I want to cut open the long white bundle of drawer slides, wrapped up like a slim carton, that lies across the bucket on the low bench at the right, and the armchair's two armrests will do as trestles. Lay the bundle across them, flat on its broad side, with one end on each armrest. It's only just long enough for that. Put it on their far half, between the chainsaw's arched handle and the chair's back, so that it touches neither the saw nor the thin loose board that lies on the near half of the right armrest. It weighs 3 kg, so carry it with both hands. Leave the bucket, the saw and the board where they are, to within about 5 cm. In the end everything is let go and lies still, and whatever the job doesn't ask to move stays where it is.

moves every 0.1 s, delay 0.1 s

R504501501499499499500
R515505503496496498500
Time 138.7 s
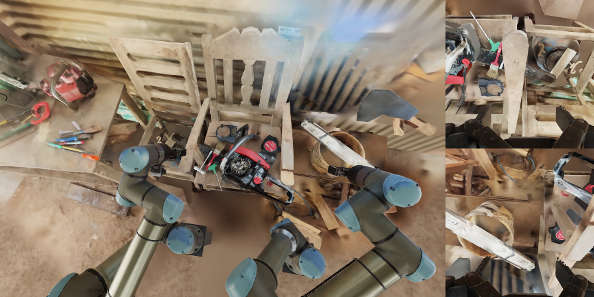C565 R610692310508588548401500517088 L431688339508586550402499518088

R531512506491492495500
R548520510486488493500
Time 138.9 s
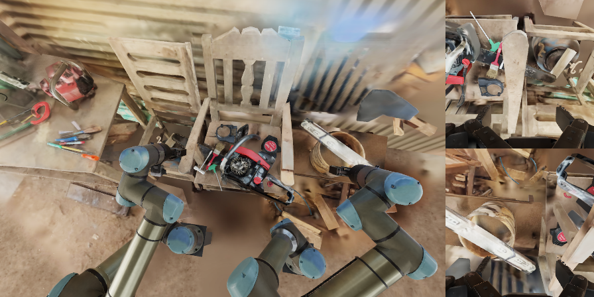C565 R613693311508589545401502514088 L431688339508586550402499518088

R561528513482484491500
R570536516479481491500
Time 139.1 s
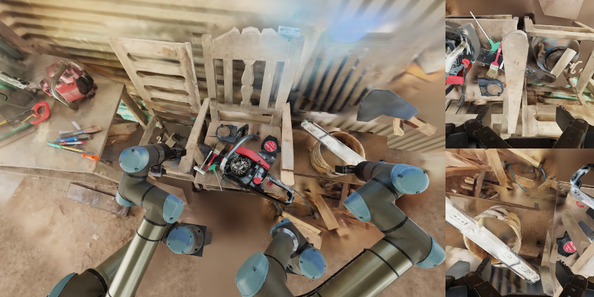C565 R619695312509591540401506508088 L431688339508586550402499518088

R575544518476478491500
R578552520474475492500
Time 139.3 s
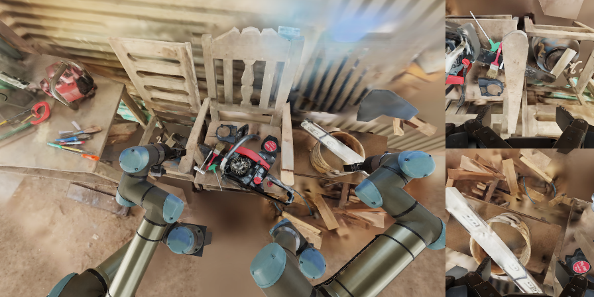C565 R631701314510595529401512496088 L431688339508586550402499518088

R577558521474474493500
R573562520475473495500
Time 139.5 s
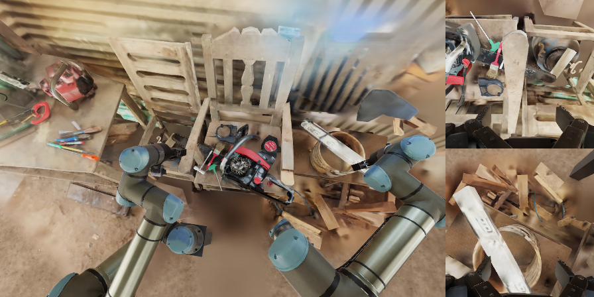C565 R649713319512599511405515474088 L431688339508586550402499518088

R565563519476475496500
R556560517477476498500
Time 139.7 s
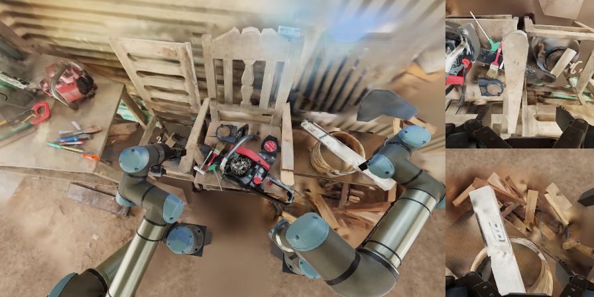C565 R662724322515599498411512456088 L431688339508586550402499518088

R545553514481480499500
R533541511485485500500
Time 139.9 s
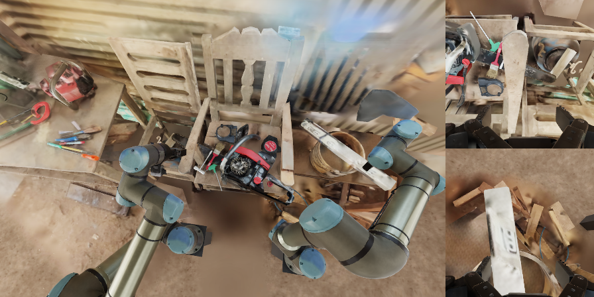C565 R672735325517598487418506443088 L431688339508586550402499518088

R520527507491491500500
R509512504496496500500
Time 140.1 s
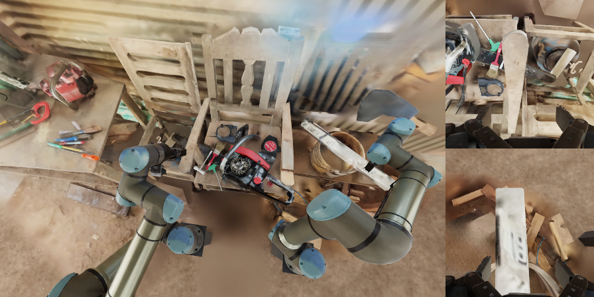C565 R677742327519596480424501435088 L431688339508586550402499518088

R503503501
hold
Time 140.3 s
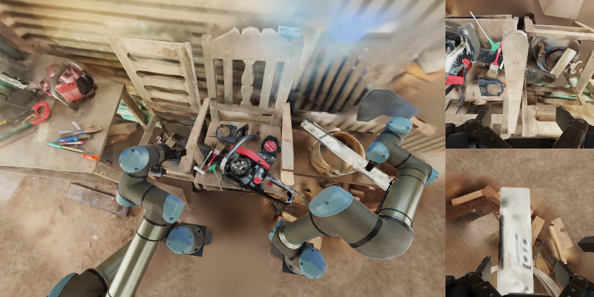C565 R679744327519596478425500433088 L431688339508586550402499518088

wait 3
L502499502500501500500
L510495508500504501500
L522490518500510503500
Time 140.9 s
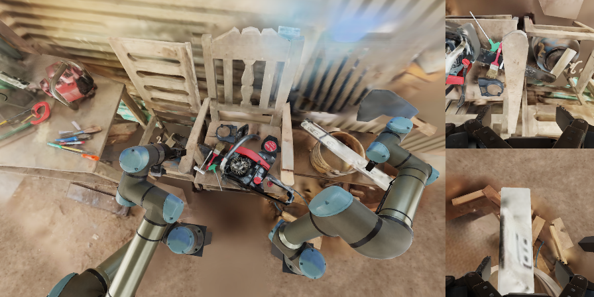C565 R679744328519596478425500433088 L432688340509586550402499518088

L536486528500515505500
L548484536500520506500
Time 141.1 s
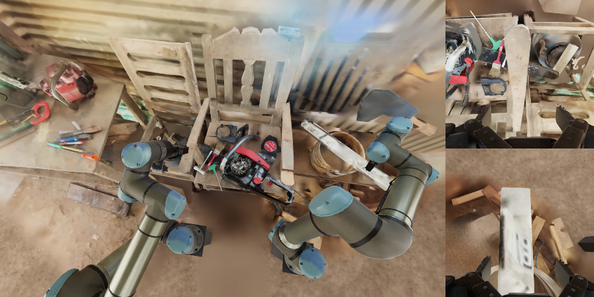C565 R679744328519596478425500434088 L434686342510586550402498522088

L561482544501524507500
L573483550501528508500
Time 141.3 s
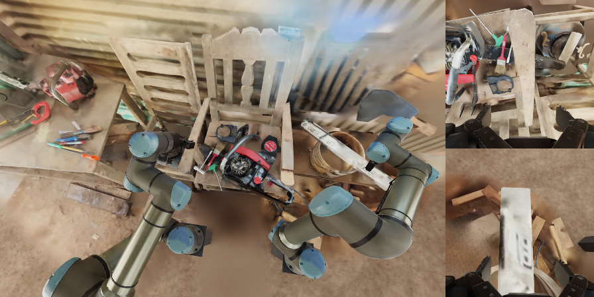C565 R679744328519596478425500434088 L445683350513587548407493537088

L586486554502532509500
L598492555502534510500
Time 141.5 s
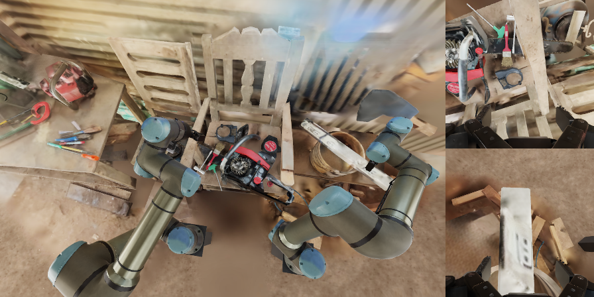C565 R679744328519596478425500434088 L458680359517587546416488553088

L610499555503537510500
L620507553504538510500
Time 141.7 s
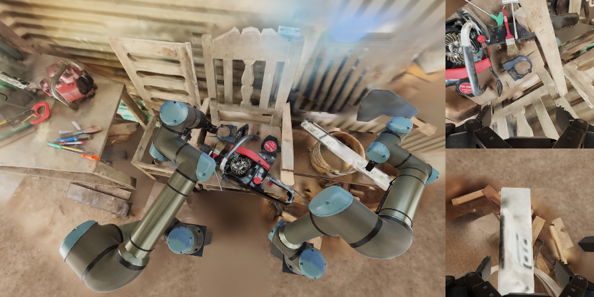C565 R679744328519596478425500434088 L476678369521588543430482569088

L629516549504540509500
L634526542505540509500
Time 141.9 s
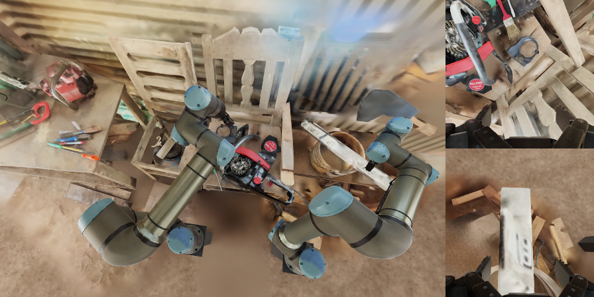C565 R679744328519596478425500434088 L498679379526588540450477583088

L638535535506541509500
L639545525507541508500
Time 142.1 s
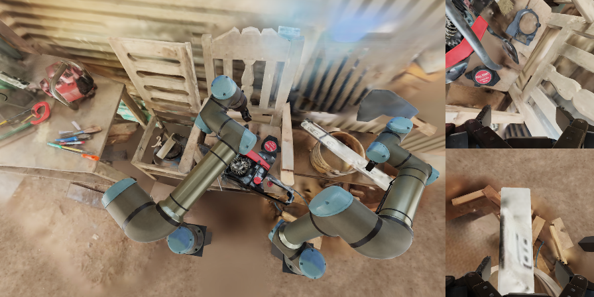C565 R679744328519596478425500434088 L516682385529588536468473591088

L637553516507540508500
L631560505506538507500
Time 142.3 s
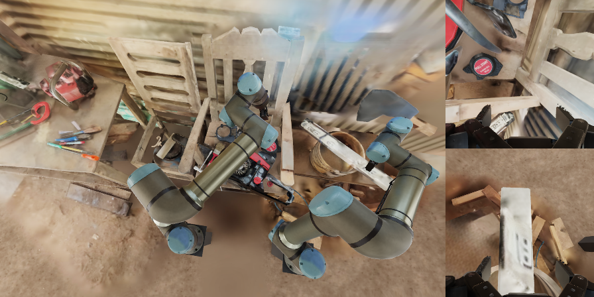C565 R679744328519596478425500434088 L547692391535588531500467594088

L623563497507536506500
L614566489506534505500
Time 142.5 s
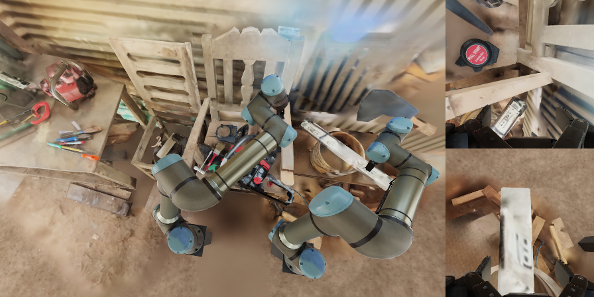C565 R679744328519596478425500434088 L565700392537589528518464592088

L602566484506531504500
L588562481505528503500
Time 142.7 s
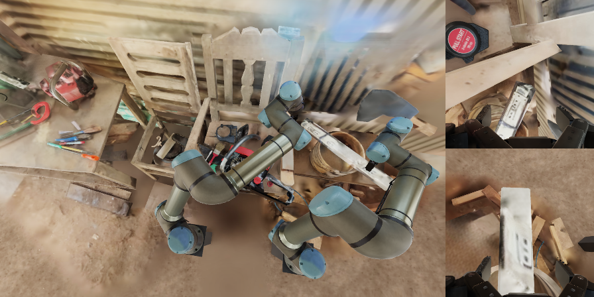C565 R679744328519596478425500434088 L586711390539589523538461584088

L573556480505524502500
L558547481504520502500
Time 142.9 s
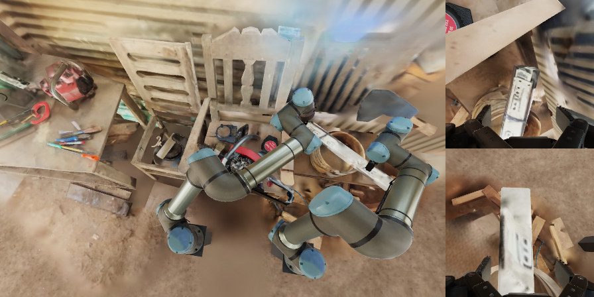C565 R679744328519596478425500434088 L603723387541589519553460574088

L543537484503514502500
L526523489502509501500
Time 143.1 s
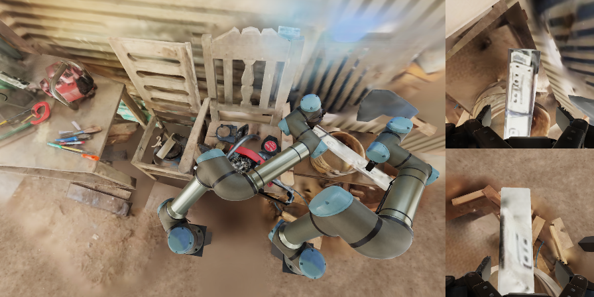C565 R679744328519596478425500434088 L616733383543589515565458564088

L511511494501504500500
L503503498
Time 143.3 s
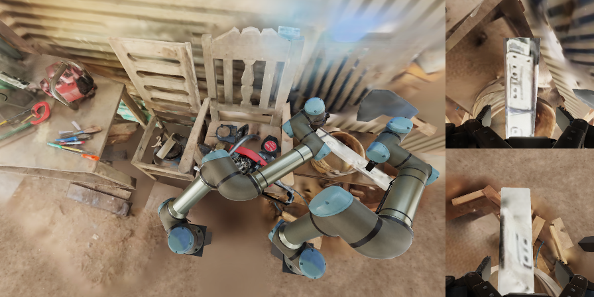C565 R679744328519596478425500434088 L620736381543589514568458560088

L501502499
hold
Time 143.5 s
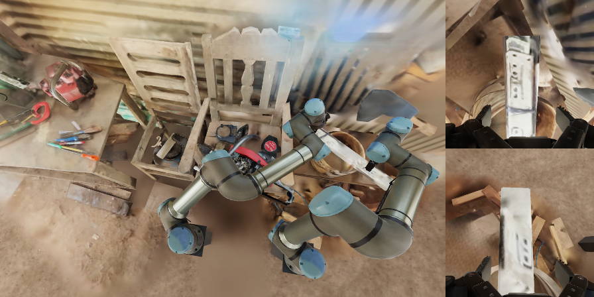C565 R679744328519596478425500434088 L620737381543589514568458559088

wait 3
R501503500 L503506501
R503506501500499500500 L505512502
R504509501 L507516503500499501500
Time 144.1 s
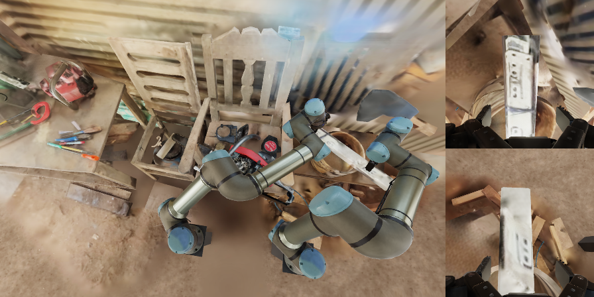C565 R679744328519596478425500433088 L621738381543589514568457559088

R504510501 L506516503
R504510501 L506516503
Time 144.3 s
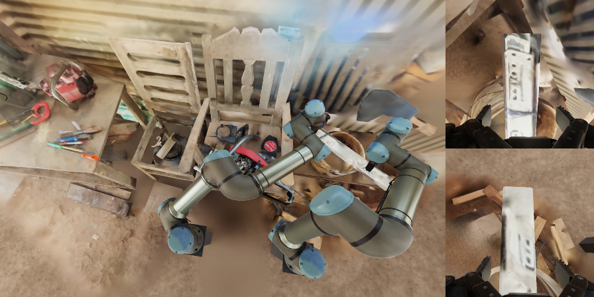C565 R680746328519596478426500433088 L622740381543589514568458559088

R504509501500499500500 L506517503
R504509501 L507516503500499500500
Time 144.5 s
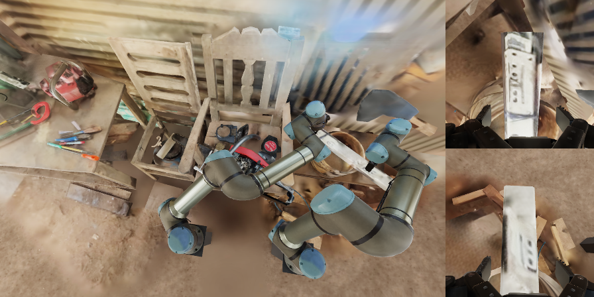C565 R681747328519596478426500433088 L623743382543589514568458560088

R502510500 L506516504
R501512500500499500500 L505516505500498500500
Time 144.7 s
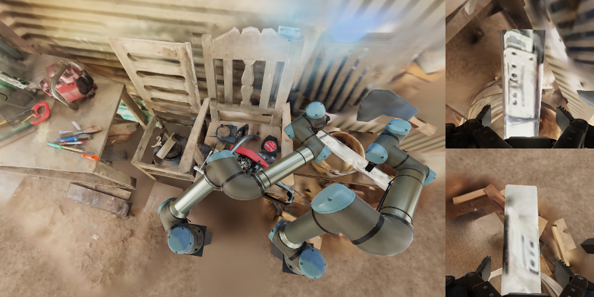C565 R681748328519596479426500432088 L624745382543589514568458560088

R500513500 L504517506
R500512500500498500500 L504517506501498500500
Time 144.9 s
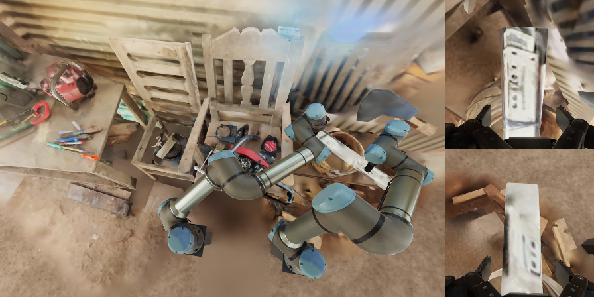C565 R682750328520596479427500432088 L625748383543589515568458560088

R500509500 L503513505
R499511500 L503512505
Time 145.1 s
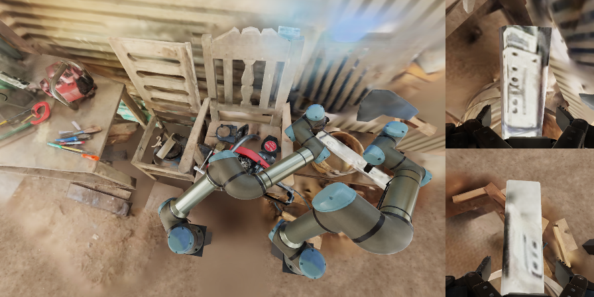C565 R682753328520596479427500431088 L626751384543589516567457561088

R500514500 L504514505
R499517499 L504516506
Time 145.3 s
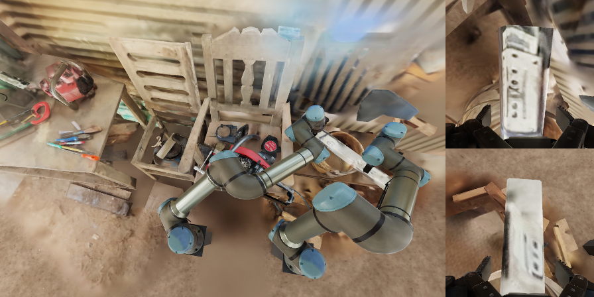C565 R682753328520596479428500431088 L626752384542589516567457561088

R499513500 L503512505
R499512500 L502511504
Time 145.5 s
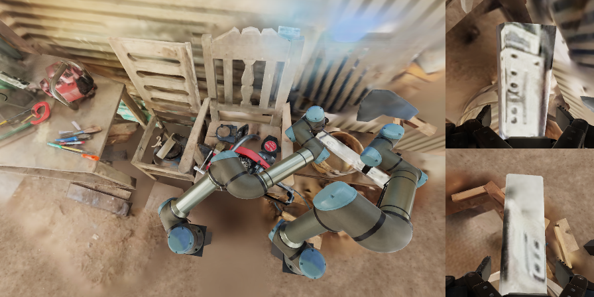C565 R682757328520596479428500431088 L627756385542589516567457561088

R500511500 L502510504
R499512500 L502512504
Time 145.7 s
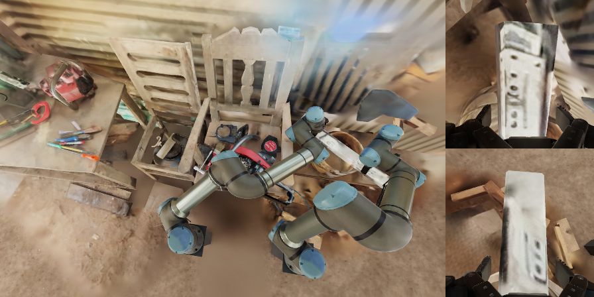C565 R682759328520596479428500431088 L628757386542589516567457561088

R499510500 L502510504
R500510500 L502510504
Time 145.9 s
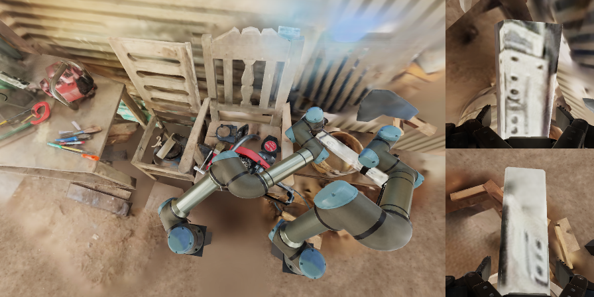C565 R682761328520596479428500431088 L628759387542589516567457561088

R500507500 L501507503
R499505500 L501505503
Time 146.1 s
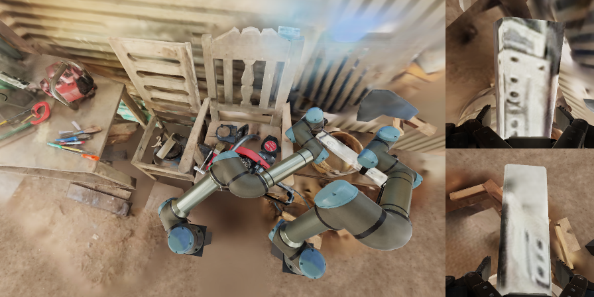C565 R682762328520596479428500431088 L629760387542589516567457561088

R499503499 L500503502
R499503499500500500460 L500503502500500500460
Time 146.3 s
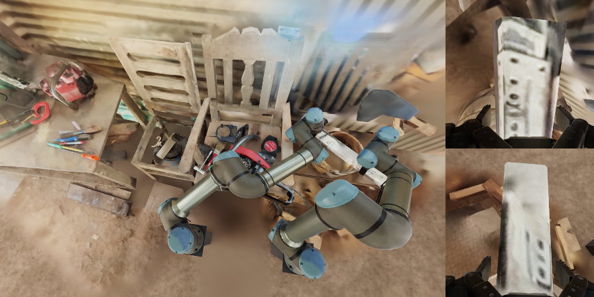C565 R682763328520596479428500431088 L629761387542589516567457561088

R500502500500500500460 L499503501499500501460
R500501500500500500460 L499502501500500501460
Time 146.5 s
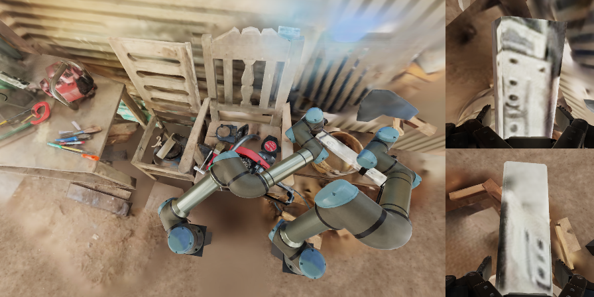C565 R682763328520596479428500431078 L629761387542589516567457561081

R500500500500500500460 L499502501500500500460
R499500500500500500460 L499501501500499500460
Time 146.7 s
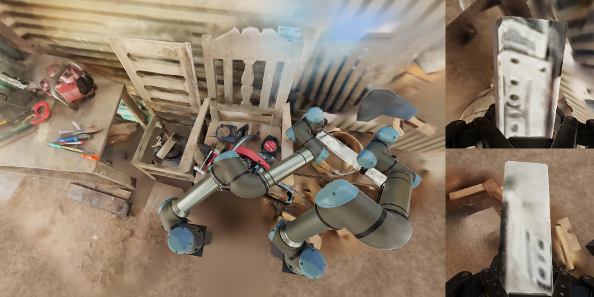C565 R682763328520596479428500431064 L629761387542589516567458561074

R499500500500500500460 L499501501500499500460
R499500500500500500460
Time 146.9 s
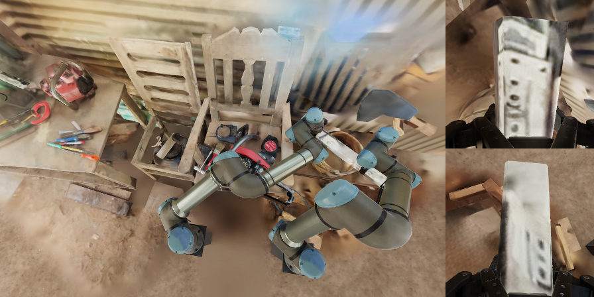C565 R682763328520596479428500431064 L629761387542589516567457561074

hold
hold
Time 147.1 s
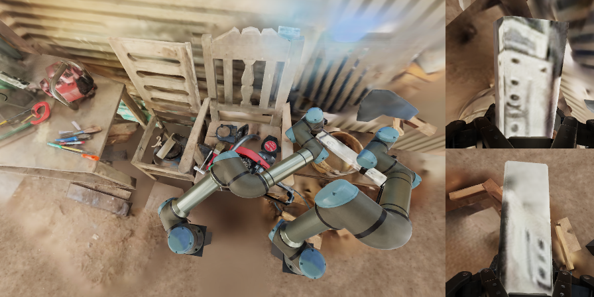C565 R682763328520596479428500431064 L629761387542589516566458561074

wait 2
R499496499 L498497500
R499492499 L498493500
R497484497 L496485498
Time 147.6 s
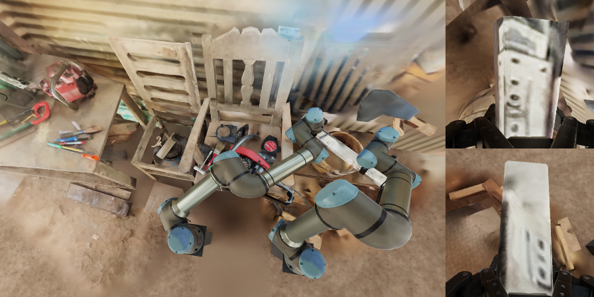C565 R682763328520596479428500431064 L629761387542589516566458561074

R497477496 L495478497
R498480498 L496479497
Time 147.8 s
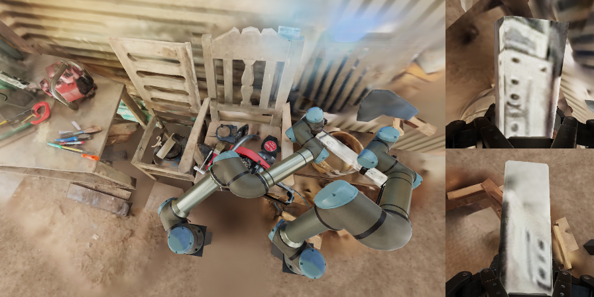C565 R681762328519596479428499431064 L629761387542590516567458562074

R501488500 L498486499
R502496501 L500493501
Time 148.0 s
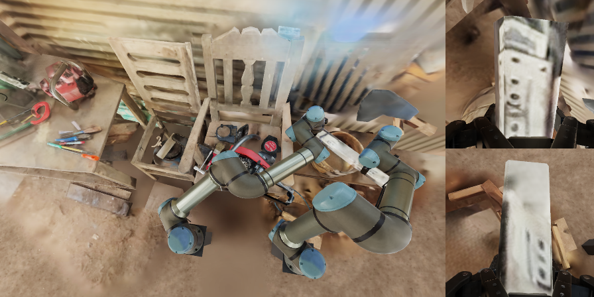C565 R680758327519596479428499431064 L628757386542590516567458562074

R502496501 L500494501
R502496501 L500493501
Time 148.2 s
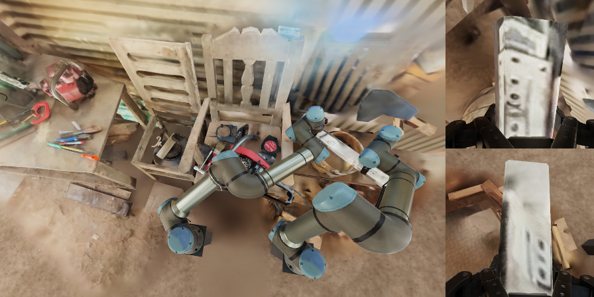C565 R680758327519596479428499431064 L628757386541590516567458562074

R502496501 L501494501
R502496501 L501493501
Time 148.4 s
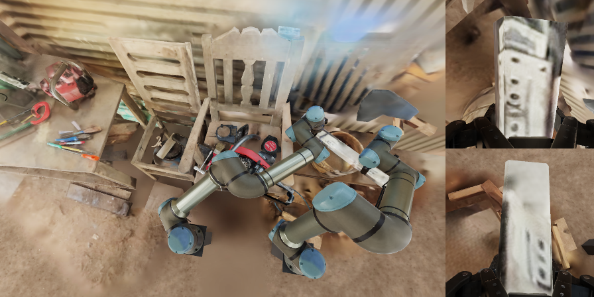C565 R680758327519596479428499431064 L628757386541590516567458562074

R502497501 L501494501
R502498501 L500495501
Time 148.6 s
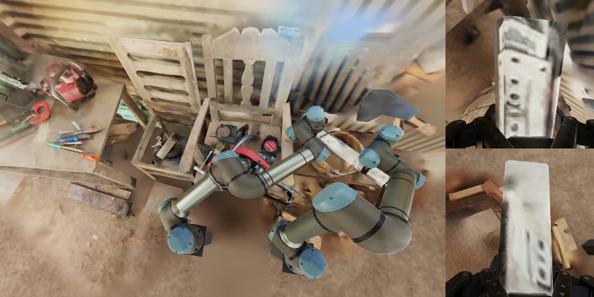C565 R680758327519596479428499431064 L628756386542590516567458562074

R501498501 L500495501
L500496501
L500495501
L500495501
R504493501500499500490 L500490499
R507488501499497500490 L501485497500498500490
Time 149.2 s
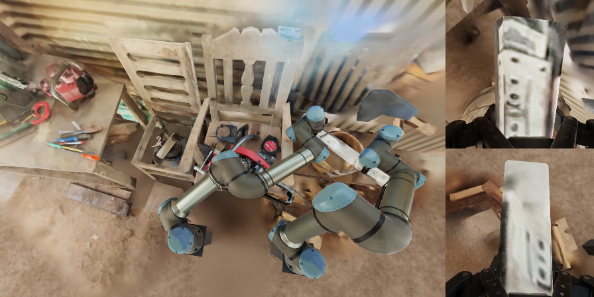C565 R680757327520596479428500431064 L628756386542590516567458562074

R512478503499495500490 L501475494499495500490
R514474503499494500490 L503468492499493499490
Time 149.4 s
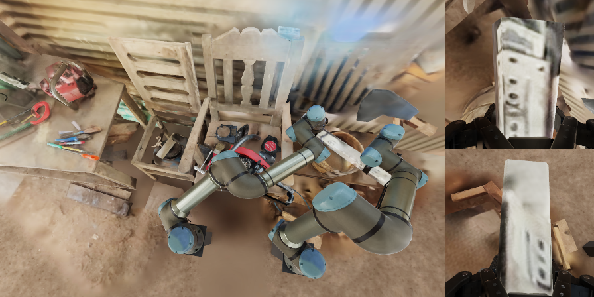C565 R681756328520596479429499430064 L628756386541590516566459562074

R517464504499492500490 L503458490499492499490
R519460504498491500490 L503452488500491499490
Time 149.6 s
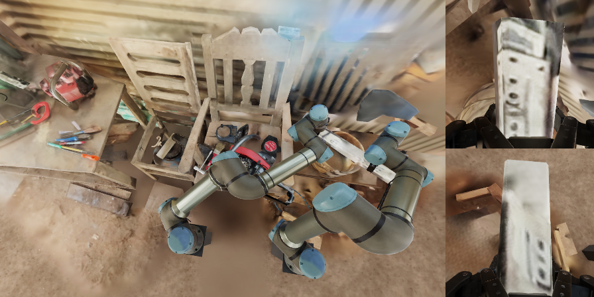C565 R684750328521596479432499427064 L628751384540590517563460566074

R521450506498489500490 L502443485499489499490
R520446507498488501490 L500439484499488499490
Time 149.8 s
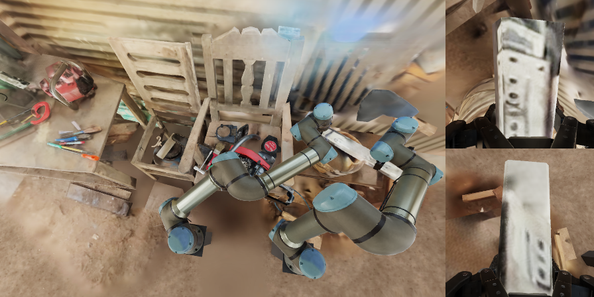C565 R687744329522595480435499424064 L628745382539590518561460569074

R506448512498488501490 L487440487499488499490
R492453516498489501490 L474445492499488499490
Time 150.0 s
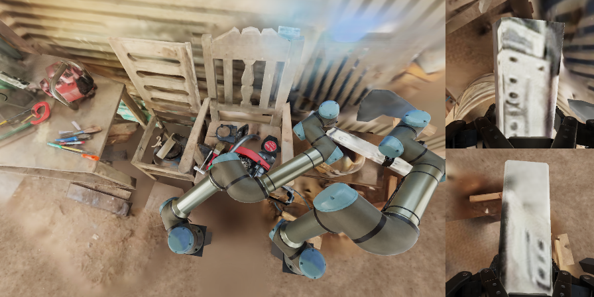C565 R691731331524595480443498418064 L628733378537591520554461575074

R483473516498492501490 L470463498499492499490
R486484513499495500490 L479476501500495499490
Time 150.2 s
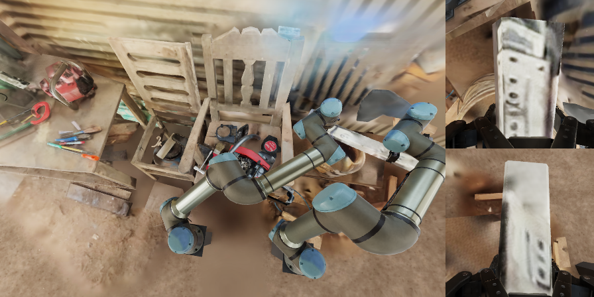C565 R690725333524595481447496415064 L625727377536591522550462578074

R487497510499497500490 L483488504500497499490
R488496510499497500490 L484488504500497499490
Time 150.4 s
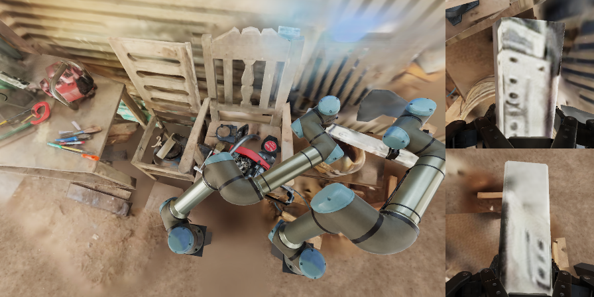C565 R688721335525595481450496413064 L620723377535591522547463580074

R487496510499497501490 L484488504500497499490
R488495510499497501490 L484488504500497499490
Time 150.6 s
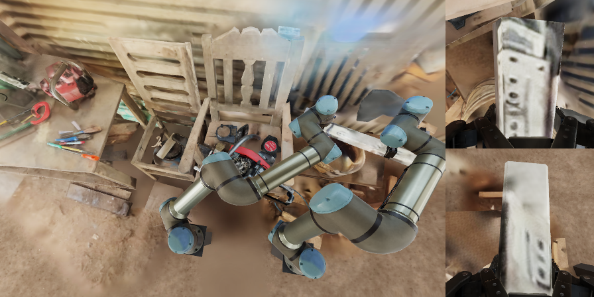C565 R685720338526595481452495412064 L617722378534591522545463581074

R487496510499497500490 L483488504500496499490
R491499508 L488490503
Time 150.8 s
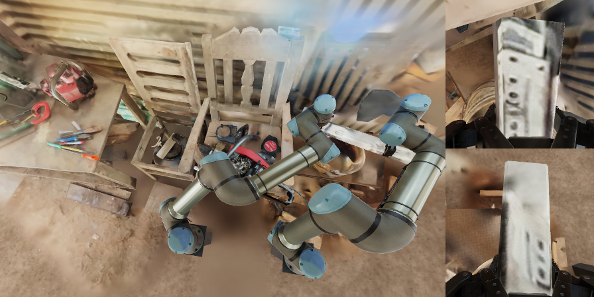C565 R683719339526595481454495412064 L614721378534591523544463582074

R491500508500498500490 L489491504
R490500508500498501490 L488492505501498499490
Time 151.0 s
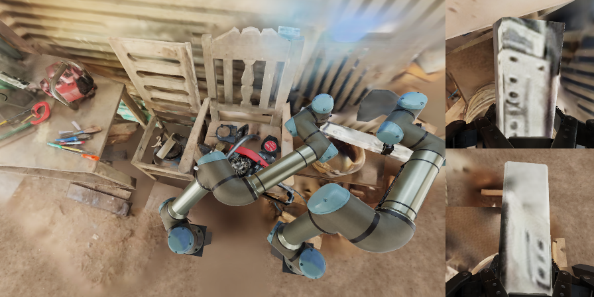C565 R682719340526595481455495411064 L612721378533591523543464583074

R486500511500497501490 L484492506
R486500511499497501490 L483492506500497499490
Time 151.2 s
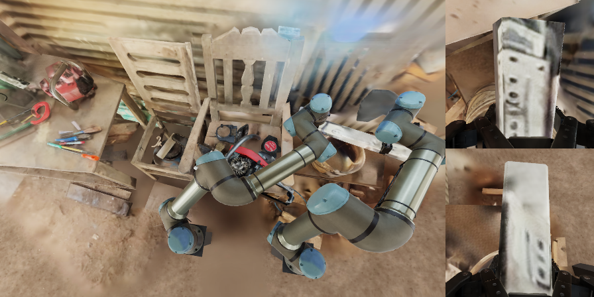C565 R680718342526595481456495410064 L610721379533591523542464583074

R486501512499497500490 L484492506500497499490
R487501512499497500490 L483492505500497499490
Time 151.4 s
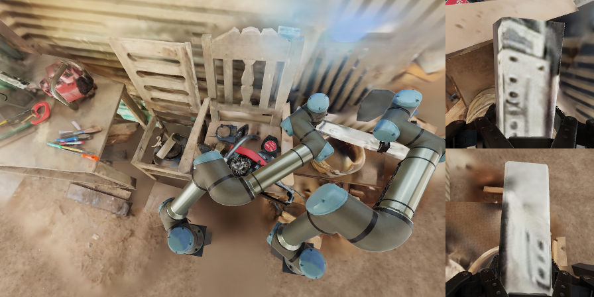C565 R678718344527595482457495410064 L607721380533591524541464584074

R487502511499497500490 L484492506501497499490
R489502509 L487492505
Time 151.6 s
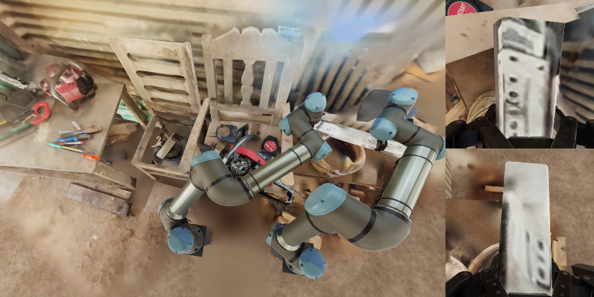C565 R675718346527594482459494409064 L604720381532592524539464585074

R489502509499498501490 L487493505500498499490
R488502509 L486493505500498499490
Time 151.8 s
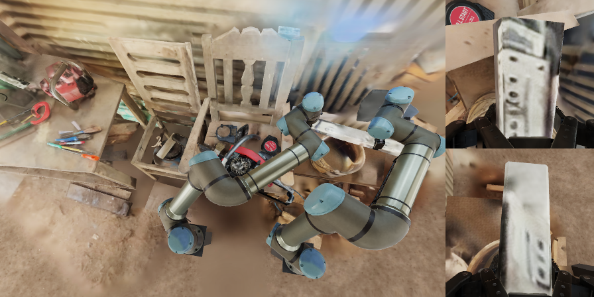C565 R673717348528594482460494409064 L601720382532592524538464585074

R486502511499497501490 L484493506500497499490
R486502511 L484493506501497499490
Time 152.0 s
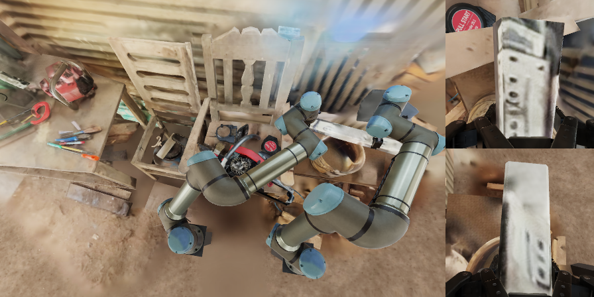C565 R671717349527594482461494408064 L599720382531592524537465586074

R486502511500497500490 L484493506500497499490
R486502510499498501490 L484493506
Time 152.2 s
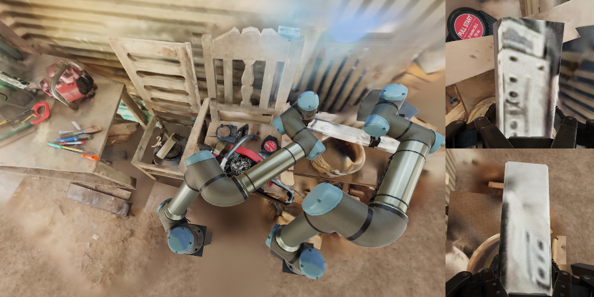C565 R669717351528594482462494408064 L596720383531592525536465586074

R486502510499497500490 L484493505500498499490
R487502509 L486493505
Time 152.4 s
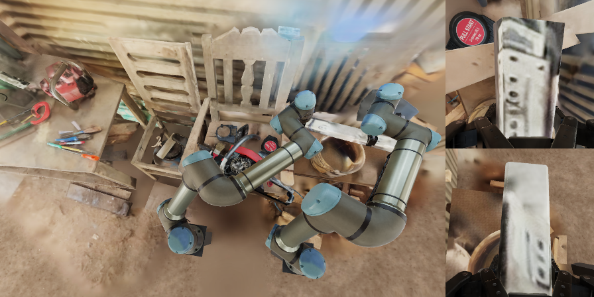C565 R667717353528594483463494407064 L594720384531592525535465587074

R488503509500498500490 L486494505501498499490
R487502509500498501490 L486494505501498499490
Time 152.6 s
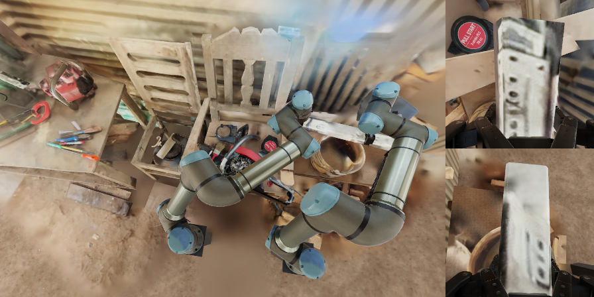C565 R664717355528594482465493407064 L591720385530592525534465587074

R485502510 L483494505500497499490
R485502510499498501490 L483493506
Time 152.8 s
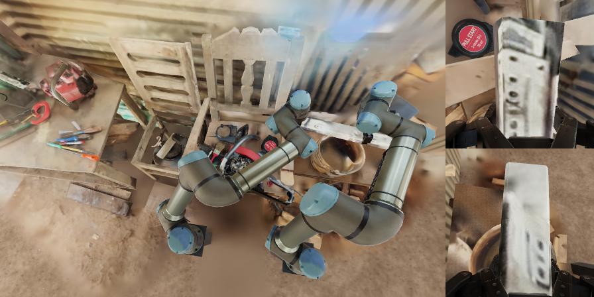C565 R662717356528594483466493406064 L588720386530592525533465588074

R485503510499498500490 L484494506500498499490
R486502510499497500490 L484494505501498499490
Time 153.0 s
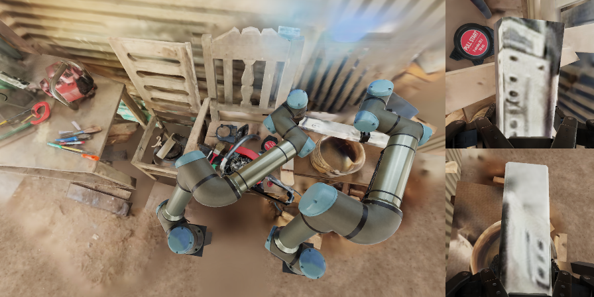C565 R659717358528594483467493406064 L585720387530592525532466588074

R486502510 L484494505501498499490
R487502509 L485494505
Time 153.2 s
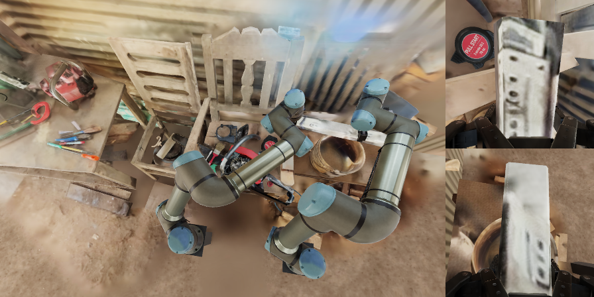C565 R657717360529594483468493405064 L583720387529592526531466589074

R487502509499498501490 L485494505500498499490
R486502508 L485494504
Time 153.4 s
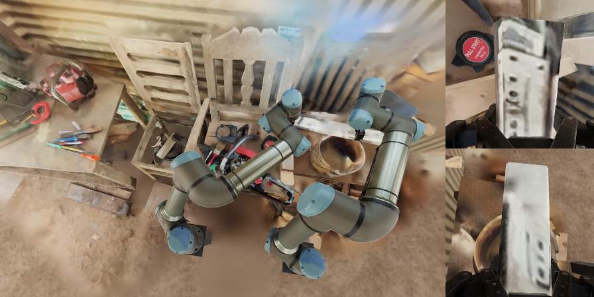C565 R655717361529594483469493405064 L580720388529592526530466589074

R485503509 L484494505500498499490
R485503509499498500490 L484494505501498499490
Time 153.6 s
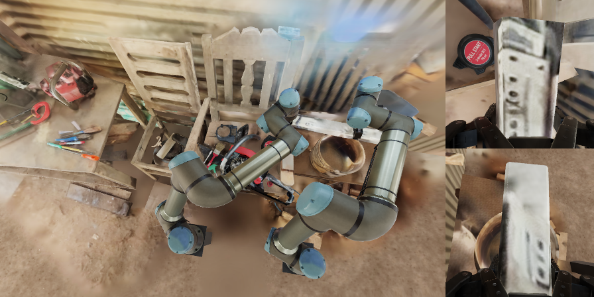C565 R652717363529594483470492405064 L577720389529592526529466590074

R485503509 L484494505
R485502509 L484493505501498499490
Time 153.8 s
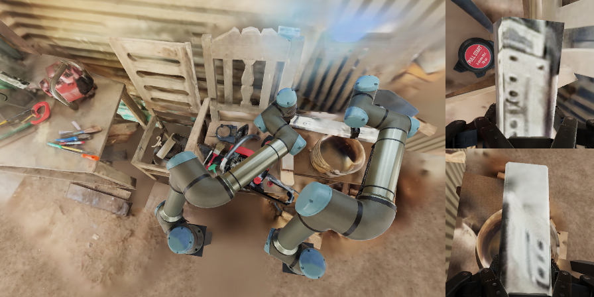C565 R650717364529594483471492405064 L575720389529592526528466590074

R485502509499498501490 L484493506500498499490
R487502508 L486494505
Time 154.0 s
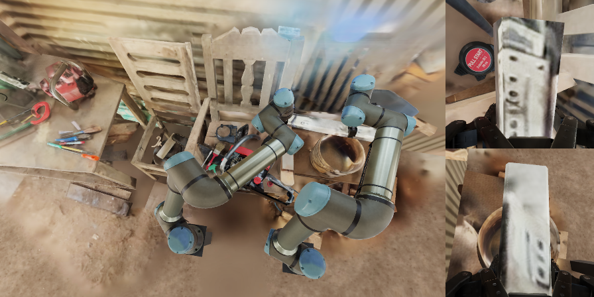C565 R647717366529594483472492404064 L572720390528592526527466590074

R486503507 L485494504
R485503507499498500490 L484494504501498499490
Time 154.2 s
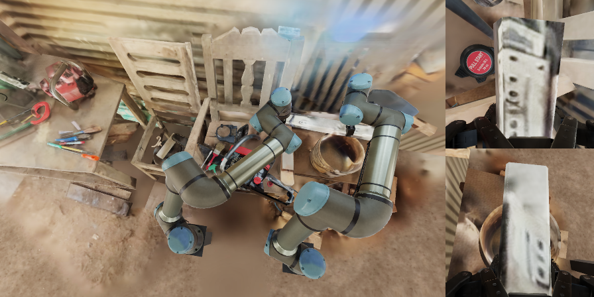C565 R645717367529594484473492404064 L569720391528592526526467591074

R484503508 L483494505
R485503508 L484494505
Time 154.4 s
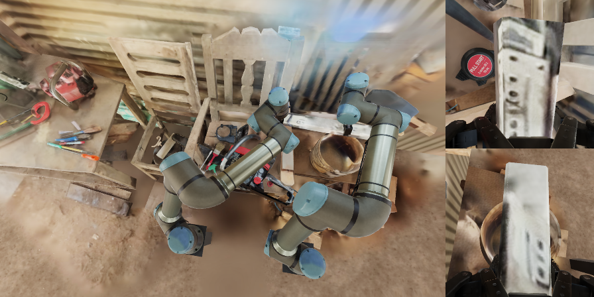C565 R642717368530594484474491404064 L566720392528592526525467591074

R484503508500499501490 L484494506500498499490
R484502508 L484494505
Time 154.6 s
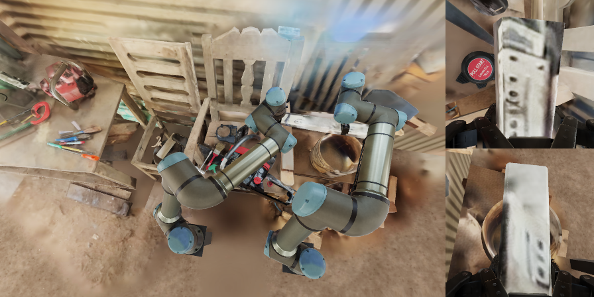C565 R640717370530594484475491404064 L564720392528592527525466591074

R484502508499498501490 L483494504
R486502508 L484494504501499499490
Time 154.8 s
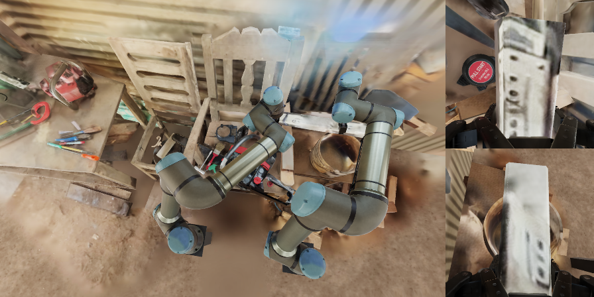C565 R638717371530594484475492403064 L561720393527592526524467591074

R486503507 L485494504
R486503507500499500490 L485494505501498499490
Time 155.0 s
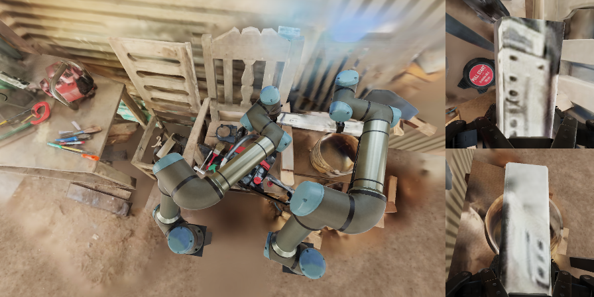C565 R635717372530594484476491403064 L558720394527592526523467592073

R484503507 L483495505
R485502507499498500490 L484495505
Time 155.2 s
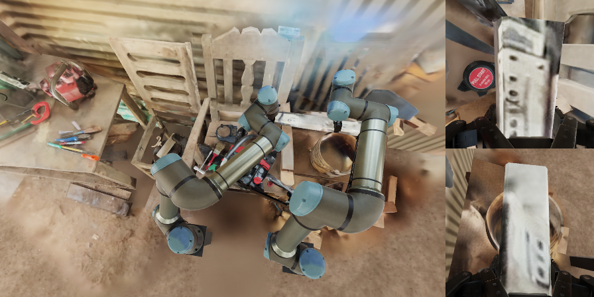C565 R632717373530594484477491403064 L556720394527592527523467592073

R484502507 L483495505500499499490
R485502507 L484494505
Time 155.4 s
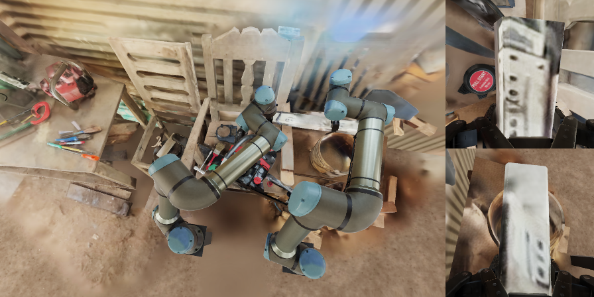C565 R629717375530594484478491403064 L552720395527592527521467592073

R484503507499498501490 L483494504501498500490
R486503506 L485494503
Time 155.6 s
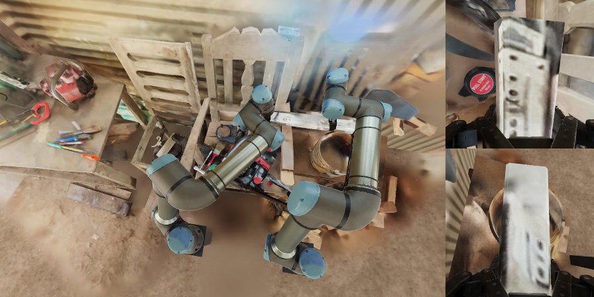C565 R627717376530594484478491403064 L550720396527593527521467592073

R485503506 L485495504
R485502505 L484495505
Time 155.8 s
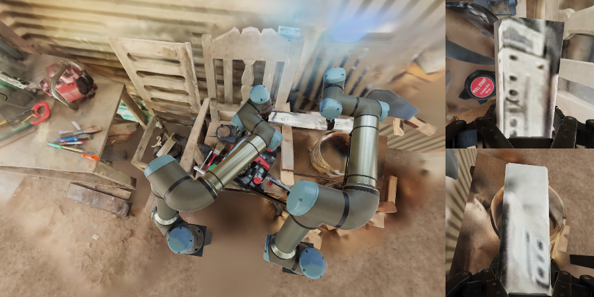C565 R625717377530594484480490403064 L547720396526593527520467592073

R483503506 L483495505500499499490
R484502506500499500490 L483495504
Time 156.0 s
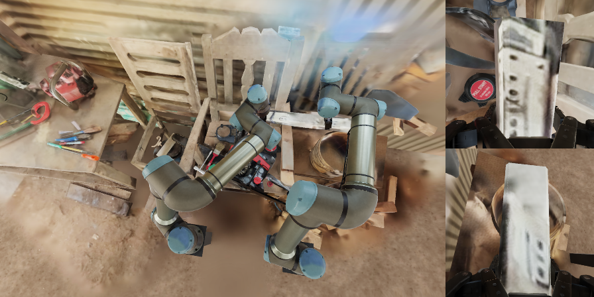C565 R621717378530594484480490403064 L544720397526593527520467592073

R484503506 L483495504
R484503506499498500490 L483495504
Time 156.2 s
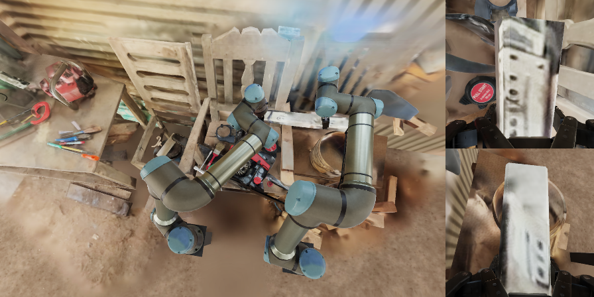C565 R618717380530594485480491402064 L541720398526593527519468593073

R484503506 L483495504501499499490
R486502506 L485495504
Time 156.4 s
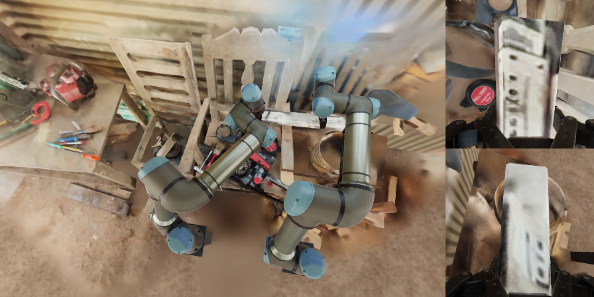C565 R616717380530594485481491402064 L539720398526593527519468593073

R485502505 L485495504
R485503505 L485494505501499499490
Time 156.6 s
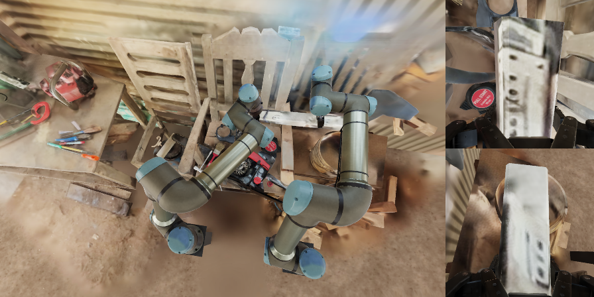C565 R614717381530594485482490402064 L536720399526593527518468593073

R484503505 L483495504
R484503505499499500490 L483495504
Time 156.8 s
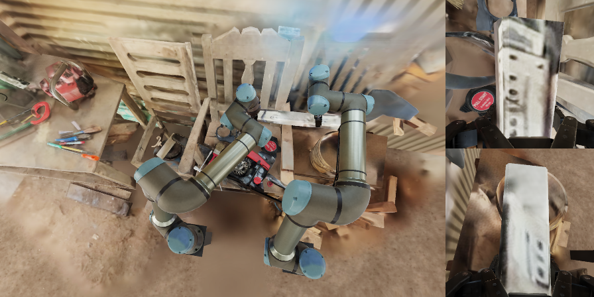C565 R610717383530594485482490402064 L533720399526593527518468593073

R483503505 L483494504501499499490
R484503504 L483494504
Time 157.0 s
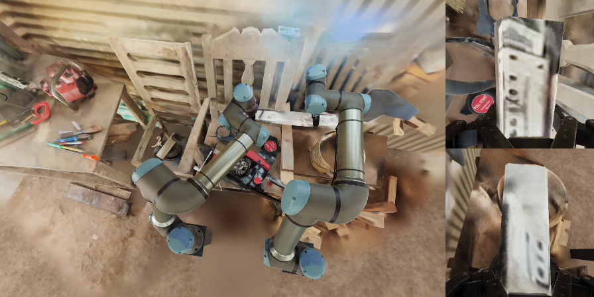C565 R608717384531594485482490402064 L530720400526593527517468593073

R484503504500499501490 L483494504
R486503504 L486494504501499500490
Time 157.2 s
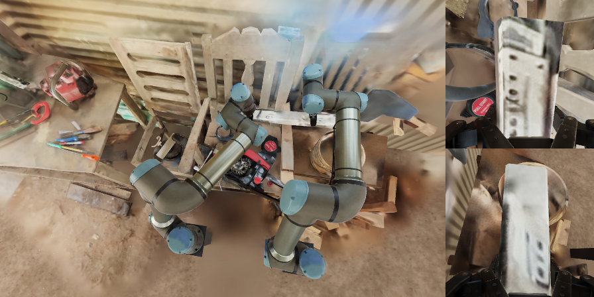C565 R605717384531594485482490402064 L527720400526593527517468593073

R485503504 L485495504
R484503504 L484495504
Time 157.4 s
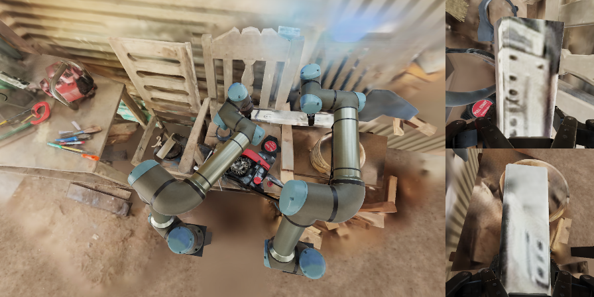C565 R602717385530594486483491402064 L525720401525593528517468593073

R482503504499499500490 L482495504
R483503504 L483495504
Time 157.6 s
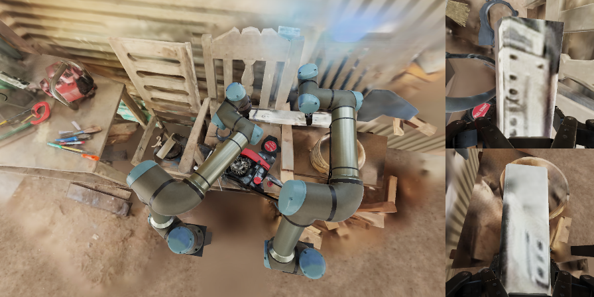C565 R600717386530594486483490402064 L523720401525593528517468593073

R484503504 L483495504500499499490
R483502504 L483495504
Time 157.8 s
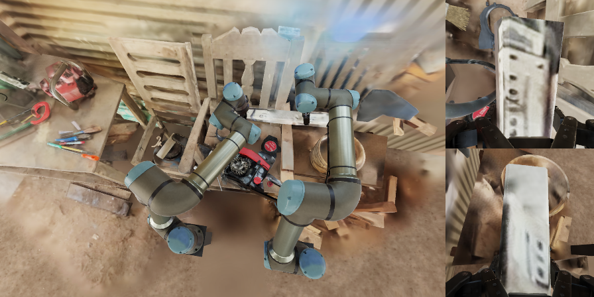C565 R597717386531594486484490402064 L520720402525593528516468593073

R483502504 L483495504
R485503503 L485495503
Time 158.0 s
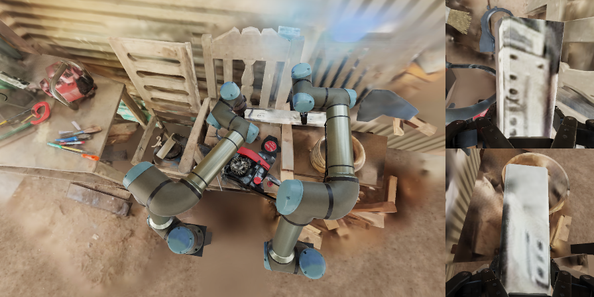C565 R595717387531594486484490402064 L517720403525593527516468594073

R486503503 L485495503
R485503503 L485495503
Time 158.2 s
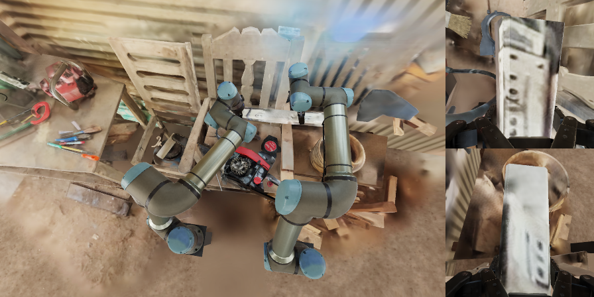C565 R591717388531594486484490402064 L513720403525593527516468594073

R483502503 L483495504
R483503503 L483495504
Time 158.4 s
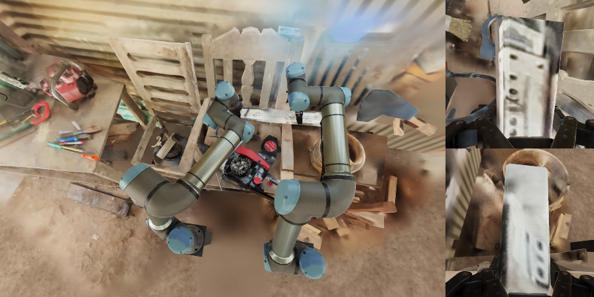C565 R589717389531594486484490402064 L511720404525593527516468594073

R483503503 L483495504
R483503503 L483495503
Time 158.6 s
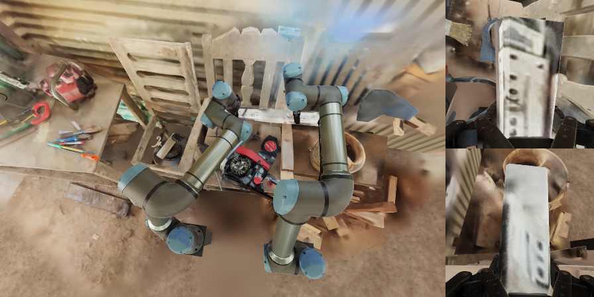C565 R586717389531594486484490402064 L508720404525593527516468594073

R483503503499499500490 L483495503
R485503503 L485495503
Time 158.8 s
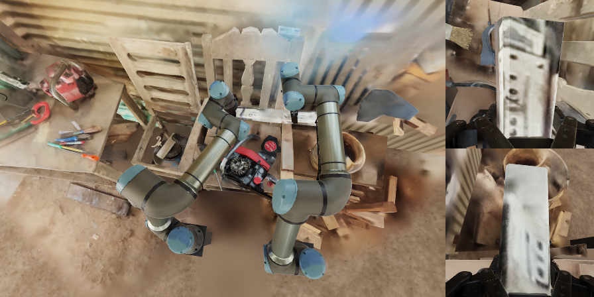C565 R583717390531594486484490402064 L506720405525593527516468594073

R486503503 L486495503
R485503502 L485496503
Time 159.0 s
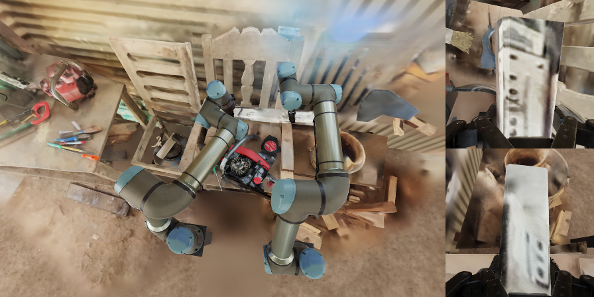C565 R581717390531594486484490402064 L503719405525593527516468594073

R483503502 L483496503
R482503502 L483496503
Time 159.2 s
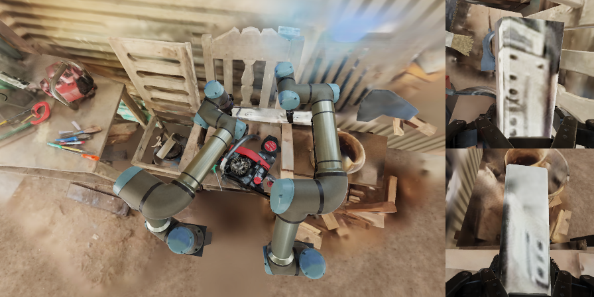C565 R578717391531594486484490402064 L500719406525593527516468594073

R483503503 L483496503
R483503503 L483496503
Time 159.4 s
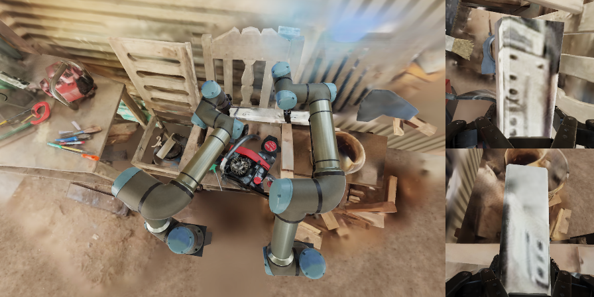C565 R575717391531594486484490402064 L497720406525593527516468594073

R483504503 L483496503
R485503502 L485496503
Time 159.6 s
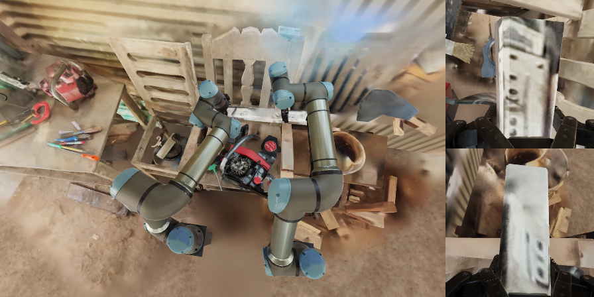C565 R572717392531594486484490402064 L494720407525593527515468594073

R485504502 L486497503
R485505502 L485498503
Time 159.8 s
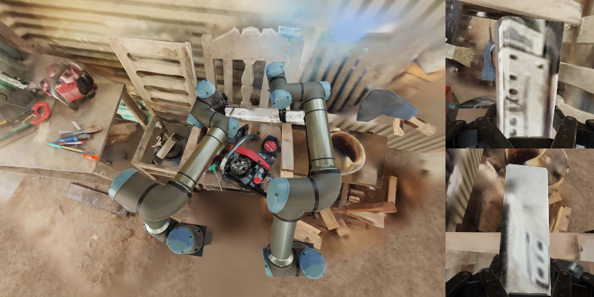C565 R569717392531594486484490402064 L491720407525593527516468594073

R483506502 L483499503
R483506502 L483498503
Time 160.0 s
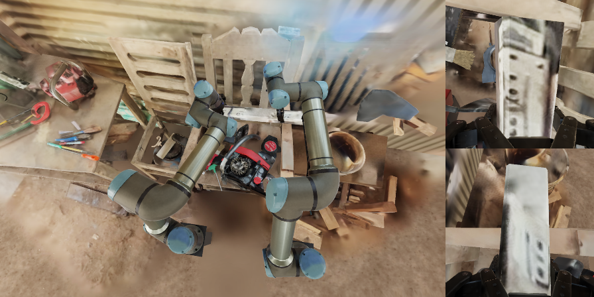C565 R566717393531594486484490402064 L488720408525593527516468594073

R483506502 L483498503
R483506502 L483498503
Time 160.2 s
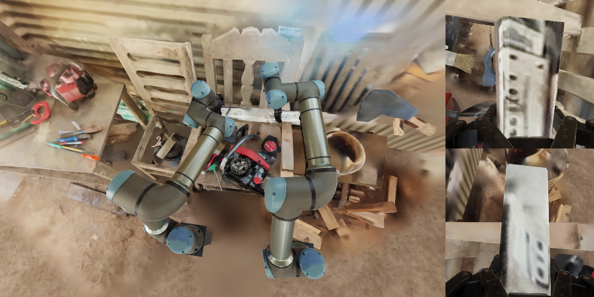C565 R563718393531594486484490402064 L485721408525593527516468594073

R483506502 L484499503
R486505502 L486498503
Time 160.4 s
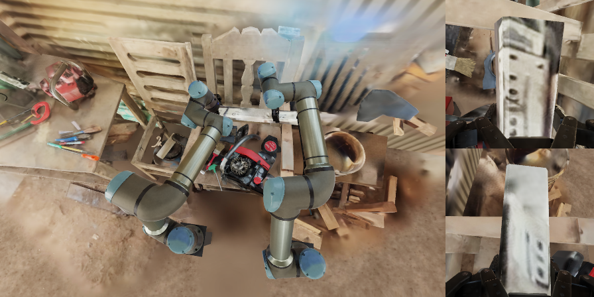C565 R561718394531594486484490402064 L483721408525593527516469594073

R487507502 L488500503
R489508501 L489501502
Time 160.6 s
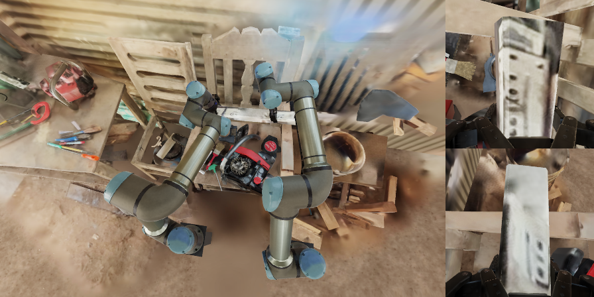C565 R558719394531594486484490402064 L480722409525593527516468594073

R490509501 L490502502
R491509501 L491501502
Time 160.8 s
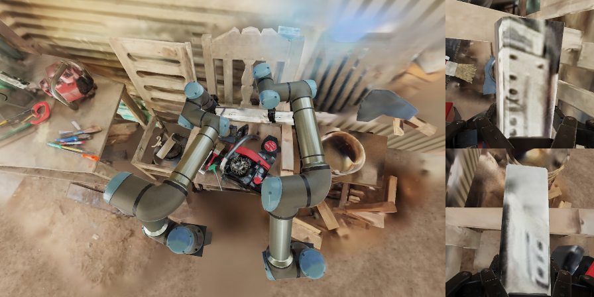C565 R556720394531594486484490402064 L478723409525593527516468594073

R491509501 L491501502
R492508501 L492501502
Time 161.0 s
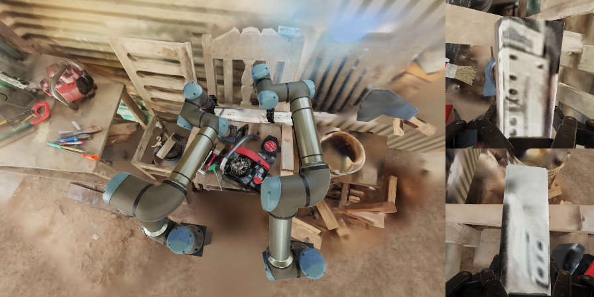C565 R555721395531594486485490402064 L477723409525593527516468594073

R493508501 L493501502
R494507501 L494501502
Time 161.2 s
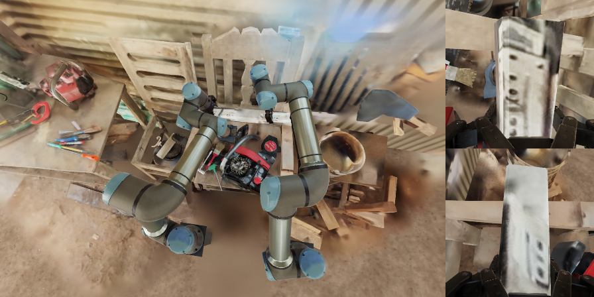C565 R554722395531594486485490402064 L476724409525593527516468594073

R494507500 L495501502
R495507500 L495501502
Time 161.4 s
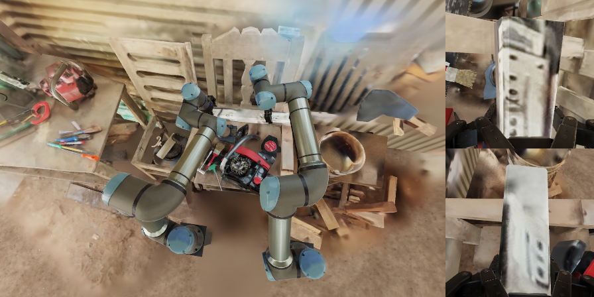C565 R553722395531594486485490402064 L475725410525593527516468594073

R496506500 L496500502
R497506500 L497501501
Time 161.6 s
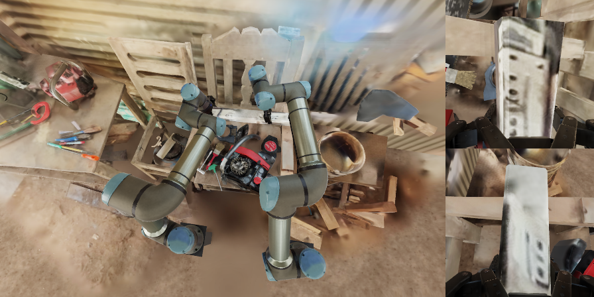C565 R552723395531594486484490402064 L474725410525593527516468593073

R498507500 L498501501
R498507500 L499502501
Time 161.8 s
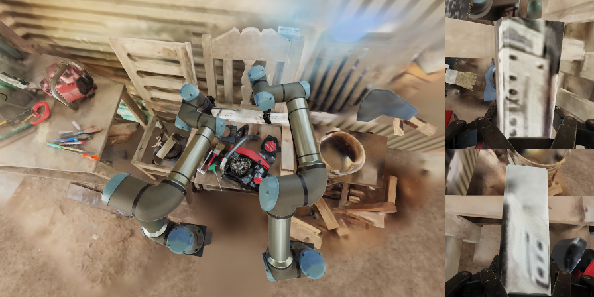C565 R551723395531594486484490402064 L473726410525593527516468594073

R498507500 L499502501
R499507499 L499501501
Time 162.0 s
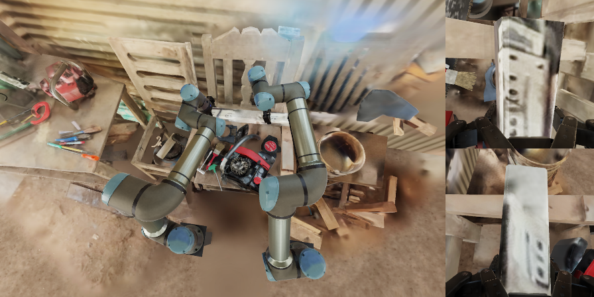C565 R551724395531594486485490402064 L473726410525593527516468594073

R499507499 L499501501
R498507499 L499501501
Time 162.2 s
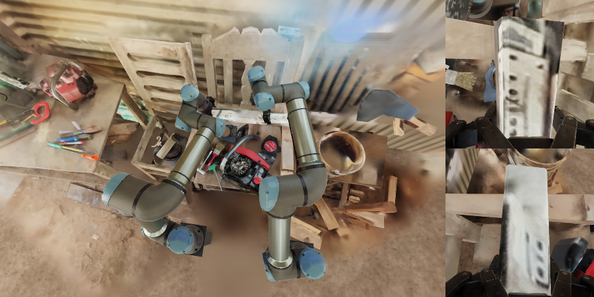C565 R551725395531594486484490402064 L473727410525593527516468594073

R498504499 L499500502
R498504499 L499501502
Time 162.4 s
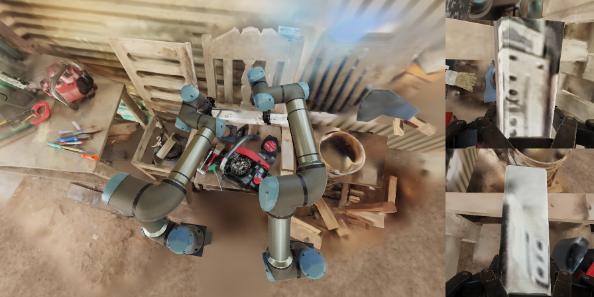C565 R551726395531594486484490402064 L473727410525593527516468594073

R498505499 L499501501
R498505499 L499501501
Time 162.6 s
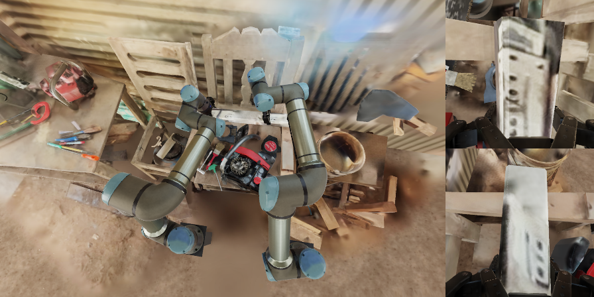C565 R551726395531594486484490402064 L473728410525593527516468594073

R498505499 L499501501
R498505499 L499500502
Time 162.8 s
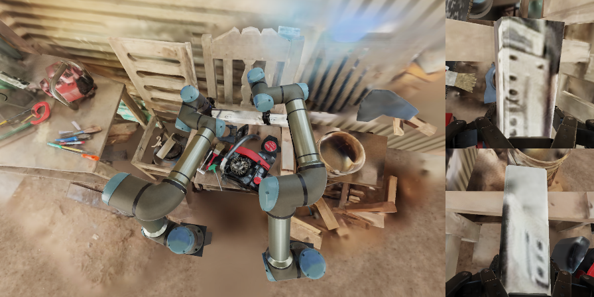C565 R551726395531594486484490402064 L473728410525593527516468594073

R498505499 L499501501
R498505499
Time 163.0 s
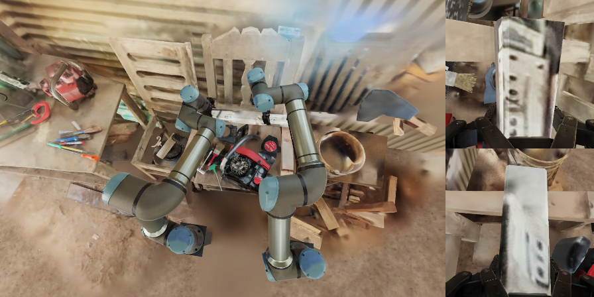C565 R551727396531594486484490402064 L473729410525593527516468594073

R499503499
R499502499 L499498501
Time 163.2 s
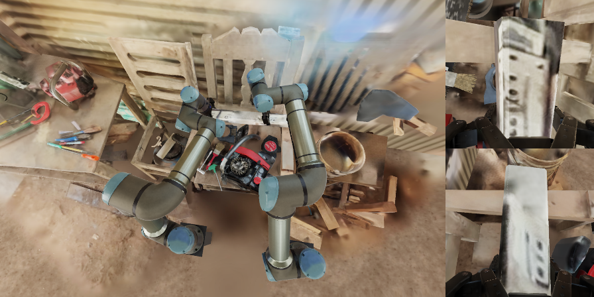C565 R551727395531594486484490402064 L473729410525593527516468594073

R499502499 L500498501
R499502499 L500497501
R499502499 L500497501
L500497501
L500498501
L500498501
R499502499
R499503499 L500499501
R499504499 L500500501
R500504499 L500501501
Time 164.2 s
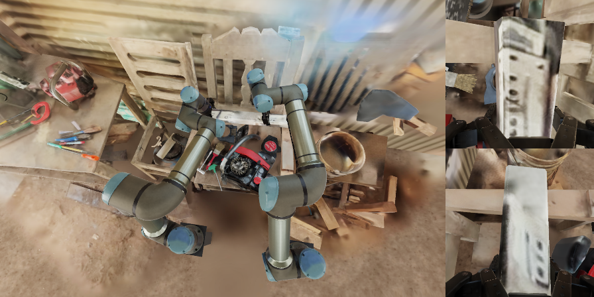C565 R550728395531594485484490402064 L472730410525593527516468594073

R500502499
R500502499 L500501501
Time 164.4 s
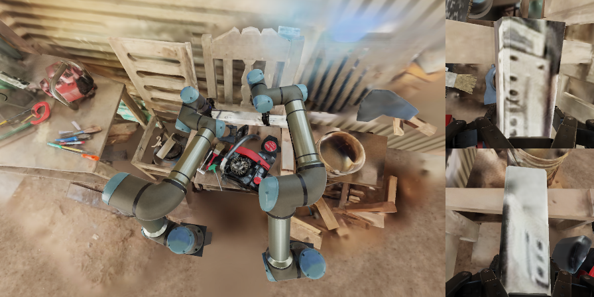C565 R550729395531594485484490402064 L472730410525593528516468593073

R500502499 L500502501
R500503499 L500502501
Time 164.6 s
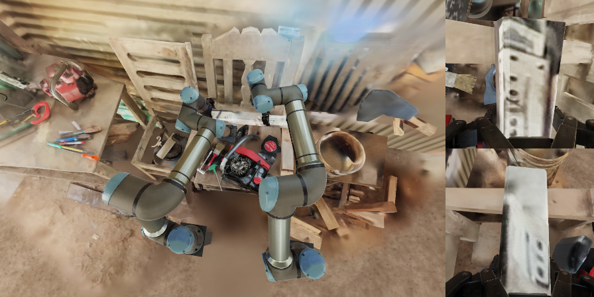C565 R550729395531594485484490402064 L472730410525593528516468593073

R499504499 L500503501
R499504499 L500503500
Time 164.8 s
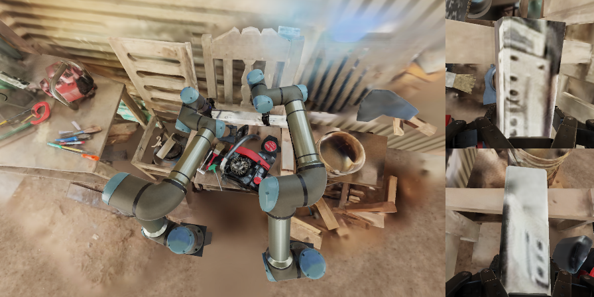C565 R550729395531594486485490402064 L472730410525593528515467593073

R499505499 L500504500
R500500500 L500500500
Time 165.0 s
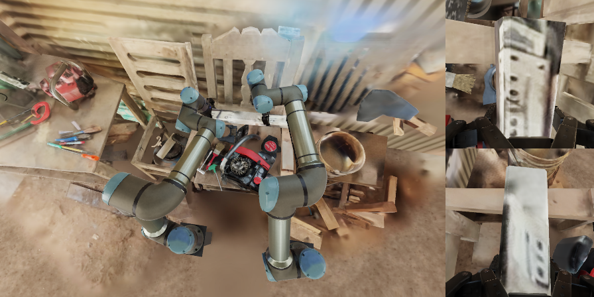C565 R550729396531594486484490402064 L473730410526592528515467593073

R500500500500500500490
hold
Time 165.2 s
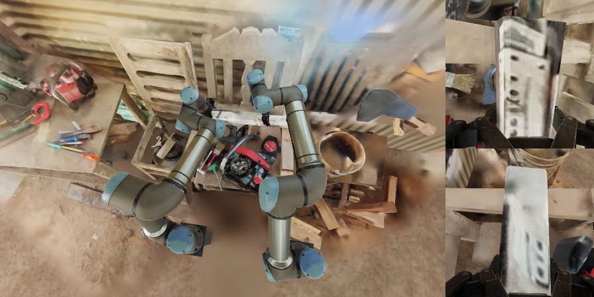C565 R550729395531594486485490402064 L472730410526592528515467593073

hold
hold
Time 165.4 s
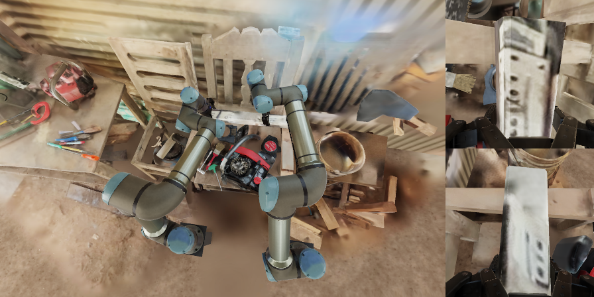C565 R550729395531594486485490402064 L472730410525593528515468593073

hold
R500500500500500500523 L500500500501500500515
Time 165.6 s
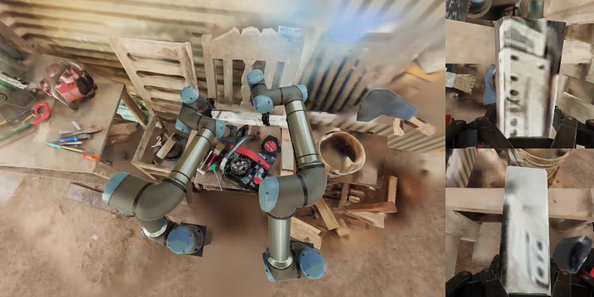C565 R550729395531594486485490402064 L472730410525593528515468593073

R500500500500500500523 L500500500501500500515
R500500500500500500523 L500500500500500500515
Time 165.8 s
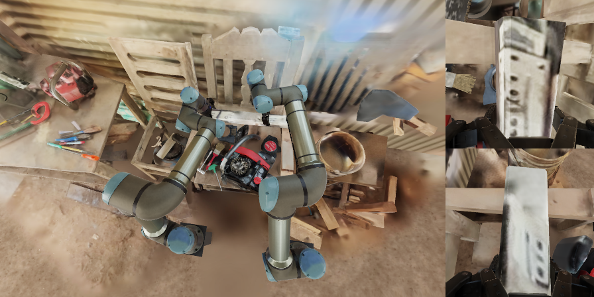C565 R550729396531594486485490402068 L472730410525592528515467593075

R500500500500500500517 L500501499499500500512
hold
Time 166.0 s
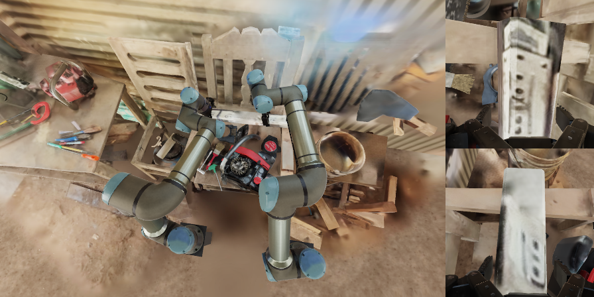C565 R550729396531594486485491402085 L473729411526592529515467593088

L499503499
L499503499
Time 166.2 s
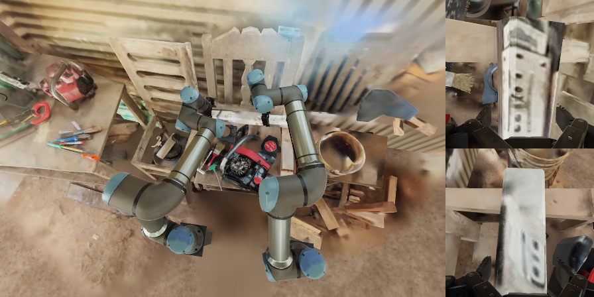C565 R550729396531594486485491402087 L473729411526592529515467593088

L499503499
L499503499
L499503499
L499503499
L500502499
R500491500 L498492497
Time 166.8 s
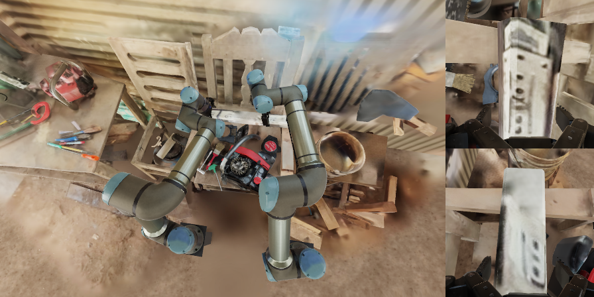C565 R550729396531594486485491402087 L473730410526592528515467593088

R500481500 L495482494
R500465499502500500500 L491464490
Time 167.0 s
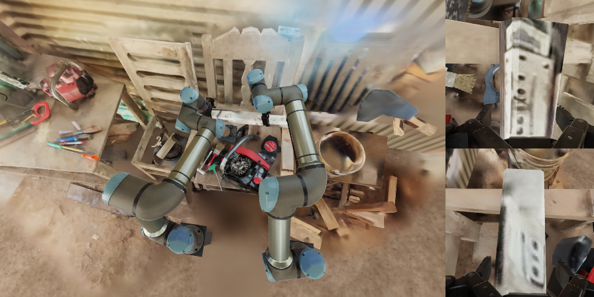C565 R550728396531594486485491402087 L472730410525593528515468593088

R500460497503500499500 L488454487
R499456494506500499500 L487448486
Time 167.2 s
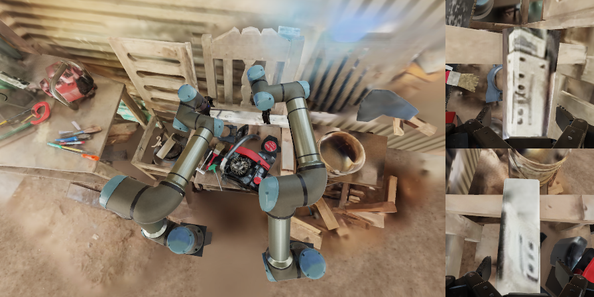C565 R550721395531594487485492402087 L470723408525593527515468594088

R499456492507500499500 L486449485
R499473494505500499500 L491467491
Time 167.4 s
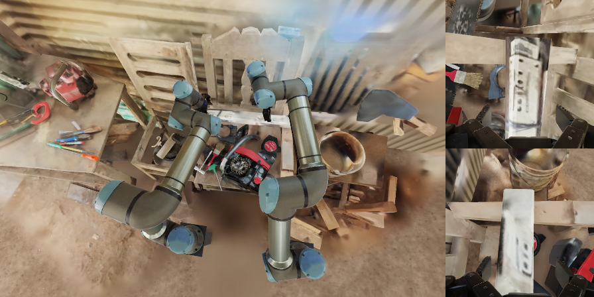C565 R550712394532594491484496401087 L468714405525593528515468594088

R500489498 L496484496
L500498500
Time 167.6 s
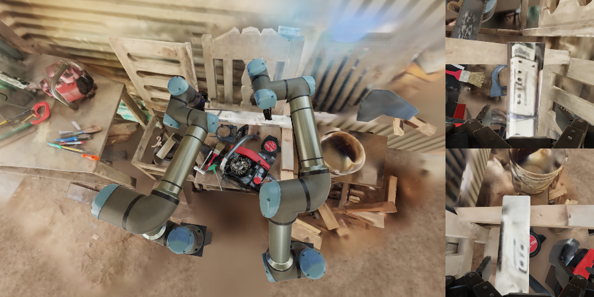C565 R550708393532595494484499401087 L466708404525593528515468593088

hold
hold
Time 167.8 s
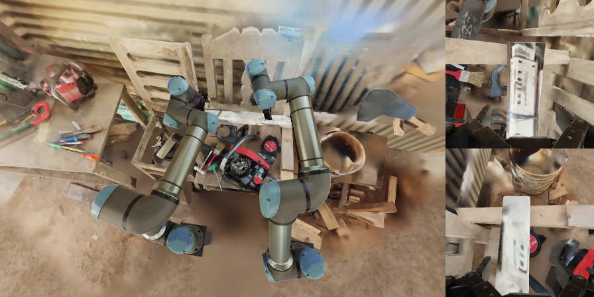C565 R550707393533594494484499401087 L466708404525593528515468593088

hold
hold
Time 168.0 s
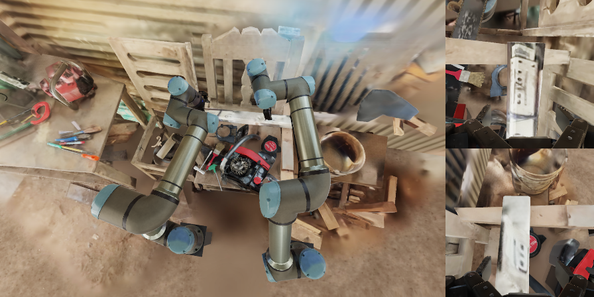C565 R550707393533594494484499401087 L466708404525593528515468593088

hold
hold
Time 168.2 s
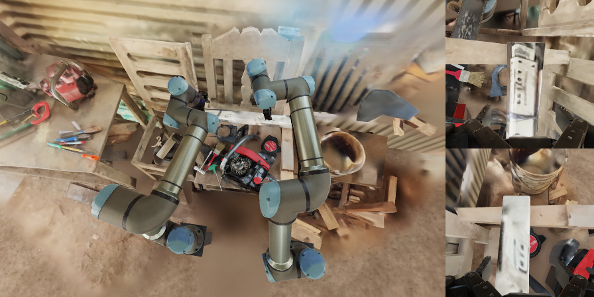C565 R550707393533594494484499401087 L466708404525593528515468593088

hold
hold
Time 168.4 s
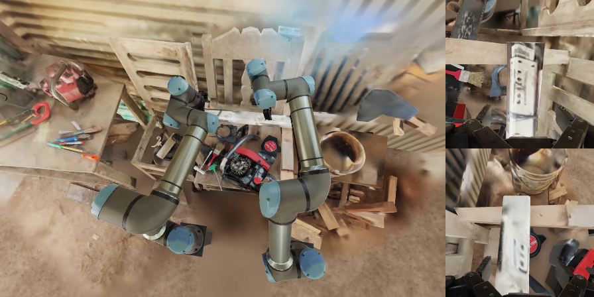C565 R550708393533594494484499401087 L466708404526593528515468593088

hold
hold
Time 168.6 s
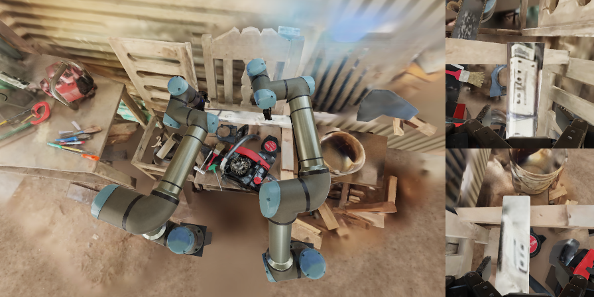C565 R550708393533594494484499401087 L466708404526593528515468593088

hold
hold
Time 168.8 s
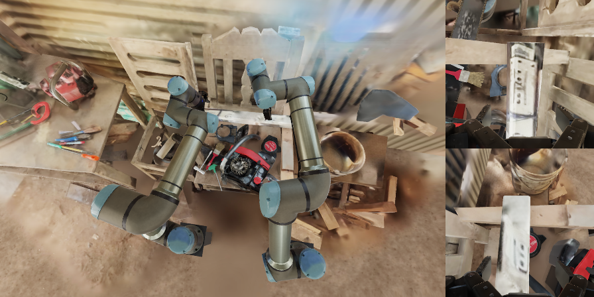C565 R550708393533594494484499401087 L466708404526593528515468593088

done
